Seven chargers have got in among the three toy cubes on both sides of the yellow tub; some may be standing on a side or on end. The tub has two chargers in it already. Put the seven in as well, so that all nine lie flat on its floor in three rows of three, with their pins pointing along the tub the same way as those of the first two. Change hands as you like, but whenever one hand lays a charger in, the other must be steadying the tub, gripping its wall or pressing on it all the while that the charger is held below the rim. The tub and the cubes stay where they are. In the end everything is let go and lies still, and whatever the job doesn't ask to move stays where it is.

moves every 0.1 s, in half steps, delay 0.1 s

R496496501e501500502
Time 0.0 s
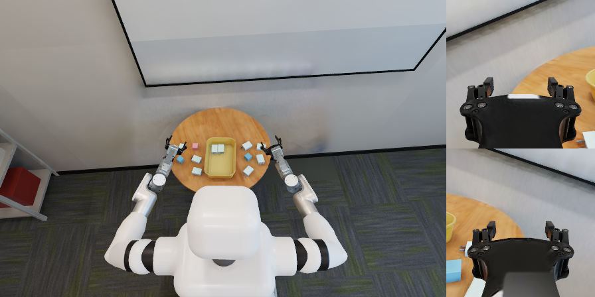C560 R554779424469507595409528469071e597755286 L438779423524512596410466527071e404753283

R489486507500502506500e498500509
R475474513502504514500e497498518
R462462519502506522500e497496526
R448458521499506527500e494494533
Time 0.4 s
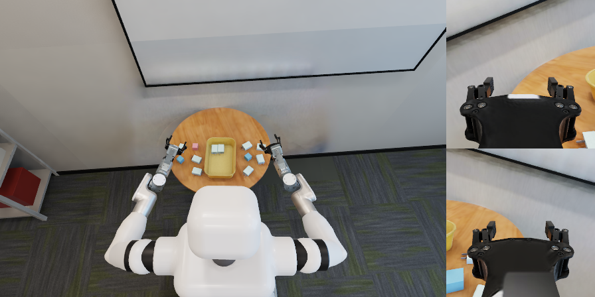C560 R552777426472506596407522471071e597755288 L438779423524512596410466527071e404753283

R439456521497506528500e494492539
R432460517493506529500e494490545
R425468512488508530500e492486548
R419480506481508530500e491484552
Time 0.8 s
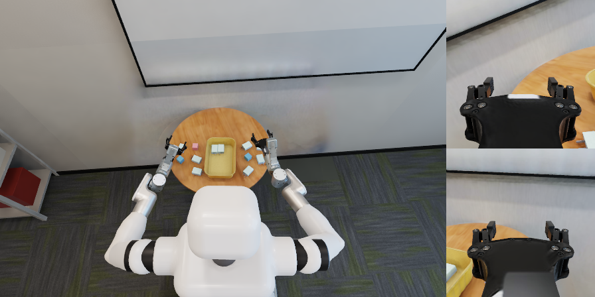C560 R541770430478505597403500478071e596753296 L438779423524512596410466527071e404753283

R414492497478504527500e492480554
R415508486473504522500e492476554
R416524473467504515500e492474554
R419536460465502510500e491472552
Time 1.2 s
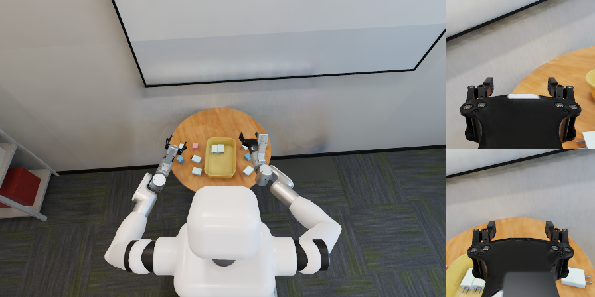C560 R524773427482524596404476488071e594749307 L438779423524512596410466527071e404753283

R428544449464500504500e491470550
R440554442464500497500e492468548
R453554436465500493500e491468544
R466554430466498489500e492470539
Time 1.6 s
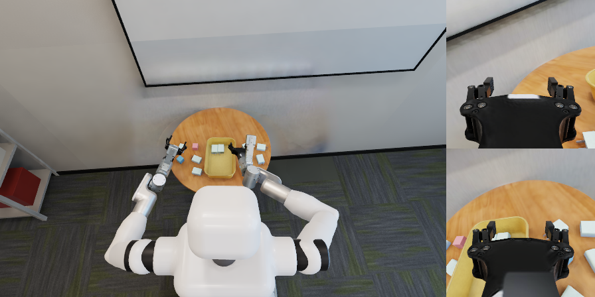C560 R514784416484546587404473497071e592744315 L438779423524512596410466527071e404753283

R478548434469498486500e495472535
R489542439473498485500e493474529
R496532449480498487500e496478524
R500522463487500489500e497484518
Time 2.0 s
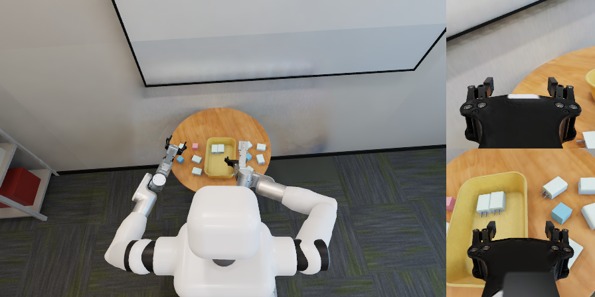C560 R511796402490567573401483502071e591739322 L438779423524512596410466527071e404753283

R500512479492500494500e497490511
R498502492e499496504
hold
hold
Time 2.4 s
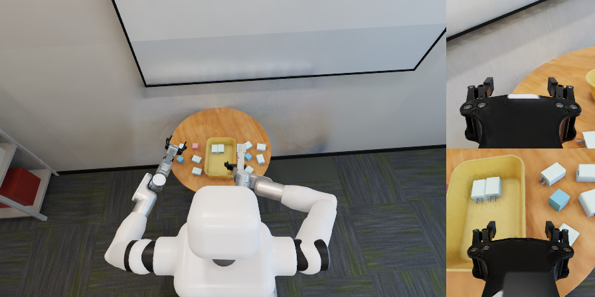C560 R511797399492570571401486502071e591737323 L438779423524512596410466527071e404753283

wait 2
L501506504496500499500e500498506
L507526517486498495500e502496522
L515550531475498492500e502490545
L519566540464496491500e503482565
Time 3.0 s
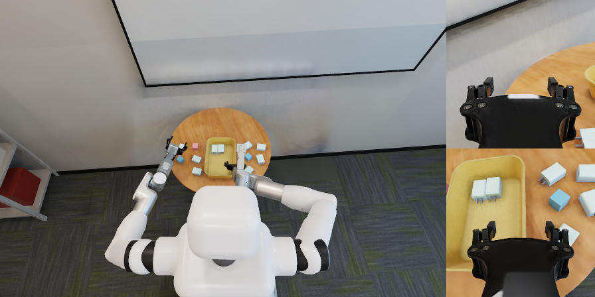C560 R511797399492570571401486502071e591737323 L439786426523522595408472529071e404752288

L522574544454496492500e506474581
L519574540449496495500e506464590
L509562533448496498500e505452594
L496548522448494500500e504444590
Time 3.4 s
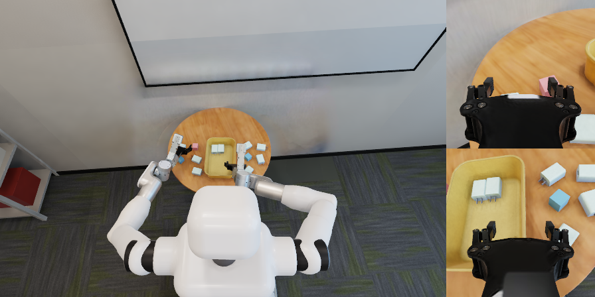C560 R511797399492570571401486502071e591737323 L442802431522550584406487532071e405747301

L481528515453494503500e504440584
L472510510457492503500e505438571
L467494507466492503500e504442559
L471486506476494502500e503452543
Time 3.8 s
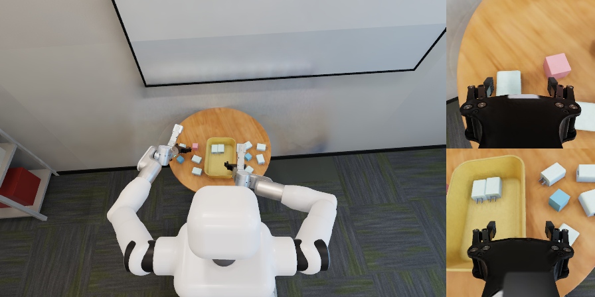C560 R511797399492570571401486502071e591737323 L439810431518576562404499530071e406737316

L478486504486496502500e503470526
L491490505494498502500e501488512
L501496502
hold
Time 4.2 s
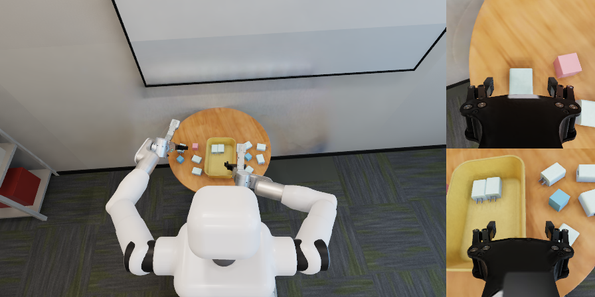C560 R511797399492570571401486502071e591737323 L435808432516582555404500527071e406731321

hold
hold
R500508500500500500460 L502514499500500500485
R502518499500500500460 L502528501500500500485
R502528499499500498463 L500534500500500500489
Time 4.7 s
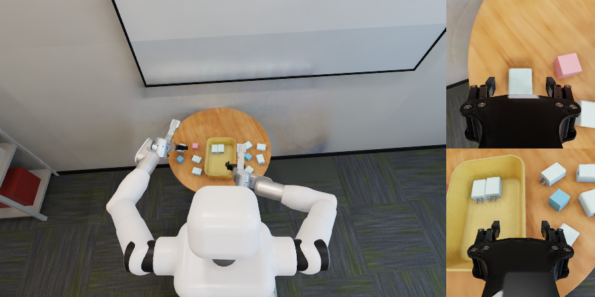C560 R511798399491570571401486502050e591737323 L435809432516582555404500527062e407731321

R502534499499500498482 L501534498
R499530498500500500488 L499524498
R499526498500500500494 L501516498
R499518498500500500492 L499508498
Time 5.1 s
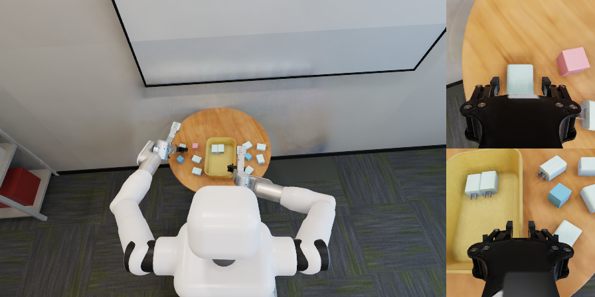C560 R511803399492570571401486502019e590739323 L435814432516582555404500527056e409732322

R499512498500500500495 L499504498
R500508500500500500488 L500504500500500500467
R500504500500500500491 L500504500500500500467
R500502500500500500495 L502504499500500500478
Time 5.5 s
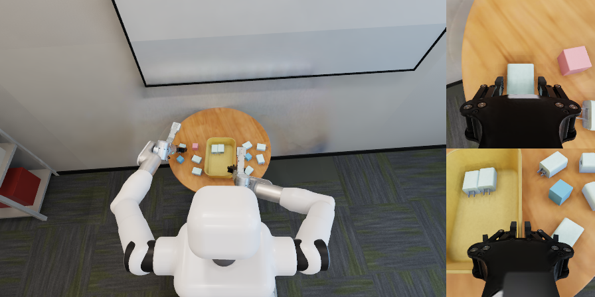C560 R512805399492570571401486503008e590739322 L435814432516582555404500527040e409733322

R498502499 L501502498500502500489
L501502498500502500489
L499502498500500500489
R500502500500500500506
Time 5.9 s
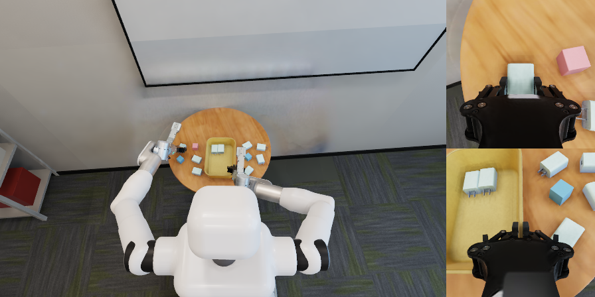C560 R511805399492570571401486503005e589739322 L436815432516582555404500527034e409733322

hold
L500480500
L502458499
L526434503499496498490
L550420507498492494490
L589424507497492490490
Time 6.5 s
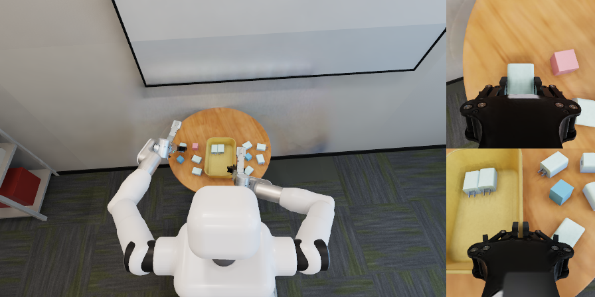C560 R511805399492570571401486503005e589739322 L438808430515583554403501525034e408732321

L609434505497490488490
L630452504496490486490
L631466501496490485490
L632478497494490485490
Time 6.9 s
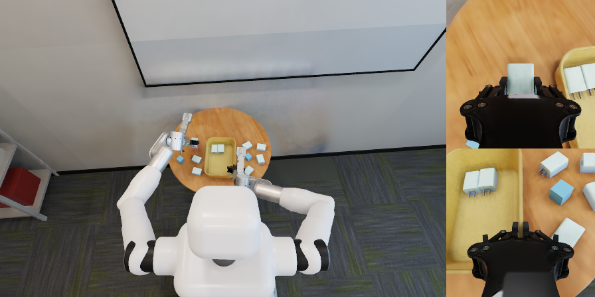C560 R511805399492570571401486503005e589739322 L461796431517584552402510515034e418735325

L630484497494488485490
L632494497496488485490
L632498497496488485490
L617508495494490485490e573494517
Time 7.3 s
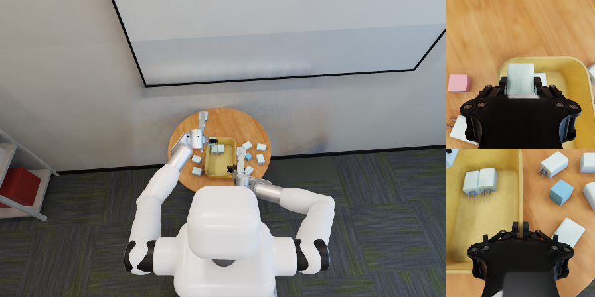C560 R511805399492570571401486503005e589739322 L486795430519584551402519506034e433738328

L603510499496490486490e564488515
L563512503498492494490
L544516502
L519508503
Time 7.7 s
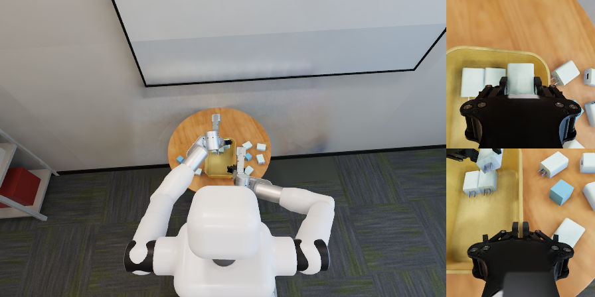C560 R511805399492570571401486503005e589739322 L501799429523584549403526500034e443737329

L505498503
L500492506
L500492506
L500492506
L499492504
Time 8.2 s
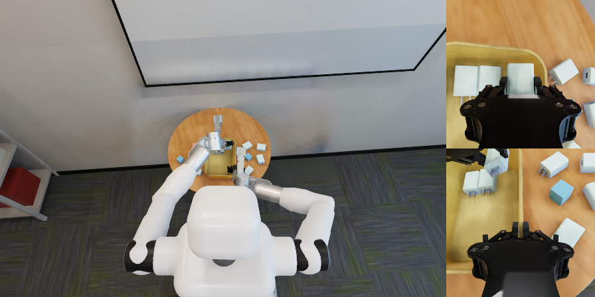C560 R511805399492570571401486503005e589739322 L501800429522584549403526500034e445737330

L501496504
hold
hold
hold
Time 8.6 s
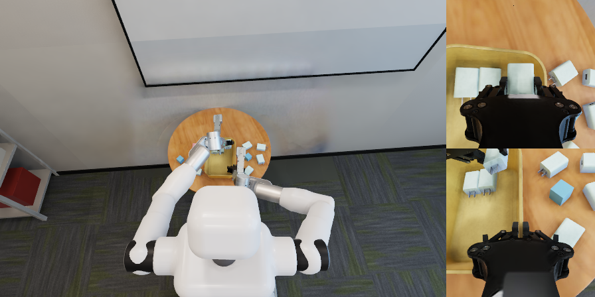C560 R511805399492570571401486503005e589739322 L501799430522584550403526500034e445737330

hold
L501518502
L499538502
L496548499
L498544499
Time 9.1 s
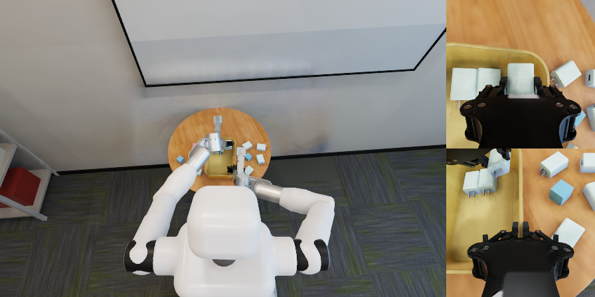C560 R511805399492570571401486503005e589739322 L501803431523583550403526500034e446736330

L499532498
L499522498
L499510498500498500514
L499506498500498500507
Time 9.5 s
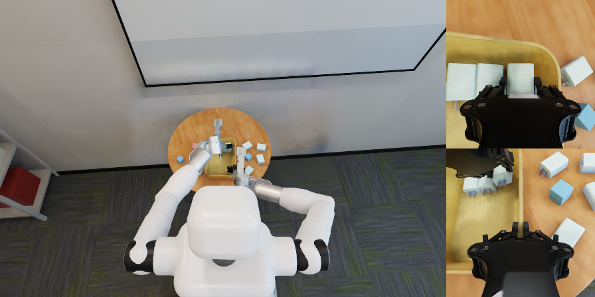C560 R511805399492570571401486503005e589739322 L501809431522584550403526500036e448736330

L501504498e493494504
L501506498e493494504
L490502503
L490502501
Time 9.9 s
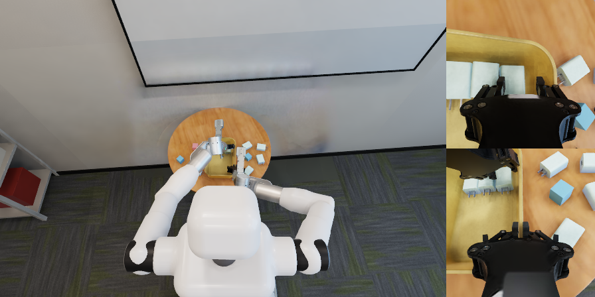C560 R511805399492570571401486503005e589739322 L502809430523583550404526500041e448736330

L497504497
L499504498
L499504498
hold
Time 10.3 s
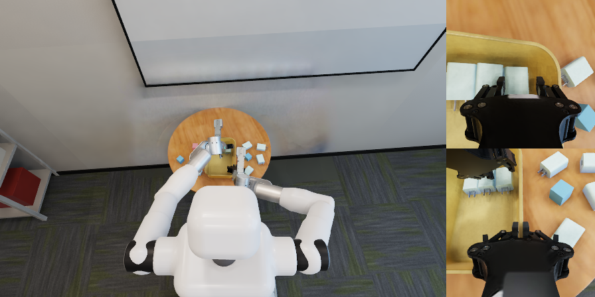C560 R511805399492570571401486503005e589739322 L501810430522584550403526499041e447736330

hold
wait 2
L500478500
L500456500
L486442495499518502500
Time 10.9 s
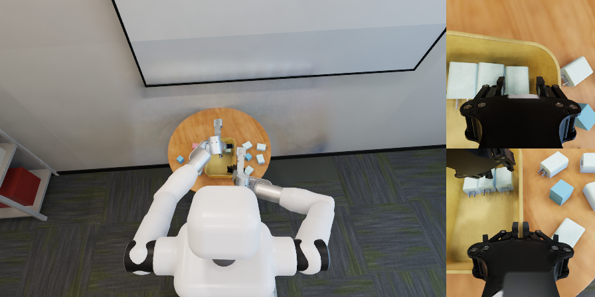C560 R511805399492570571401486503005e589739322 L501806430522584550403526499041e444735331

L468440490497534505500
L441450489499548511522
L432464486499558513522
L421480484498558517515
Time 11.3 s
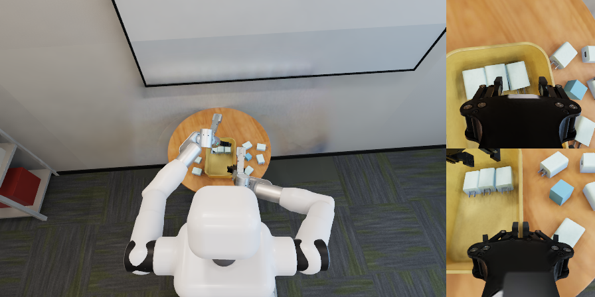C560 R511805399492570571401486503005e589739322 L495797425534586538408522532060e433729333

L418484487501558518500
L422490486503558518500
L418496489503558518500
L420502487505558517500e483436515
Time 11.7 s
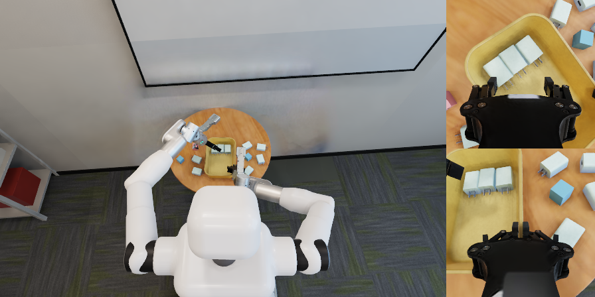C560 R511805399492570571401486503005e589739322 L482796421539590522429514569062e423717337

L422504488507558517500
L422514486507558517500
L425522485508556514500
L436536485508550512500
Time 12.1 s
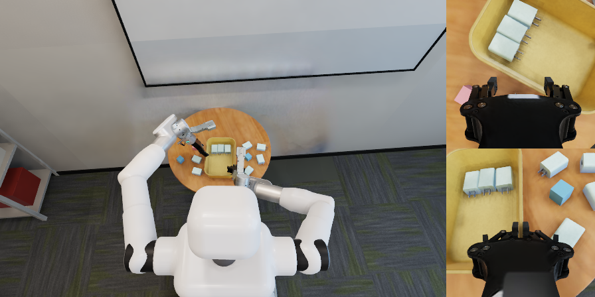C560 R511805399492570571401486503005e589739322 L467799417537592510464505593062e422710338

L446544486507542511500
L468548490504524507500
L489546491499512504500
L500528494498506501500
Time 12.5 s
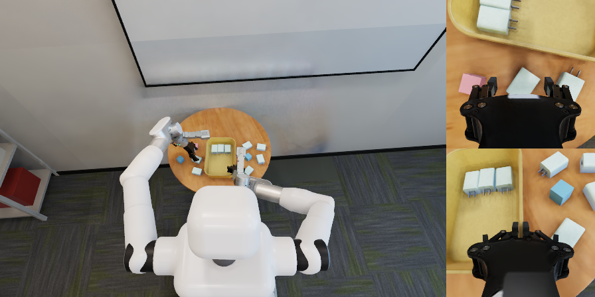C560 R511805399492570571401486503005e589739322 L460806416534594506482500598062e423712338

L503512497
L502504499
L504502499
L506502498
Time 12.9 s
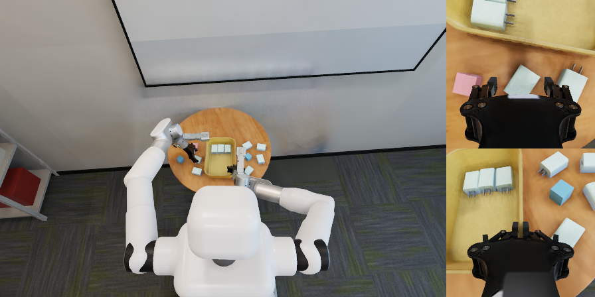C560 R511805399492570571401486503005e589739322 L459808415534594505484500599062e425714339

hold
hold
hold
hold
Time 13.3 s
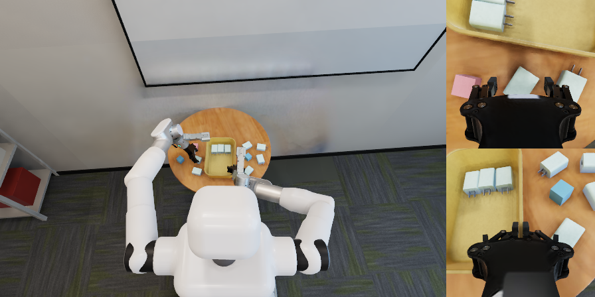C560 R511805399492570571401486503005e589739322 L460808415534594505484500599062e426714339

hold
L500514500
L500528500501498502500
L501534498
L501530498
L499520498
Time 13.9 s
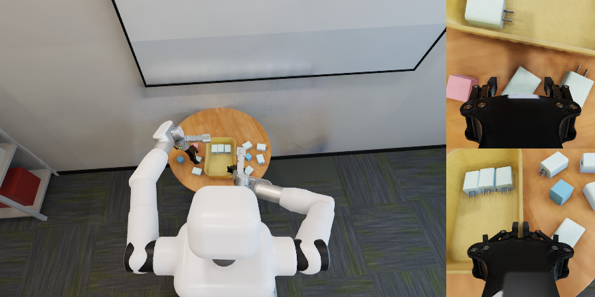C560 R511805399492570571401486503005e589739322 L460814415534594506483500599062e430717338

L499514498
L500508500500500500460
L500504500500500500460
L500502500500500500472
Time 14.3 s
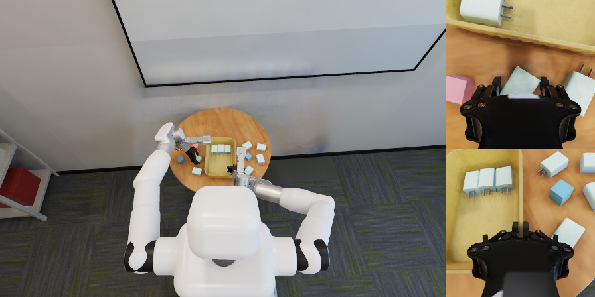C560 R511805399492570571401486503005e589739322 L460815415533594506483500599043e432719338

L498500501500500500489
L498500501500500500489
L498500501500500500489
hold
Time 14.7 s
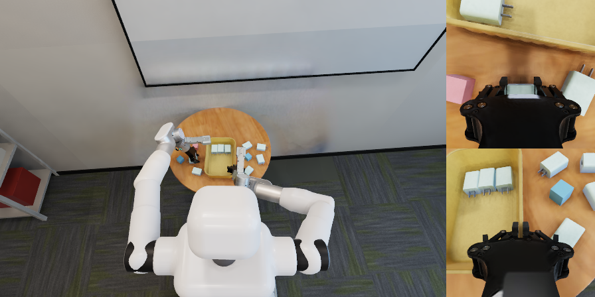C560 R511805399492570571401486503005e589739322 L460816415533594506483500599034e432719338

hold
hold
L500478500
L500456500
L503420503499492498490
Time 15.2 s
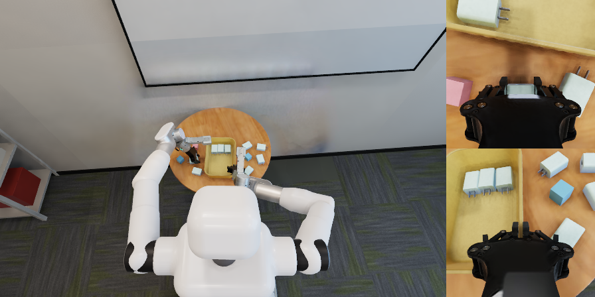C560 R511805399492570571401486503005e589739322 L461814414534594505483501599034e430717338

L508398508499484498490
L533406507495466497490
L554424508491448496490
L566450500488442493490
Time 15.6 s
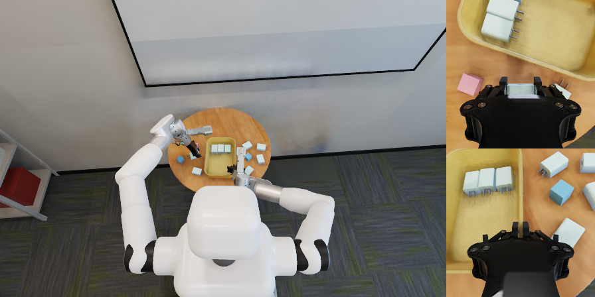C560 R511805399492570571401486503005e589739322 L465798415533594508464505593034e420708338

L570464499489442491490
L568480498489440489490
L569490494488440487490
L574500490490440486490
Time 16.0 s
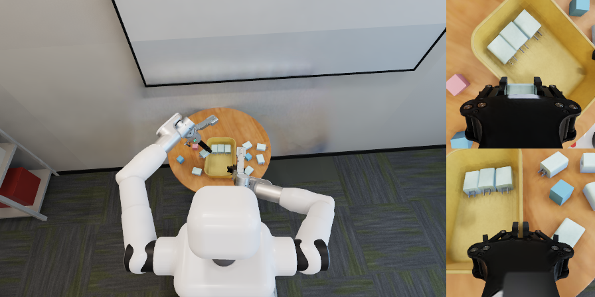C560 R511805399492570571401486503005e589739322 L478791416533593516427514567034e420712337

L580508488489442484490
L581520486491438482490
L583528485490434480490
L579544485492436479490
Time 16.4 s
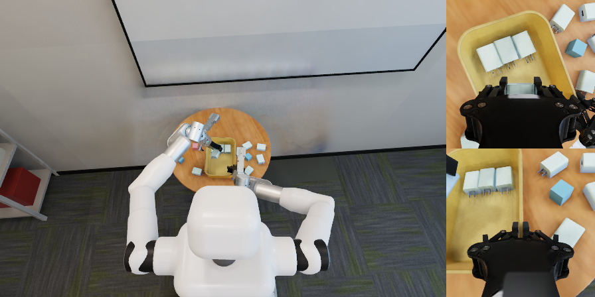C560 R511805399492570571401486503005e589739322 L490792417532591527409522534034e426727333

L572554482493444481490e532540481
L548556479492470488490e513510494
L509544495499490502490
L499520504
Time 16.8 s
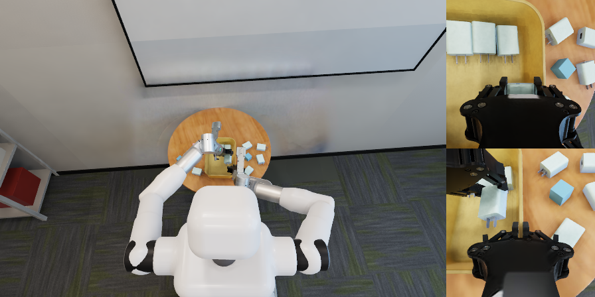C560 R511805399492570571401486503005e589739322 L501802415531589534405532502034e433736329

L506508498
hold
hold
hold
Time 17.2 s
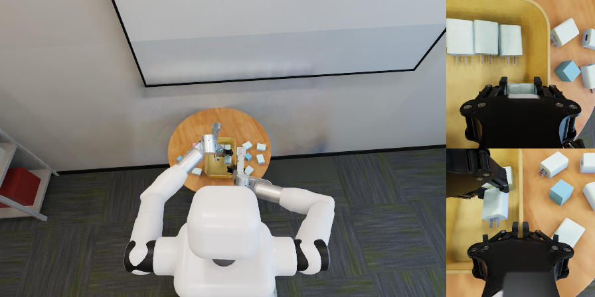C560 R511805399492570571401486503005e589739322 L501803415531589533405532502034e434736329

hold
L498518501
L498538501
L498548501
L498544501
L501530502
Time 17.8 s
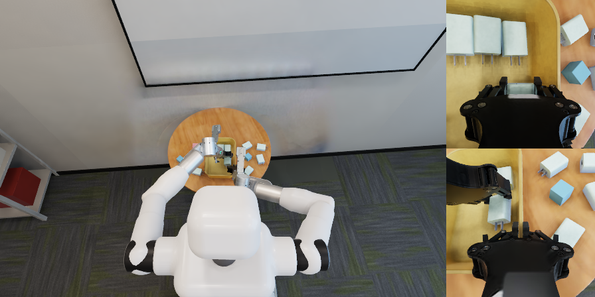C560 R511805399492570571401486503005e589739322 L501810415531589534405532502034e435737329

L499520502
L501510502500498500514
L499506502502498499507
hold
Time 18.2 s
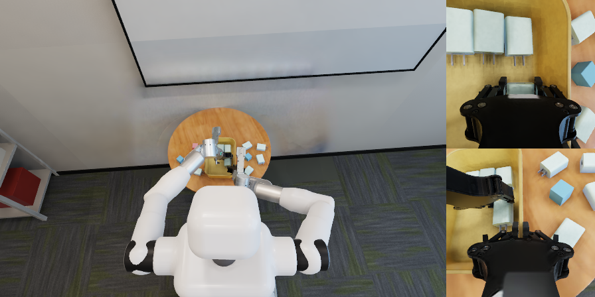C560 R511805399492570571401486503005e589739322 L501813416531589534405532502039e437737329

hold
hold
hold
L500478500
L499456502
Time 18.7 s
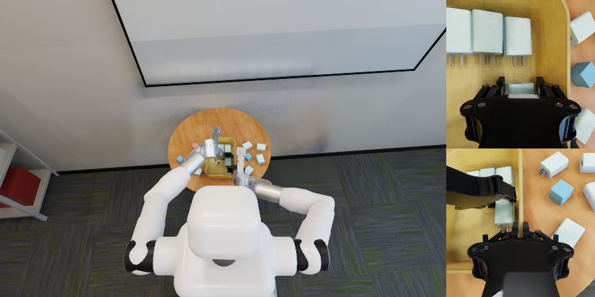C560 R511805399492570571401486503005e589739322 L502813416531589534405532502041e437737329

L491436496498516501500
L478426494495532505500
L457434493492546510514
L452448490491558513514
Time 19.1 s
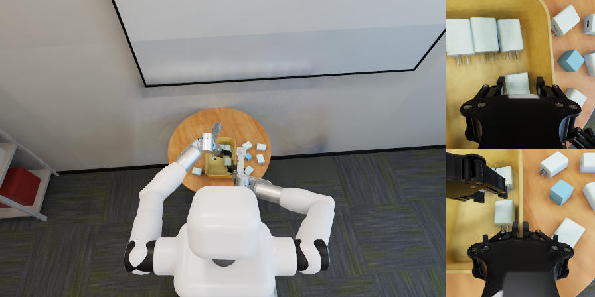C560 R511805399492570571401486503005e589739322 L500803412534591525406531516043e433732332

L440466492492560517510
L438472492495558520500e500390544
L436478486496562522500e513386538
L425480492499566525500e527396532
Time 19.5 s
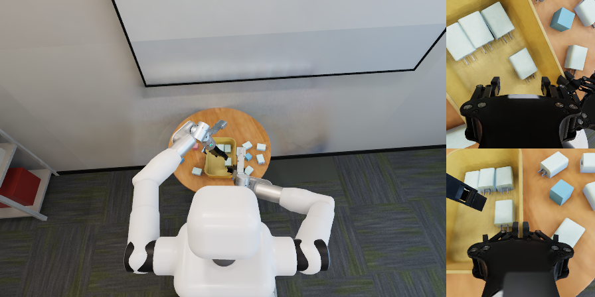C560 R511805399492570571401486503005e589739322 L491798407532595503421525556054e432715339

L428484487499570527500e533416522
L429486484500572529500e533434516
L436490486503566526500
L447498488506560521500
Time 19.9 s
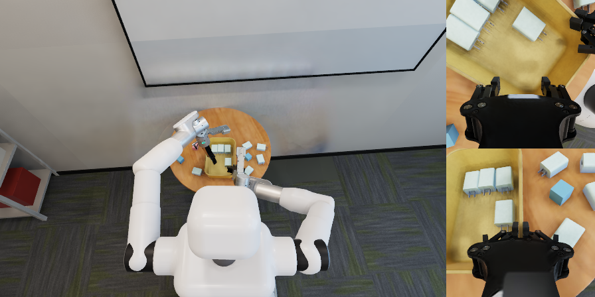C560 R511805399492570571401486503005e589739322 L480796404517598492448516584054e436702343

L456504485505552517500
L462504483504546515500
L470502490503532510500
L479500493502520506500
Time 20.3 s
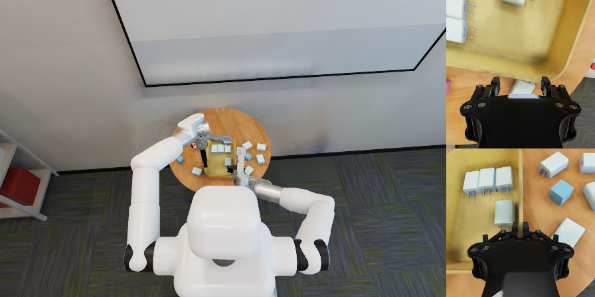C560 R511805399492570571401486503005e589739322 L471798400501600491483509598054e435697343

L488498501503508503500
L494498502
L497496503
L499496502
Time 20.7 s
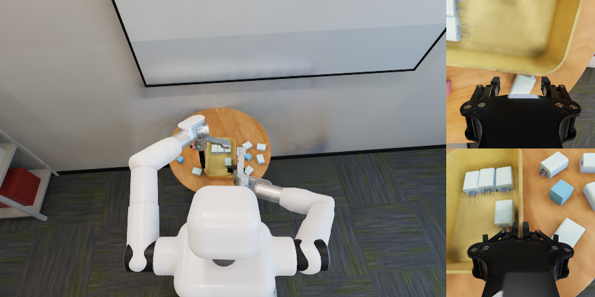C560 R511805399492570571401486503005e589739322 L470798400500600492487508599054e434696343

L499496504
L499496502
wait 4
L491502498501510502500
L484504494504520505500
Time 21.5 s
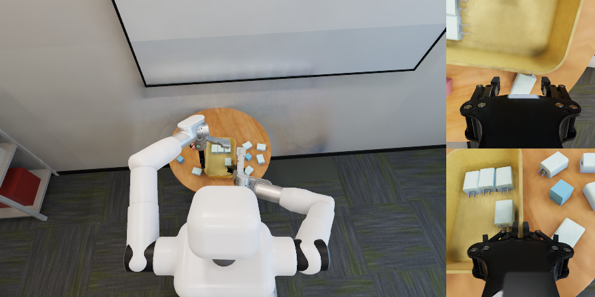C560 R511805399492570571401486503005e589739322 L469798400499600493487507599054e434695343

L473510487505534509500
L466516482507542511500
L464532483507542511500
L468546482507538509500
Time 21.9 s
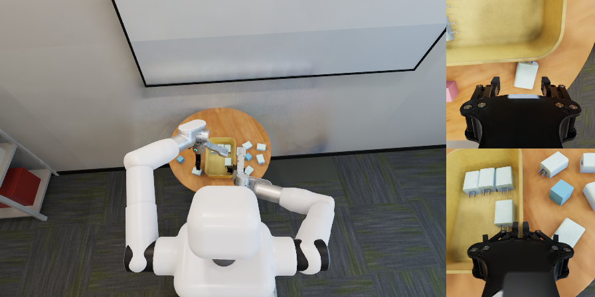C560 R511805399492570571401486503005e589739322 L464800398492600499511502599054e431693342

L481548484504522505500e482528497
L490544486499510502500e489538497
L501542489
L502540493
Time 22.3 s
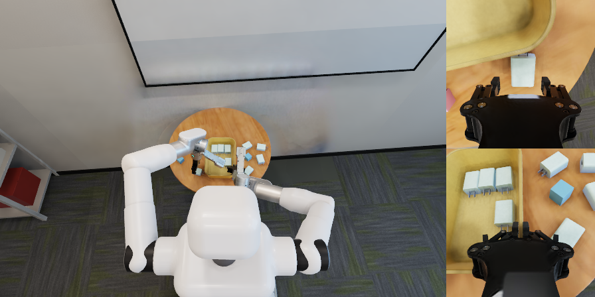C560 R511805399492570571401486503005e589739322 L460808397488599503525500597054e428697342

L503536497
L505534495
L503524497
L503518495e497522497
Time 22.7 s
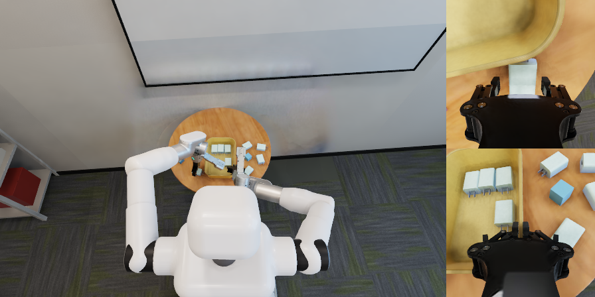C560 R511805399492570571401486503005e589739322 L460814397489599503525500597054e429701342

L503510497500502500468e495518497
L506508492499498498468
L501506496500498500478
L501504496498500501489
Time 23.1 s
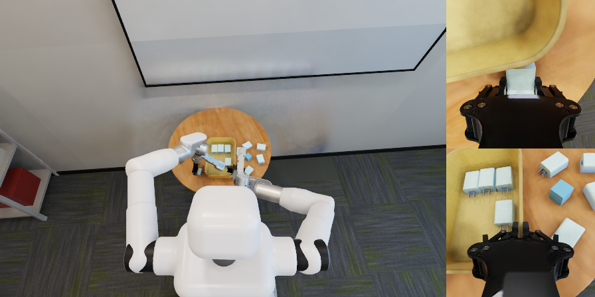C560 R511805399492570571401486503005e589739322 L460816397488599504525500597034e429703341

L501504496498502501489
L503504497500502500489
L503504497
L503504497
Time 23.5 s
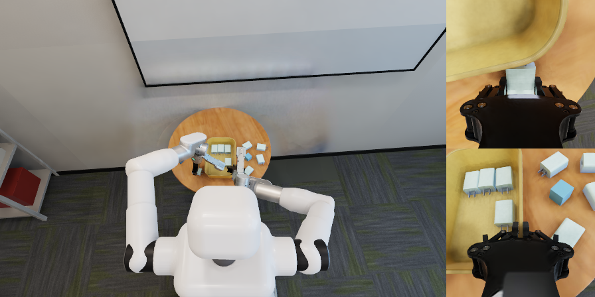C560 R511805399492570571401486503005e589739322 L460816397488599503525500597035e428703341

L501502498
L501502498
L501502498
L503502497
L503502497
L501502498
L501502498
L503480497
L503458497
L501424504
L499400511
L514408521499524504490
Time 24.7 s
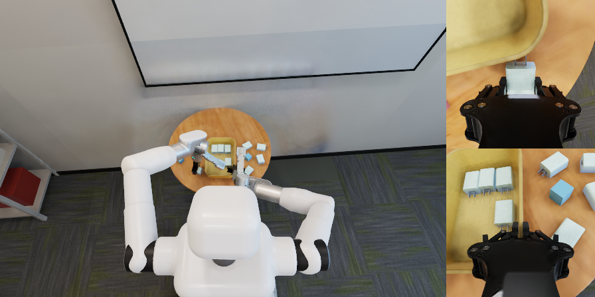C560 R511805399492570571401486503005e589739322 L461807395488599502526501596035e427698342

L527426530495548512490
L538452533496558516490
L543468536498560515490
L540484533498560517490
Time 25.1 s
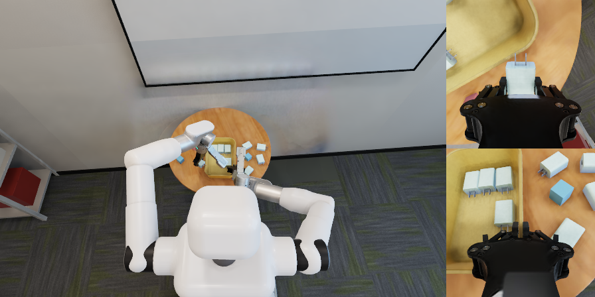C560 R511805399492570571401486503005e589739322 L467794400481598504560508580035e435690343

L540490533500560516490
L541496530502560516490
L540502531502560516490
L541512528504562515490
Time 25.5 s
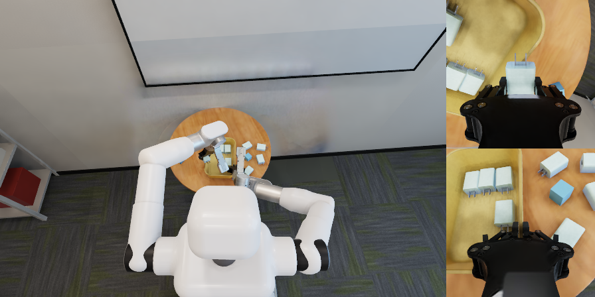C560 R511805399492570571401486503005e589739322 L474793406475596514584515551035e444691344

L541516528506562515490e523528500
L535526522506554515490e512538499
L537540513503544510490
L522542506502528506490
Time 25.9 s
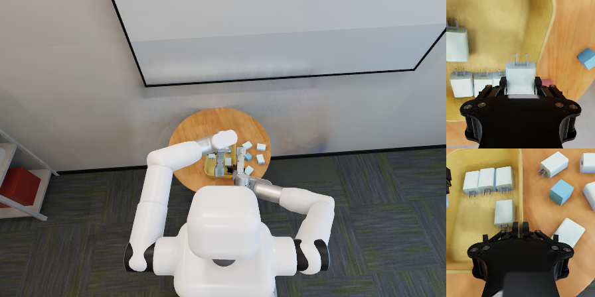C560 R511805399492570571401486503005e589739322 L481797413474592530596523514034e449695343

L511538503501516504490
L501520502501506502490e493530498
L500506500e489520499
L501502498
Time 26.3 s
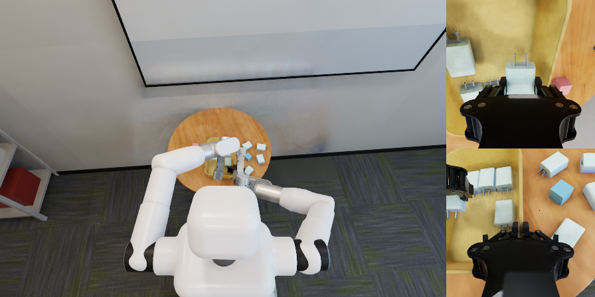C560 R511805399492570571401486503005e589739322 L484803413475591534597525503035e451700343

hold
L496498501
L496498501
hold
hold
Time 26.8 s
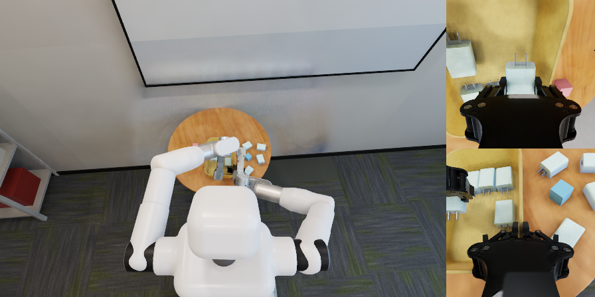C560 R511805399492570571401486503005e589739322 L483803413475591533597525504035e451702343

hold
L500520500
L498540501
L501548498
L504544499e509550489
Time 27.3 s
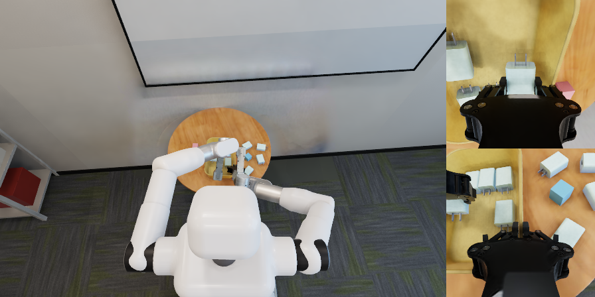C560 R511805399492570571401486503005e589739322 L483808414475591533597525505035e452705342

L504532501e504544491
L506528492
L503516497500500500514
L504506499500502500507
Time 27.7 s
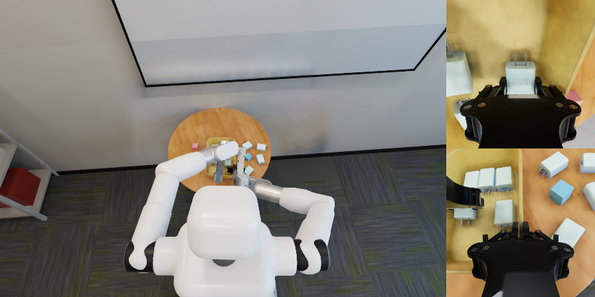C560 R511805399492570571401486503005e589739322 L482813414475591533597525505036e453711341

L506504498
hold
hold
hold
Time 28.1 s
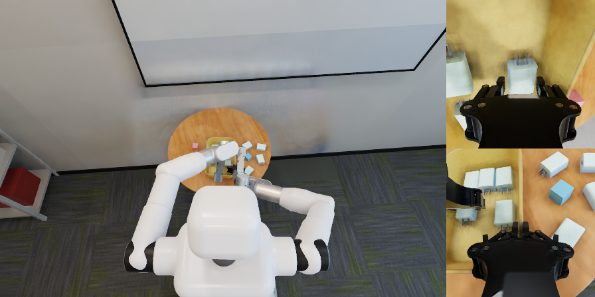C560 R511805399492570571401486503005e589739322 L483813414475591533597525504041e453711341

hold
hold
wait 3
L498476501
L497454503
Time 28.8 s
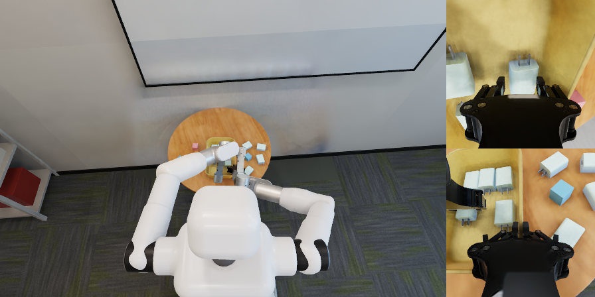C560 R511805399492570571401486503005e589739322 L483813413475591533597525503041e452710341

L486438502498478494500
L474438497495456489500
L471454491491442484484
L467468493488434480484
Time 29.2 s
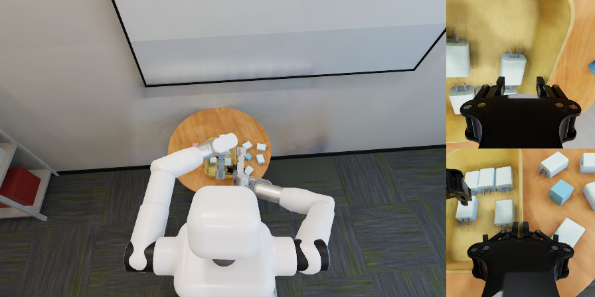C560 R511805399492570571401486503005e589739322 L481803411474593524595521521039e449706342

L466478497488430478490
L468484498489430476500
L470488496488432472500
L468490498488432470500
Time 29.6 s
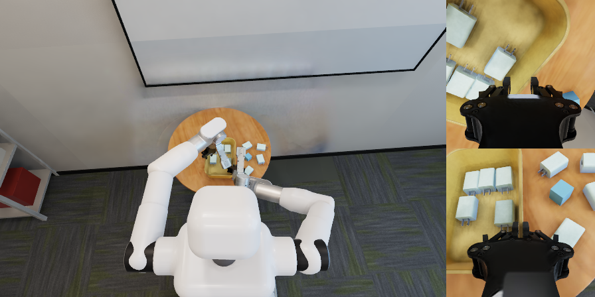C560 R511805399492570571401486503005e589739322 L475799410485599503574509566026e445707342

R500500500500500500525 L469492500489434468500
R500498500500500500525 L473492499491436467500e442492499
R500494500500500500518 L475494501493436467500e428490495
R499490502 L471492506496438470500
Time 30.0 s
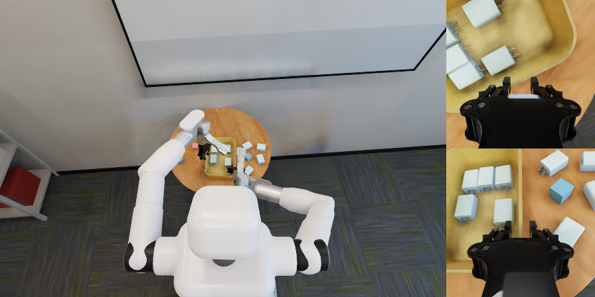C560 R511805399492570571401486503028e590739322 L472798409510599494537502593026e435708342

R502470501 L483492505495438468500
R507450502 L489494505495438468500
R500456506500488500471 L496498516497438468500
R494472508496478499471 L496498524499438467500
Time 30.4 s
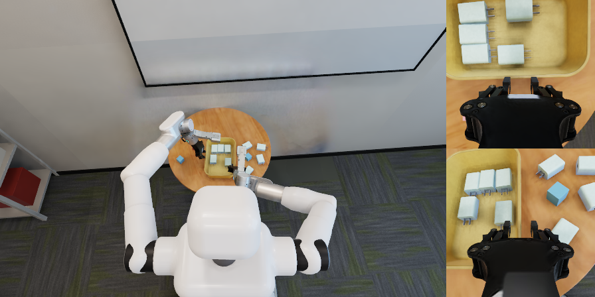C560 R512801398491571570401487501024e592737323 L470796411531595501499499600026e423709339

R494482510493466496482 L497498534501436466500
R491482511491454496500 L497500540502436468500
R491486513490446492500 L498502544504436470500e463534471
R496490516489444489500 L501502543507436471500
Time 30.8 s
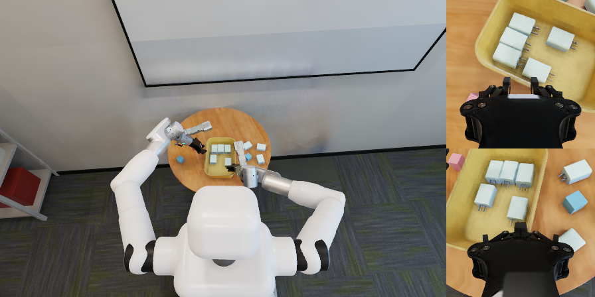C560 R508799397471578556406488468000e596729325 L471795422549583526449503586026e413717333

R494490516490442486500 L503508547506438478500
R495490518494442485500 L511514549506436478500
R491494519494442485500 L519518547504442478500
R488496516494442485500 L528520540503452481500
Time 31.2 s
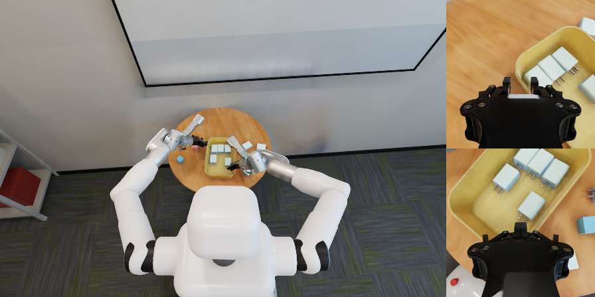C560 R506799398458585533428491431000e594718332 L471796433542574552417509555026e413726328

R490498517497442482500 L521514532503466487500
R490500515499442482500 L518510522503476489500
R488506516501442481500 L509524512500488494500
R488510516503440481500 L505540503
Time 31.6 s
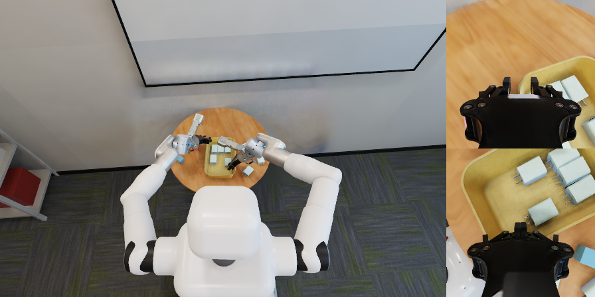C560 R503801399458590514458494409000e585710339 L474799439537570561409513540026e418732327

R489516513503446482500 L499536498
R489520513506454484500 L499524498
R492524510505470488500 L502510499500500500491
R493526506502482493500 L502504499500500500491
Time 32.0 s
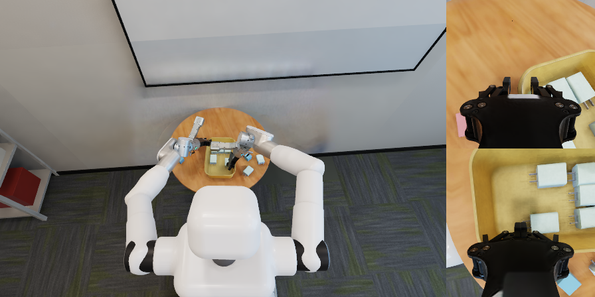C560 R501805400465594502492499400000e571706344 L474805439537570561409514539025e421733328

R497534503501492498500 L502502499500500500482
R499542502 L500502500500500500486
R500528500 L500500500500500500493
R500510500
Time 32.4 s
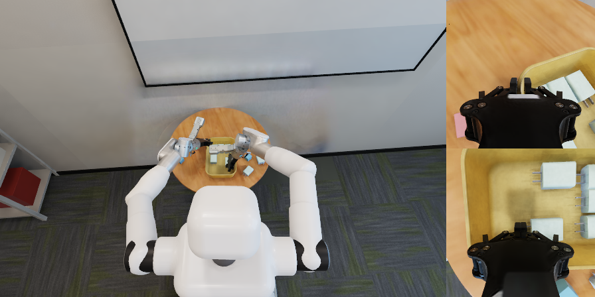C560 R501812401467594500498500400000e565710344 L475805439537570561409514539009e421733328

hold
R499496502
R498496501
R503506503500494500500
R508516506500490500500
R509518510
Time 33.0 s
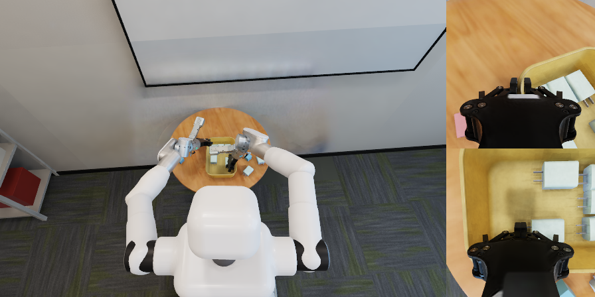C560 R501812401467594500501500400000e564711344 L475805439537570561409514539009e421733328

R505516509
R499508513
R500504516
R501502520
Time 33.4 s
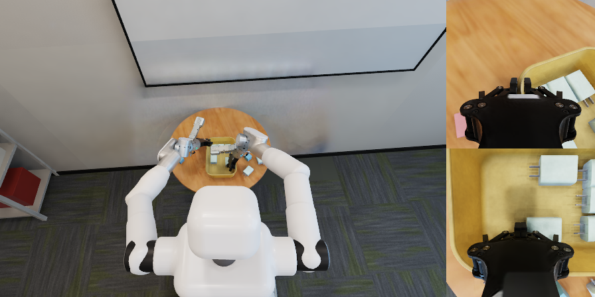C560 R502815404467594499502500400000e559714344 L475805439537570561409514539009e421733328

R502502522
R500502516
R499502513
R500502508
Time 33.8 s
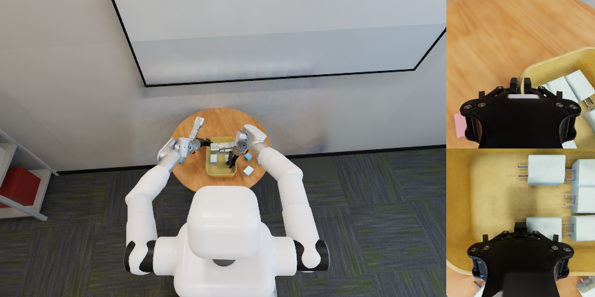C560 R502815408467594499502500400000e554716343 L475805439537570561409514539009e421733328

R501502504
hold
hold
hold
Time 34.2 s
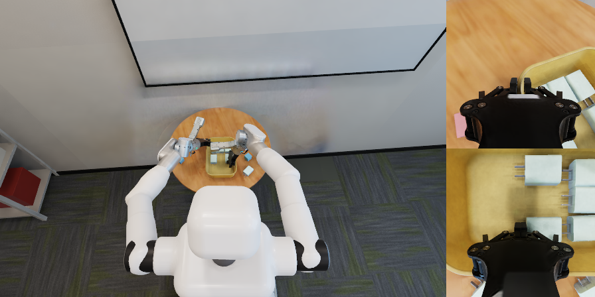C560 R502815408467594499502500400000e554715343 L475805439537570561409514539009e421733328

hold
R500480500
R500458500
R512428513501506504500
R524414520502514508500
R556428538504530514540
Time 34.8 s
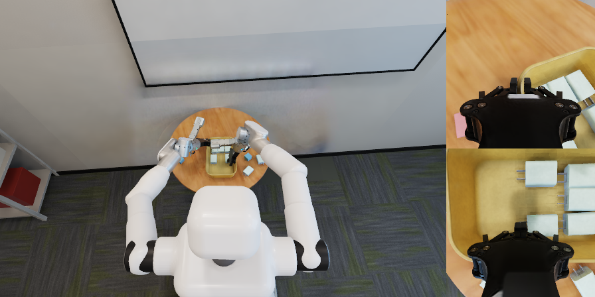C560 R503806409466594500499499400000e560711344 L475805439537570561409514539009e421733328

R576448550503542518540
R592472556503548520540
R590484554505548519540
R592496549505548519530
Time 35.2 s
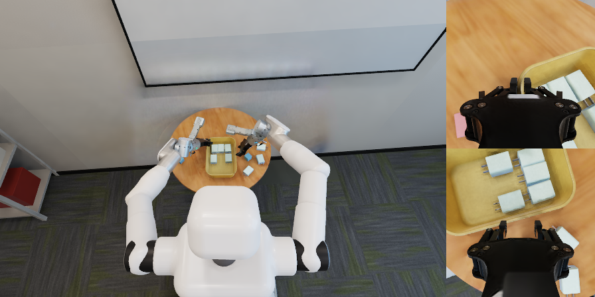C560 R518797419457589514470501405046e577706343 L475805439537570561409514539009e421733328

R592504549507546519517
R592516549509548518505
R590522548509548518500
R577536537508540514500
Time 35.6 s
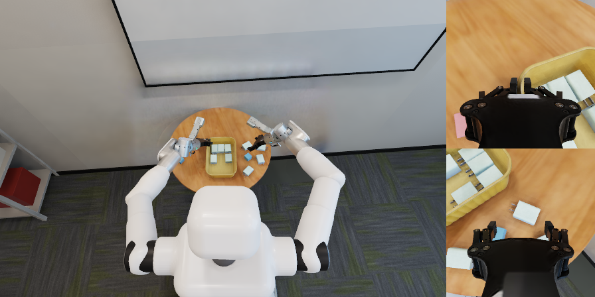C560 R539799431455581538437501423069e589711337 L475805439537570561409514539009e421733328

R566544536509534510500
R541546520504520507500
R519542507501510504500
R503524503
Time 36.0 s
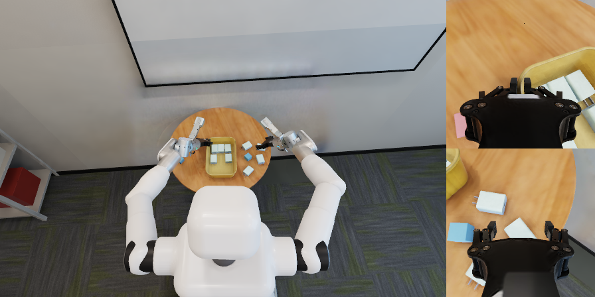C560 R549807436458577548425500434069e590717335 L475805439537570561409514539009e421733328

R498508501
hold
R499496502
R499496502
R499496502
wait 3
R498510501
R499522502
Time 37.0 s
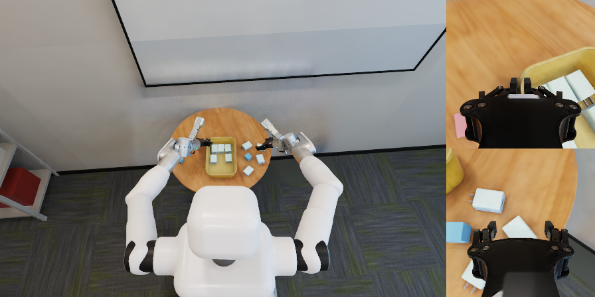C560 R549809437458577549425500434069e588720335 L475805439537570561409514539009e421733328

R498532499
R499532498
R499524498
R501518498
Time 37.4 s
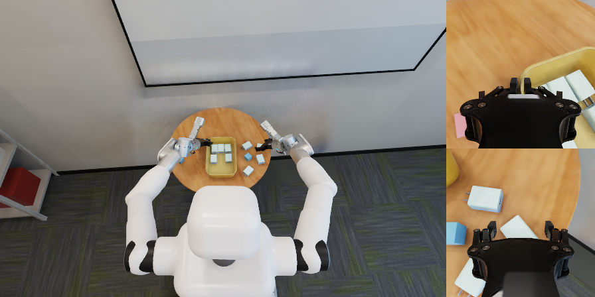C560 R548813437458576549424500435069e585722336 L475805439537570561409514539009e421733328

R501512496499502498460
R501508496499502498460
R499504496498500501464
R503506497498500501482
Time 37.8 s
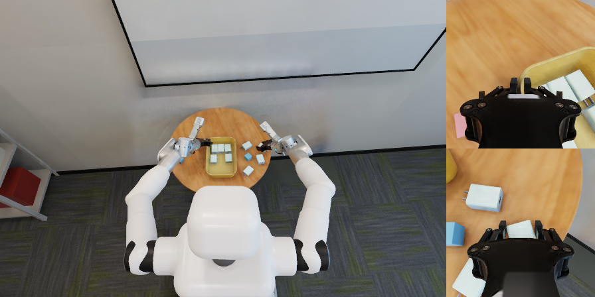C560 R548814437458576549424500435037e584723336 L475805439537570561409514539009e421733328

R504504499500500500490
R499504498500500500490
R499504496500500500490
R499504496
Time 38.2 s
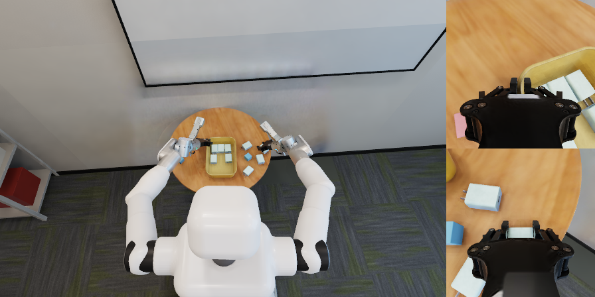C560 R548814437458576550424500435034e584723336 L475805439537570561409514539009e421733328

R499504496
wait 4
R499482496
R497462497
R479432498500506500490
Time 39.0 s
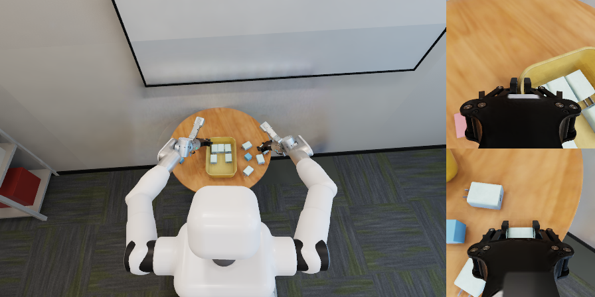C560 R548813435458577548424499435034e588721335 L475805439537570561409514539009e421733328

R461410500504514501490
R423410490507520504490
R406422482507526504490
R387442473506528507490
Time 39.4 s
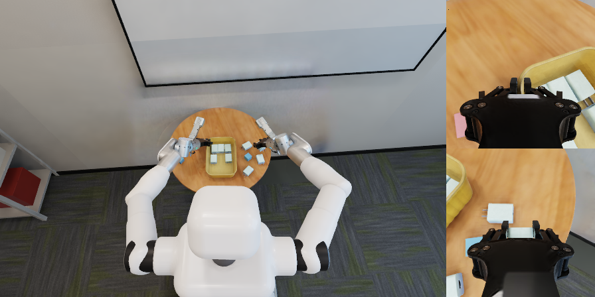C560 R540801434466577555415501447034e594717333 L475805439537570561409514539009e421733328

R384456472506532507490
R381474468505532505490
R377482467505532505490
R379494467505532505490
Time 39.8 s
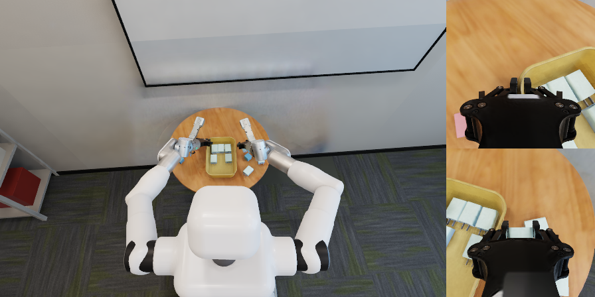C560 R520794429481574565405502470034e589722333 L475805439537570561409514539009e421733328

R379500469505532505490
R393514471503528503490
R409522477503526503490
R444528486502518501490
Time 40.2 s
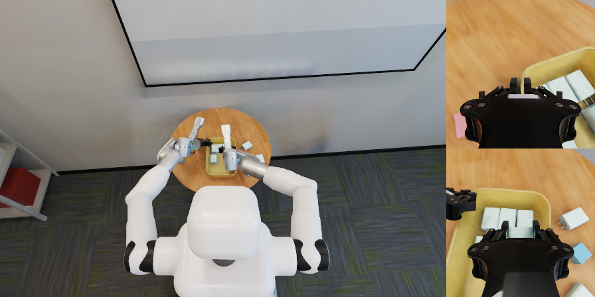C560 R498796422495571570400501492034e571731336 L475805439537570561409514539009e421733328

R467528494501508502490
R493514504
R499502504
R502494506
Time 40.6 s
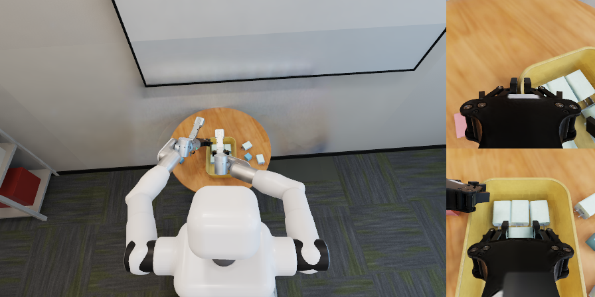C560 R493801421498572570400500498034e562734335 L475805439537570561409514539009e421733328

R502492506
R502492506
R502492506
R502494506
R501496504
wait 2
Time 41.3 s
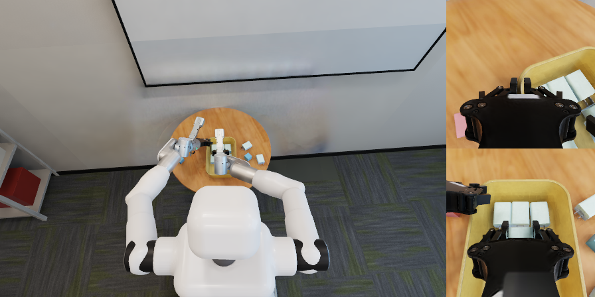C560 R492800421498571570400499498034e561734335 L475805439537570561409514539009e421733328

hold
R501518502
R499538504
R500548500
R501546496
R501534496
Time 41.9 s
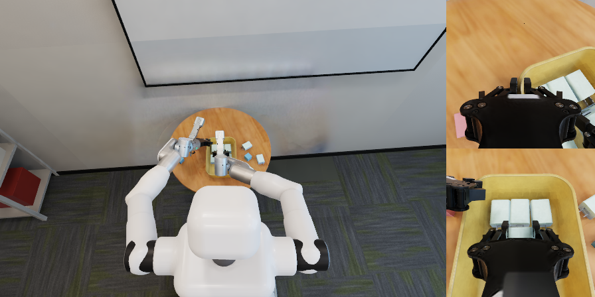C560 R493807422498571571400499498034e559736334 L475805439537570561409514539009e421733328

R499524496
R498514499499500498514
R499508498499500498508
R499506496500500500505
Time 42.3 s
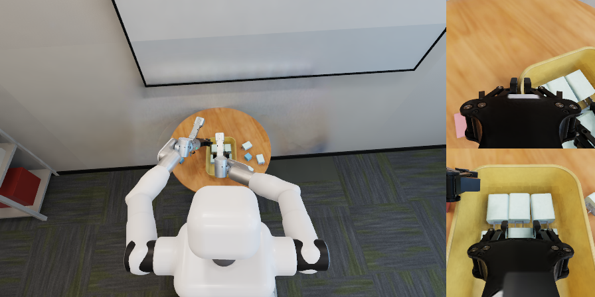C560 R493810422499571571400500498042e558737333 L475805439537570561409514539009e421733328

R499504496
R499504496
R499504496
R499504496
hold
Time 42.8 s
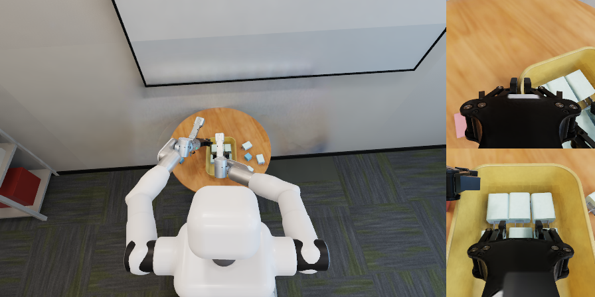C560 R493810422499571571400500498042e557737333 L475805439537570561409514539009e421733328

hold
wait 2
R500478500
R500456500
R528438503496496499500
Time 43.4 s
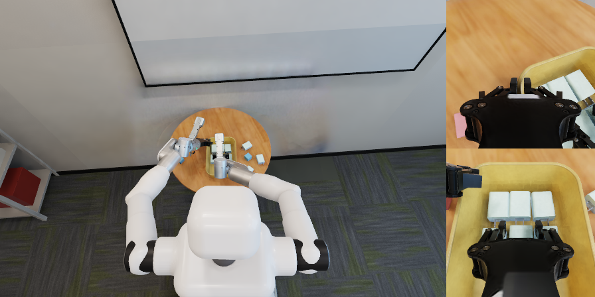C560 R492807421499571571400501498042e561736334 L475805439537570561409514539009e421733328

R558430501492494500500
R601444504490492501514
R618462499487490499514
R634482496485490498510
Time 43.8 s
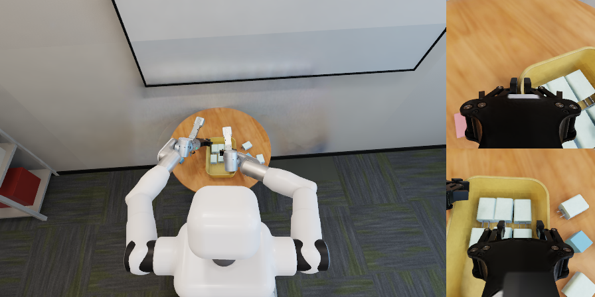C560 R505799420495576565400500492049e575731334 L475805439537570561409514539009e421733328

R632488497485488500500
R634504496485490498500
R634514496484490496500
R613530496487492497500
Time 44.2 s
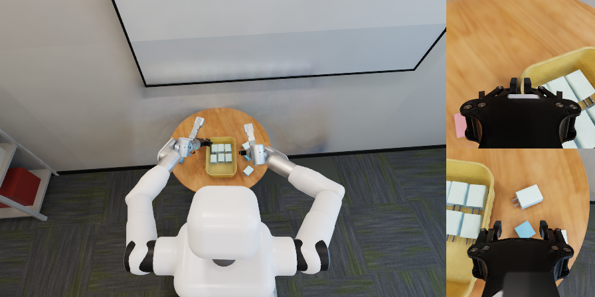C560 R530799418490583555402500482055e594724329 L475805439537570561409514539009e421733328

R599540500491494496500
R562544498493498498500
R535540499
R512524499
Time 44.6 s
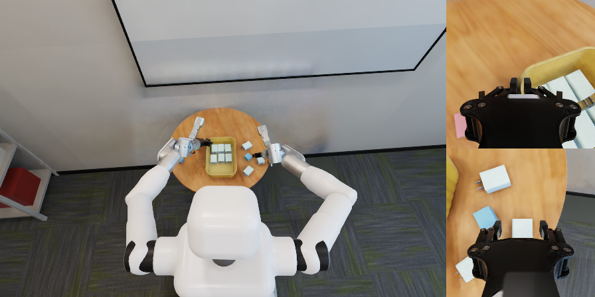C560 R546806417489586549402500478055e601722326 L475805439537570561409514539009e421733328

R504510499
hold
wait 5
R501514502
R500528500
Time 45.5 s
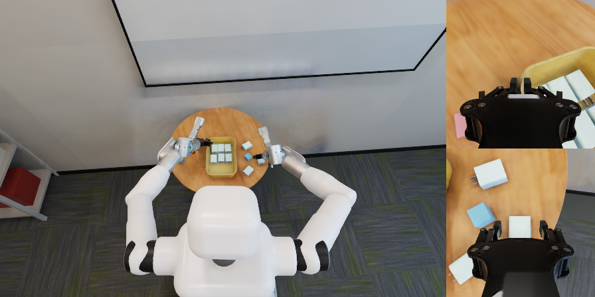C560 R547808418489586549402499479055e600723326 L475805439537570561409514539009e421733328

R501534496
R501532496
R501522498
R501516498
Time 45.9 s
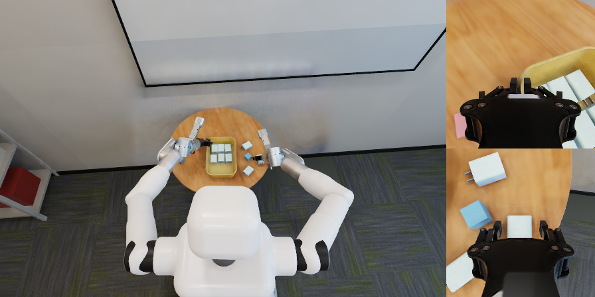C560 R547814418489586549402500479055e599725326 L475805439537570561409514539009e421733328

R499510498499498498467
R499506498499498498467
R499504498500500500478
R502502499500500500490
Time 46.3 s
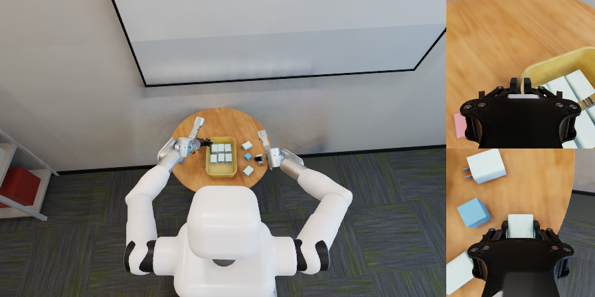C560 R547815418489586549402500478034e598725326 L475805439537570561409514539009e421733328

R501502498500500500490
R501502498500500500490
R499478498
R499456498
R481424497501502496490
R464406496502504493490
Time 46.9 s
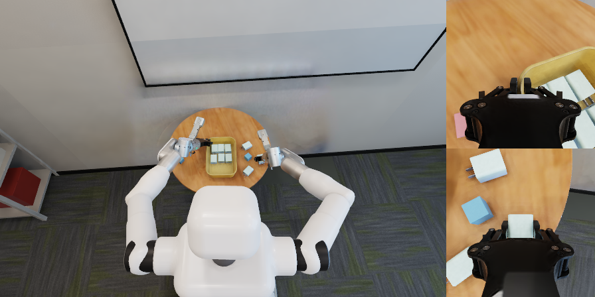C560 R547809416492587548402503480034e599723327 L475805439537570561409514539009e421733328

R423408484506506490490
R402420475506510486490
R373444462504508484490
R371462461505508482490
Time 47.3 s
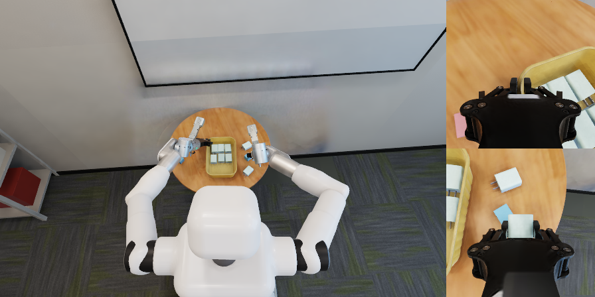C560 R532794411507586550402515488034e590722332 L475805439537570561409514539009e421733328

R368488457503508481490
R370508457502510479490e358452564
R395532465502510483490e363438554
R427530491507504479490
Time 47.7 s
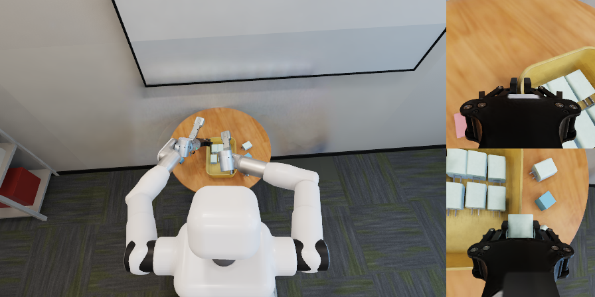C560 R509796402519585549403525495034e570722340 L475805439537570561409514539009e421733328

R459538495503504489490
R475538492
R498524499e479498500
R500508500e488490503
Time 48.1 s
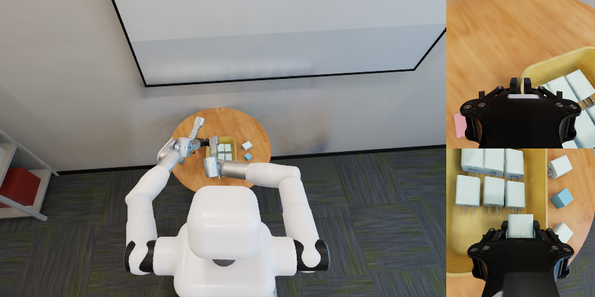C560 R502804400526583550405532497034e556720342 L475805439537570561409514539009e421733328

R499494504
R499496502
hold
hold
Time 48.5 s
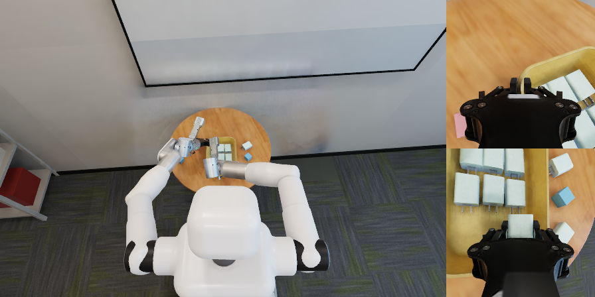C560 R502803401527582550405532497034e554720342 L475805439537570561409514539009e421733328

R499518502501500498490
R499538504
R500546500
R502542499
R502530499
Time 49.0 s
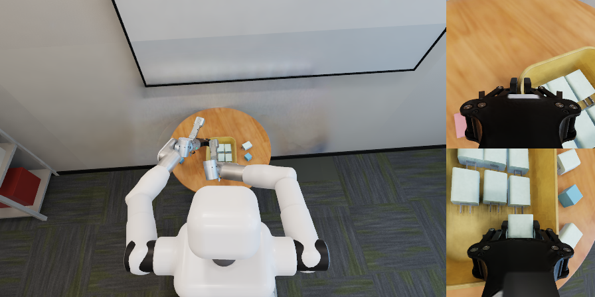C560 R502810402527582551406533498034e552722341 L475805439537570561409514539009e421733328

R501522498
R500512500500500500514
R500508500500500500508
R500504500500500500505
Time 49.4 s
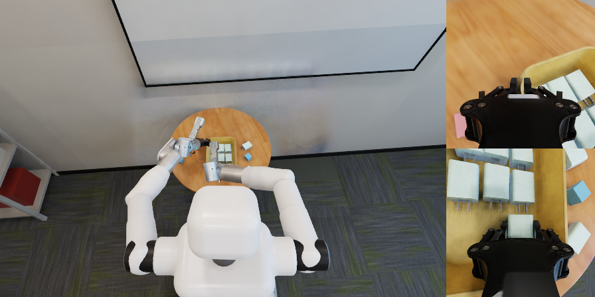C560 R502813402527582551406533498042e551724340 L475805439537570561409514539009e421733328

hold
hold
hold
R500480500
R500458500
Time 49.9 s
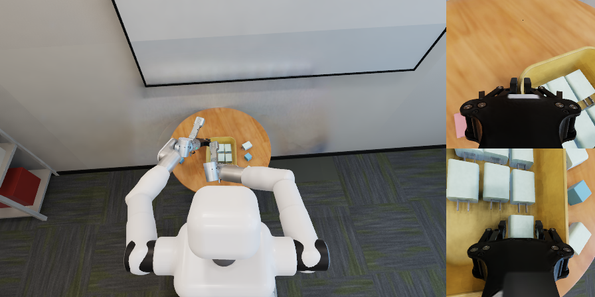C560 R502813401528582551406533497042e552722341 L475805439537570561409514539009e421733328

R511430501499508502500
R523416500496518507500
R542426501495534518514
R559442503496548522514
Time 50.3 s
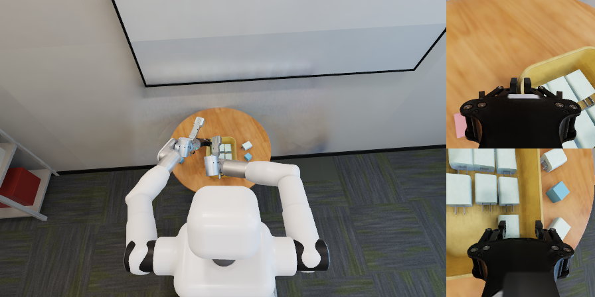C560 R506800399528586543404527509045e558716343 L475805439537570561409514539009e421733328

R574464505498552521510
R575480502498552523500
R573508494499552525500
R572524489497554526500
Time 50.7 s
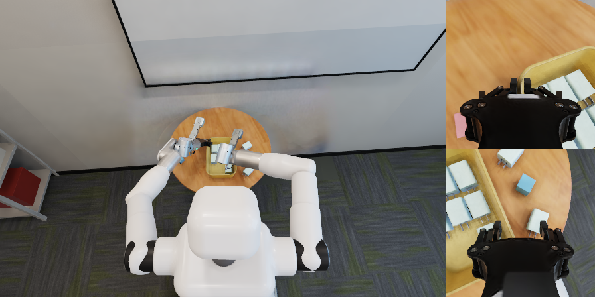C560 R521796400527590533411511545055e570712343 L475805439537570561409514539009e421733328

R556546487498544521500
R547560489498536517500
R526556491498520509500
R515546494499508504500e506554478
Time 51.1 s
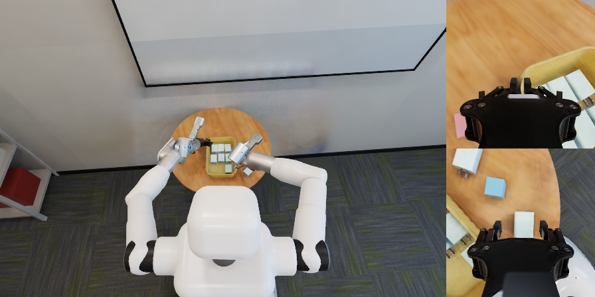C560 R530806398524594526424501565055e578719339 L475805439537570561409514539009e421733328

R501524498e502542483
R497516490
R501502498
hold
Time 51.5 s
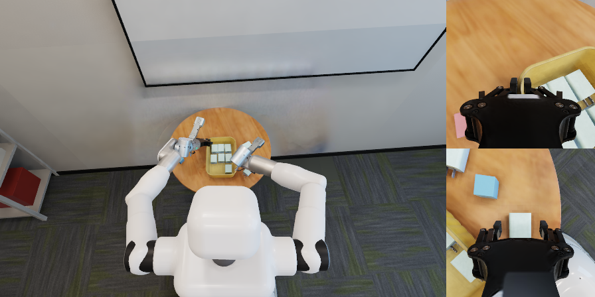C560 R530809398523594526425500566055e579724337 L475805439537570561409514539009e421733328

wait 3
R499512498
R499528498
R499534498
R501532498e489532489
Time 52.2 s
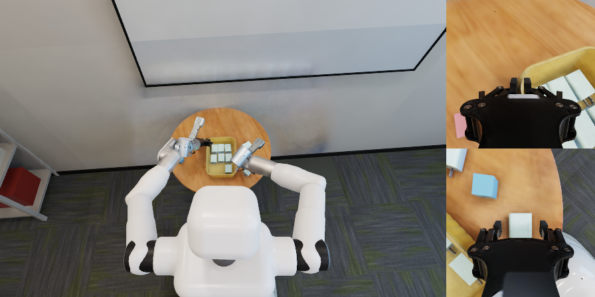C560 R530812398522594526425500566055e578726336 L475805439537570561409514539009e421733328

R502522499e492532488
R498518494
R498508499498502501467
R500504500500500500467
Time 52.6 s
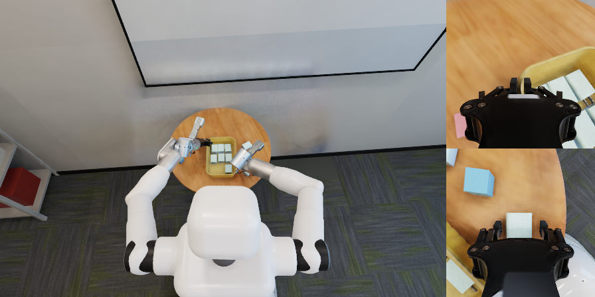C560 R530816398523594525425500566045e577729335 L475805439537570561409514539009e421733328

R501502502500500500478
R500502500500500500490
R500500500500500500490
R500500500500500500490
R500480500
R500458500
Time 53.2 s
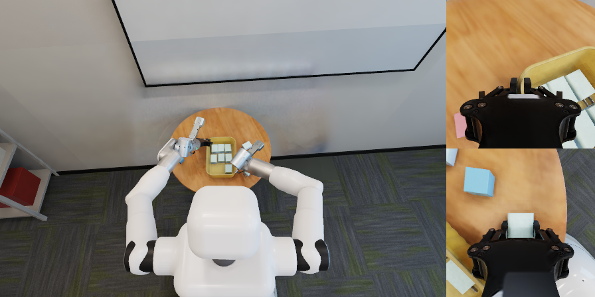C560 R530815398523594525425501566034e578728336 L475805439537570561409514539009e421733328

R493428504502498501490
R487408506503494503490
R459410509508478506490
R435418514513464509490
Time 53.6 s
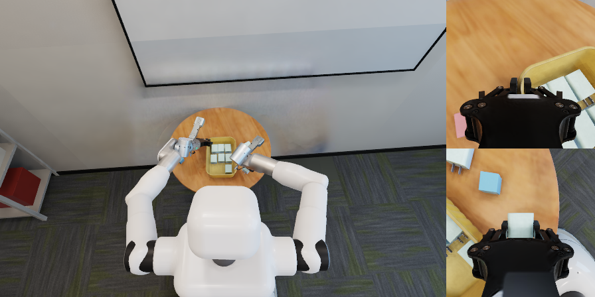C560 R527800398519594528421498561034e580721338 L475805439537570561409514539009e421733328

R415444507511456516490
R408462506511454518490
R408480505509454518490e495520495
R405492501507454517490e488530493
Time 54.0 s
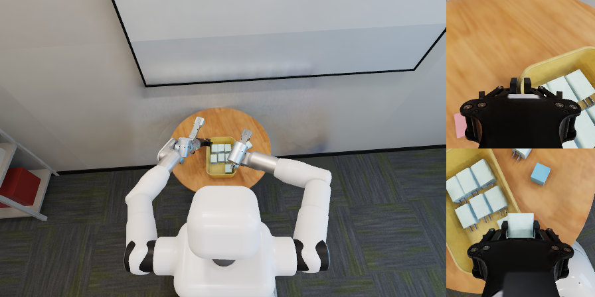C560 R508791400497593538406484531034e581718339 L475805439537570561409514539009e421733328

R404512497501456520490
R406522499501456520490
R426536504502464514490
R440550502501470510490e467538493
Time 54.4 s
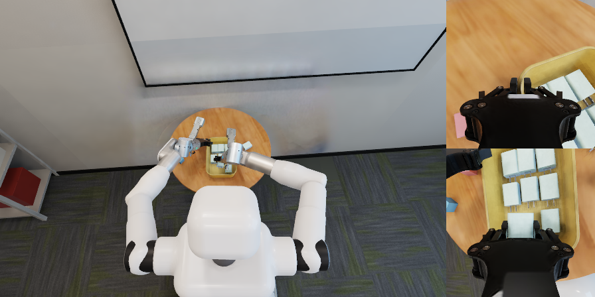C560 R489795400472590535404470501034e578723338 L475805439537570561409514539009e421733328

R466550499500482506490e474542488
R484546496497494505490
R496524499
R499508498
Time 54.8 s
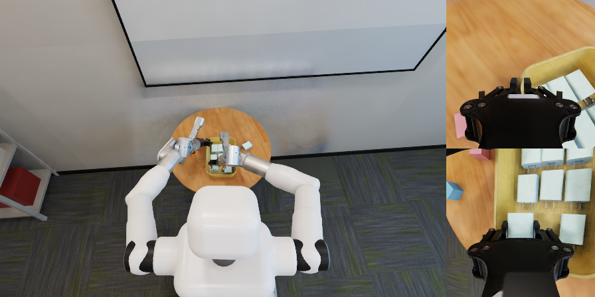C560 R485803400467589532406467493034e574728337 L475805439537570561409514539009e421733328

hold
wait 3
R500520500
R499540498
R501548498
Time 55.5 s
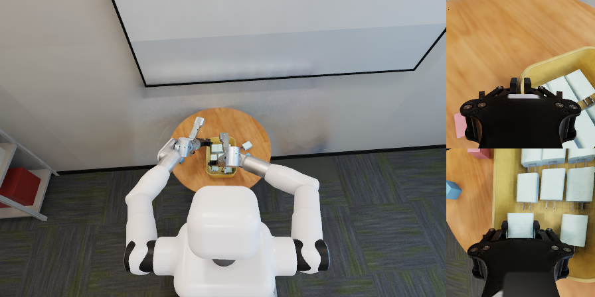C560 R484805400467589532406467492034e573729336 L475805439537570561409514539009e421733328

R501542502
R501530504
R501520504
R501512502498500501514
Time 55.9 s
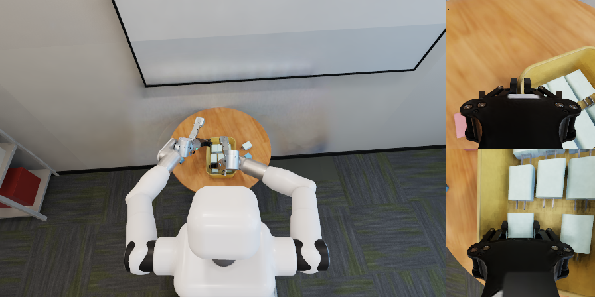C560 R484812400467589532406468492034e571731336 L475805439537570561409514539009e421733328

R501506502498500501508
R501502502499500498505
R500502500
hold
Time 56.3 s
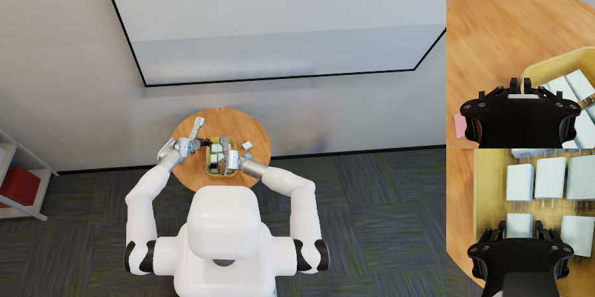C560 R484814400467589531406468492042e570731336 L475805439537570561409514539009e421733328

hold
hold
R500480500
R500458500
R502426506
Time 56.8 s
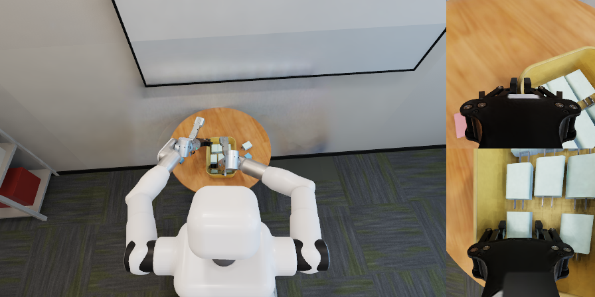C560 R485812400468589531405469493042e571730336 L475805439537570561409514539009e421733328

R505406511504502499500
R530404535511512493529
R550410553516518491529
R570434568522524488519e523488500
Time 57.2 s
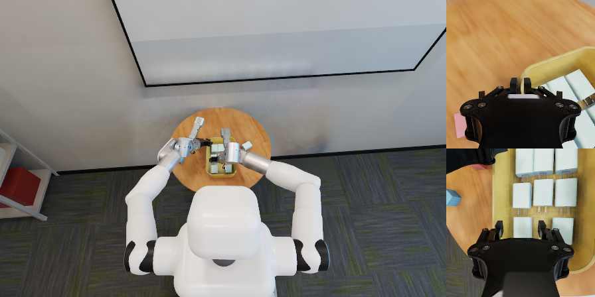C560 R489796404473589536404473496058e575725338 L475805439537570561409514539009e421733328

R578452572523528485505e514494498
R571478561519524485500
R563492555517520485500
R548498541511516489500
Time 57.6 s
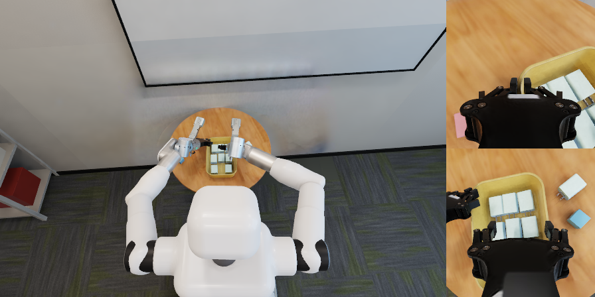C560 R506788419492584554402483512069e577723338 L475805439537570561409514539009e421733328

R532500526507510494500
R512498513503504497500
R504498505
hold
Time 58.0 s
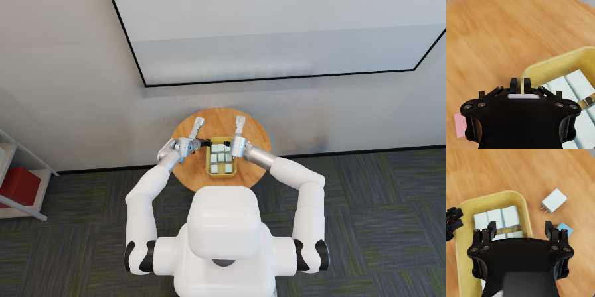C560 R510788422497583556402486516069e577723338 L475805439537570561409514539009e421733328

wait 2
R514500513503504495500
R528502526506508492500
R547512541511514489500
R560520552515518486500
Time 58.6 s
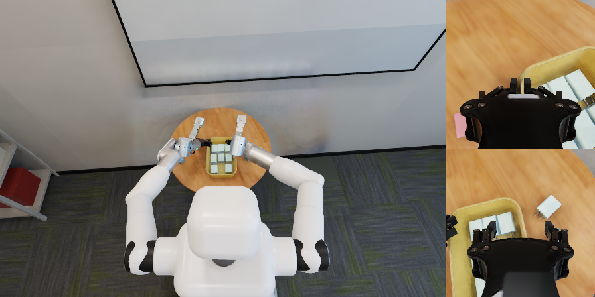C560 R514788426503581559402489519069e575723339 L475805439537570561409514539009e421733328

R567542554514518482500
R566560552514518482500
R549576536509514487500
R531582521504508491500
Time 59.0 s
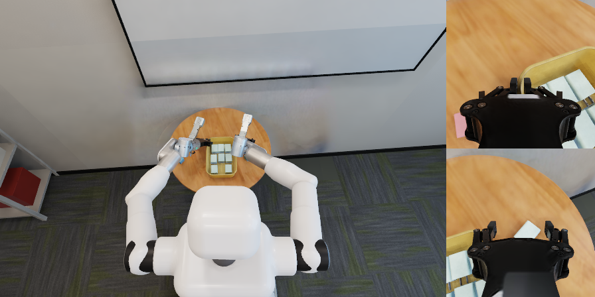C560 R528798438521572567405498532069e568726339 L475805439537570561409514539009e421733328

R515566508501504496500
R506550500
R501538498
R501536496
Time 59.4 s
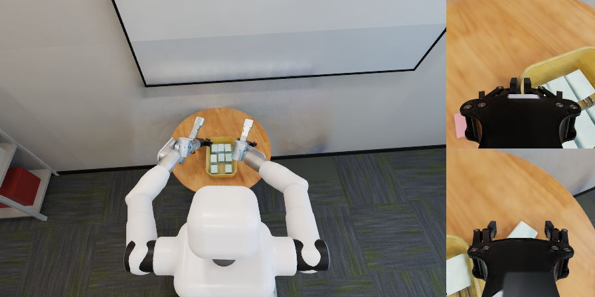C560 R530807440523571567406500533069e562729338 L475805439537570561409514539009e421733328

R499534498
R499532498
R499522498
R499514498
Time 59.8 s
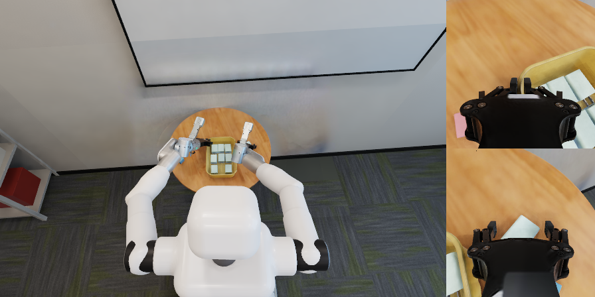C560 R530814439523571567406500533069e558732337 L475805439537570561409514539009e421733328

R499508498499500498460
R499506498499500498460
R499504498500500500464
R499504498500500500483
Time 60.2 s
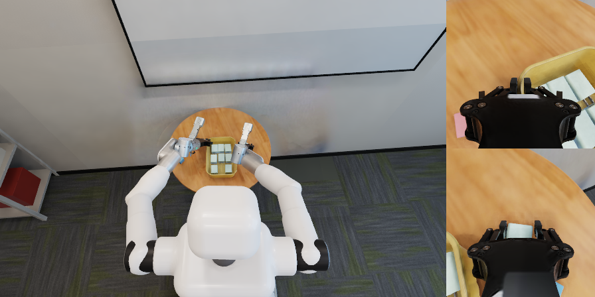C560 R530814440524571567406500534038e556732336 L475805439537570561409514539009e421733328

R499504496500500500488
R499504498500500500488
R499504498498500501488
R499504498
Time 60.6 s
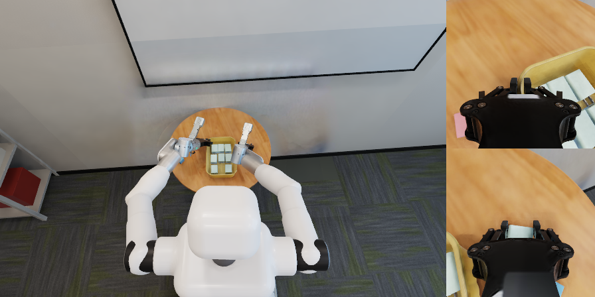C560 R530814440524570567406500534035e556732336 L475805439537570561409514539009e421733328

hold
hold
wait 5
R499478498
R499456498
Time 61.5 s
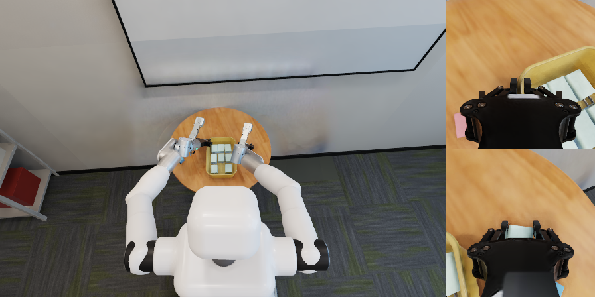C560 R530814439524571566406501534035e557731337 L475805439537570561409514539009e421733328

R488420493502494501490
R478396487502490501490
R448400462503480503490
R426410443503472503490
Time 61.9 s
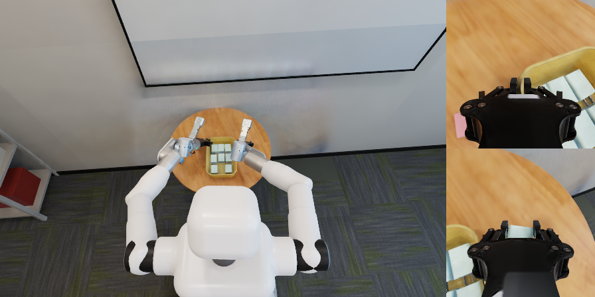C560 R525798434520571567404501527035e569727338 L475805439537570561409514539009e421733328

R409440425502466501490
R405458420502464501490
R404488414500462500490
R406504414502462499490
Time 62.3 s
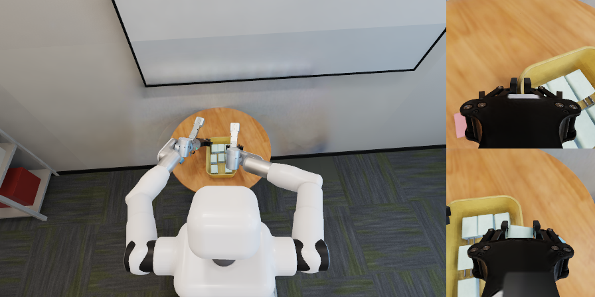C560 R507790418502571570400500503035e576725338 L475805439537570561409514539009e421733328

R420528427502468499490
R435548437500474500490
R463550464498486501490
R480542481498494501490
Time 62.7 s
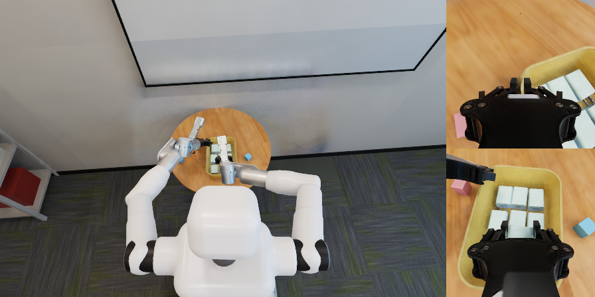C560 R494798405489571569401500484035e575727337 L475805439537570561409514539009e421733328

R495520497
R498506501
R499498502
R499496504
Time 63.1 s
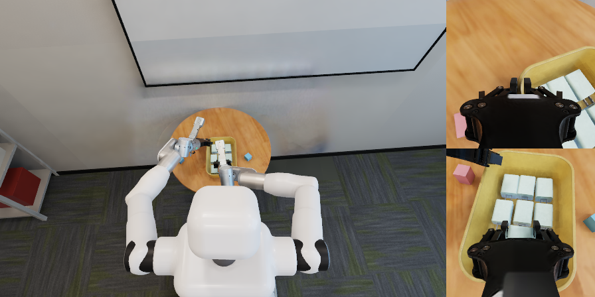C560 R493801405489571569401500484035e574729336 L475805439537570561409514539009e421733328

R499496502
R499496502
R499496502
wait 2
R499518502
R499538502502502501490
R501548498
R502548493
R501532498
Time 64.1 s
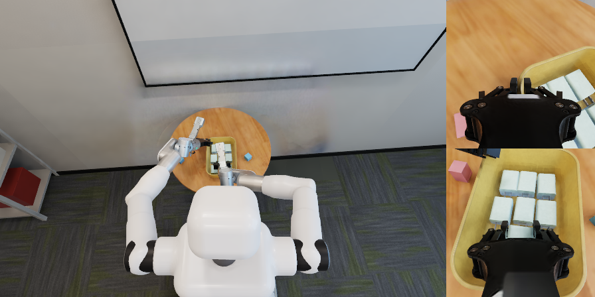C560 R493807406489570570401500485035e572732335 L475805439537570561409514539009e421733328

R501524498
R502512499498500501514
R501508498498500501508
R502504499500500500505
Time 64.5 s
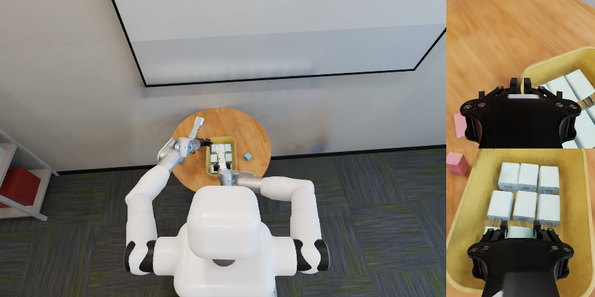C560 R493810406489570570401500484040e571733334 L475805439537570561409514539009e421733328

R502504499
R502504499
R502504499
hold
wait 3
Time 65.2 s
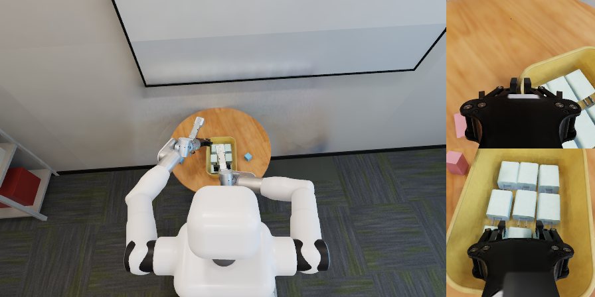C560 R493811406489570570401500485043e571733335 L475805439537570561409514539008e421733328

R500478500
R498456501 L500498500
R510426508502498499500 L498498501500500500522
R524408510 L500498500500500500522
R559410519505494503527 L500496500500500500516
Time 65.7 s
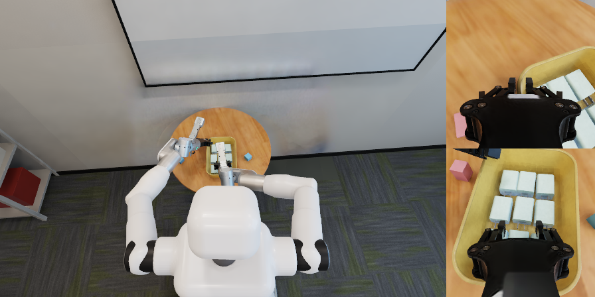C560 R494802405489571570401501484043e576729335 L475805439537570561409514539020e421733328

R584420525507490504527 L498494501
R614444529508492500519 L494474502
R618456530509492502500 L490454503
R611474526507492502500 L491442505504500499540
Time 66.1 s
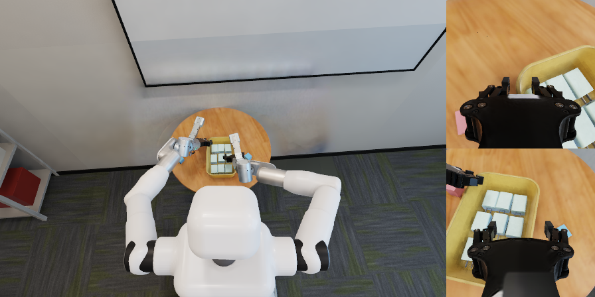C560 R511789410482567572403499477069e593720332 L474803438537571560409514539029e420733327

R601486522506494500500 L489444505504498501540
R572496513504494499500 L468444503507492504529
R551502511504496499500 L449434504512486507510
R524502506 L432452500513482511500
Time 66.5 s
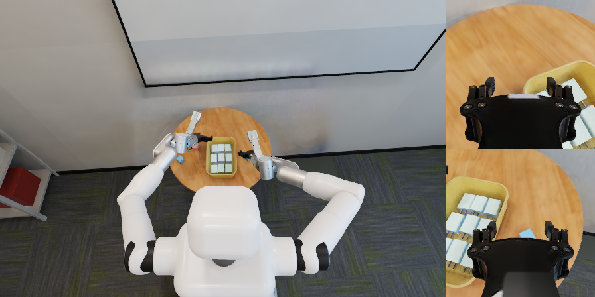C560 R529787413478564573404500471069e606715324 L468789439531568566406509534069e413731325

R511500501 L428476495513480511500
L445496494510484508500
L461506494508490506500
L482504497503496503500
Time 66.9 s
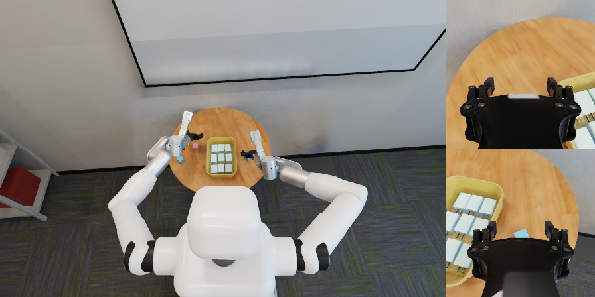C560 R530787414478564574404500472069e607714323 L456787439519564574403500524069e407732320

L496502499
hold
hold
hold
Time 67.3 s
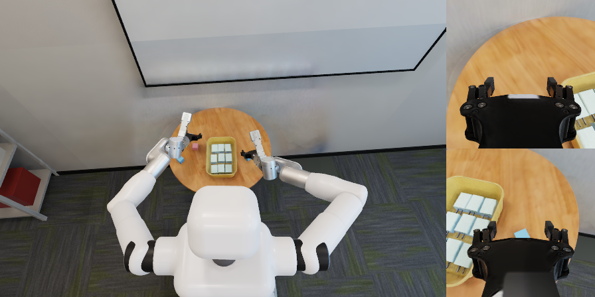C560 R530787414478564574404500471069e607714323 L456787439518564574403500523069e406733320

hold
hold
hold
hold
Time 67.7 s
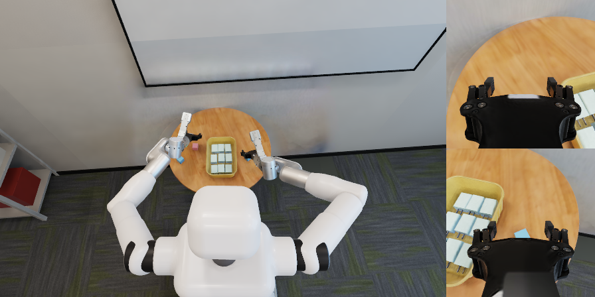C560 R530787414478564574404500471069e607714323 L455787439518564574403500523069e406733320

hold
hold
hold
hold
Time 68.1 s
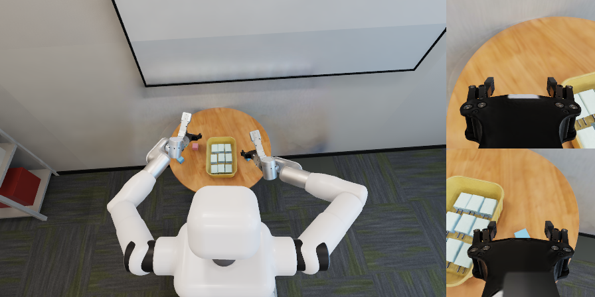C560 R530787414478564574404500471069e607714323 L455787439518564574403500523069e406733320

hold
hold
hold
hold
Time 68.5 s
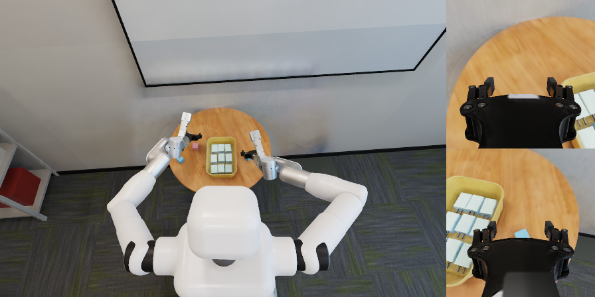C560 R530787414478564574404500471069e607714323 L455787439518564574403500523069e406733320

done
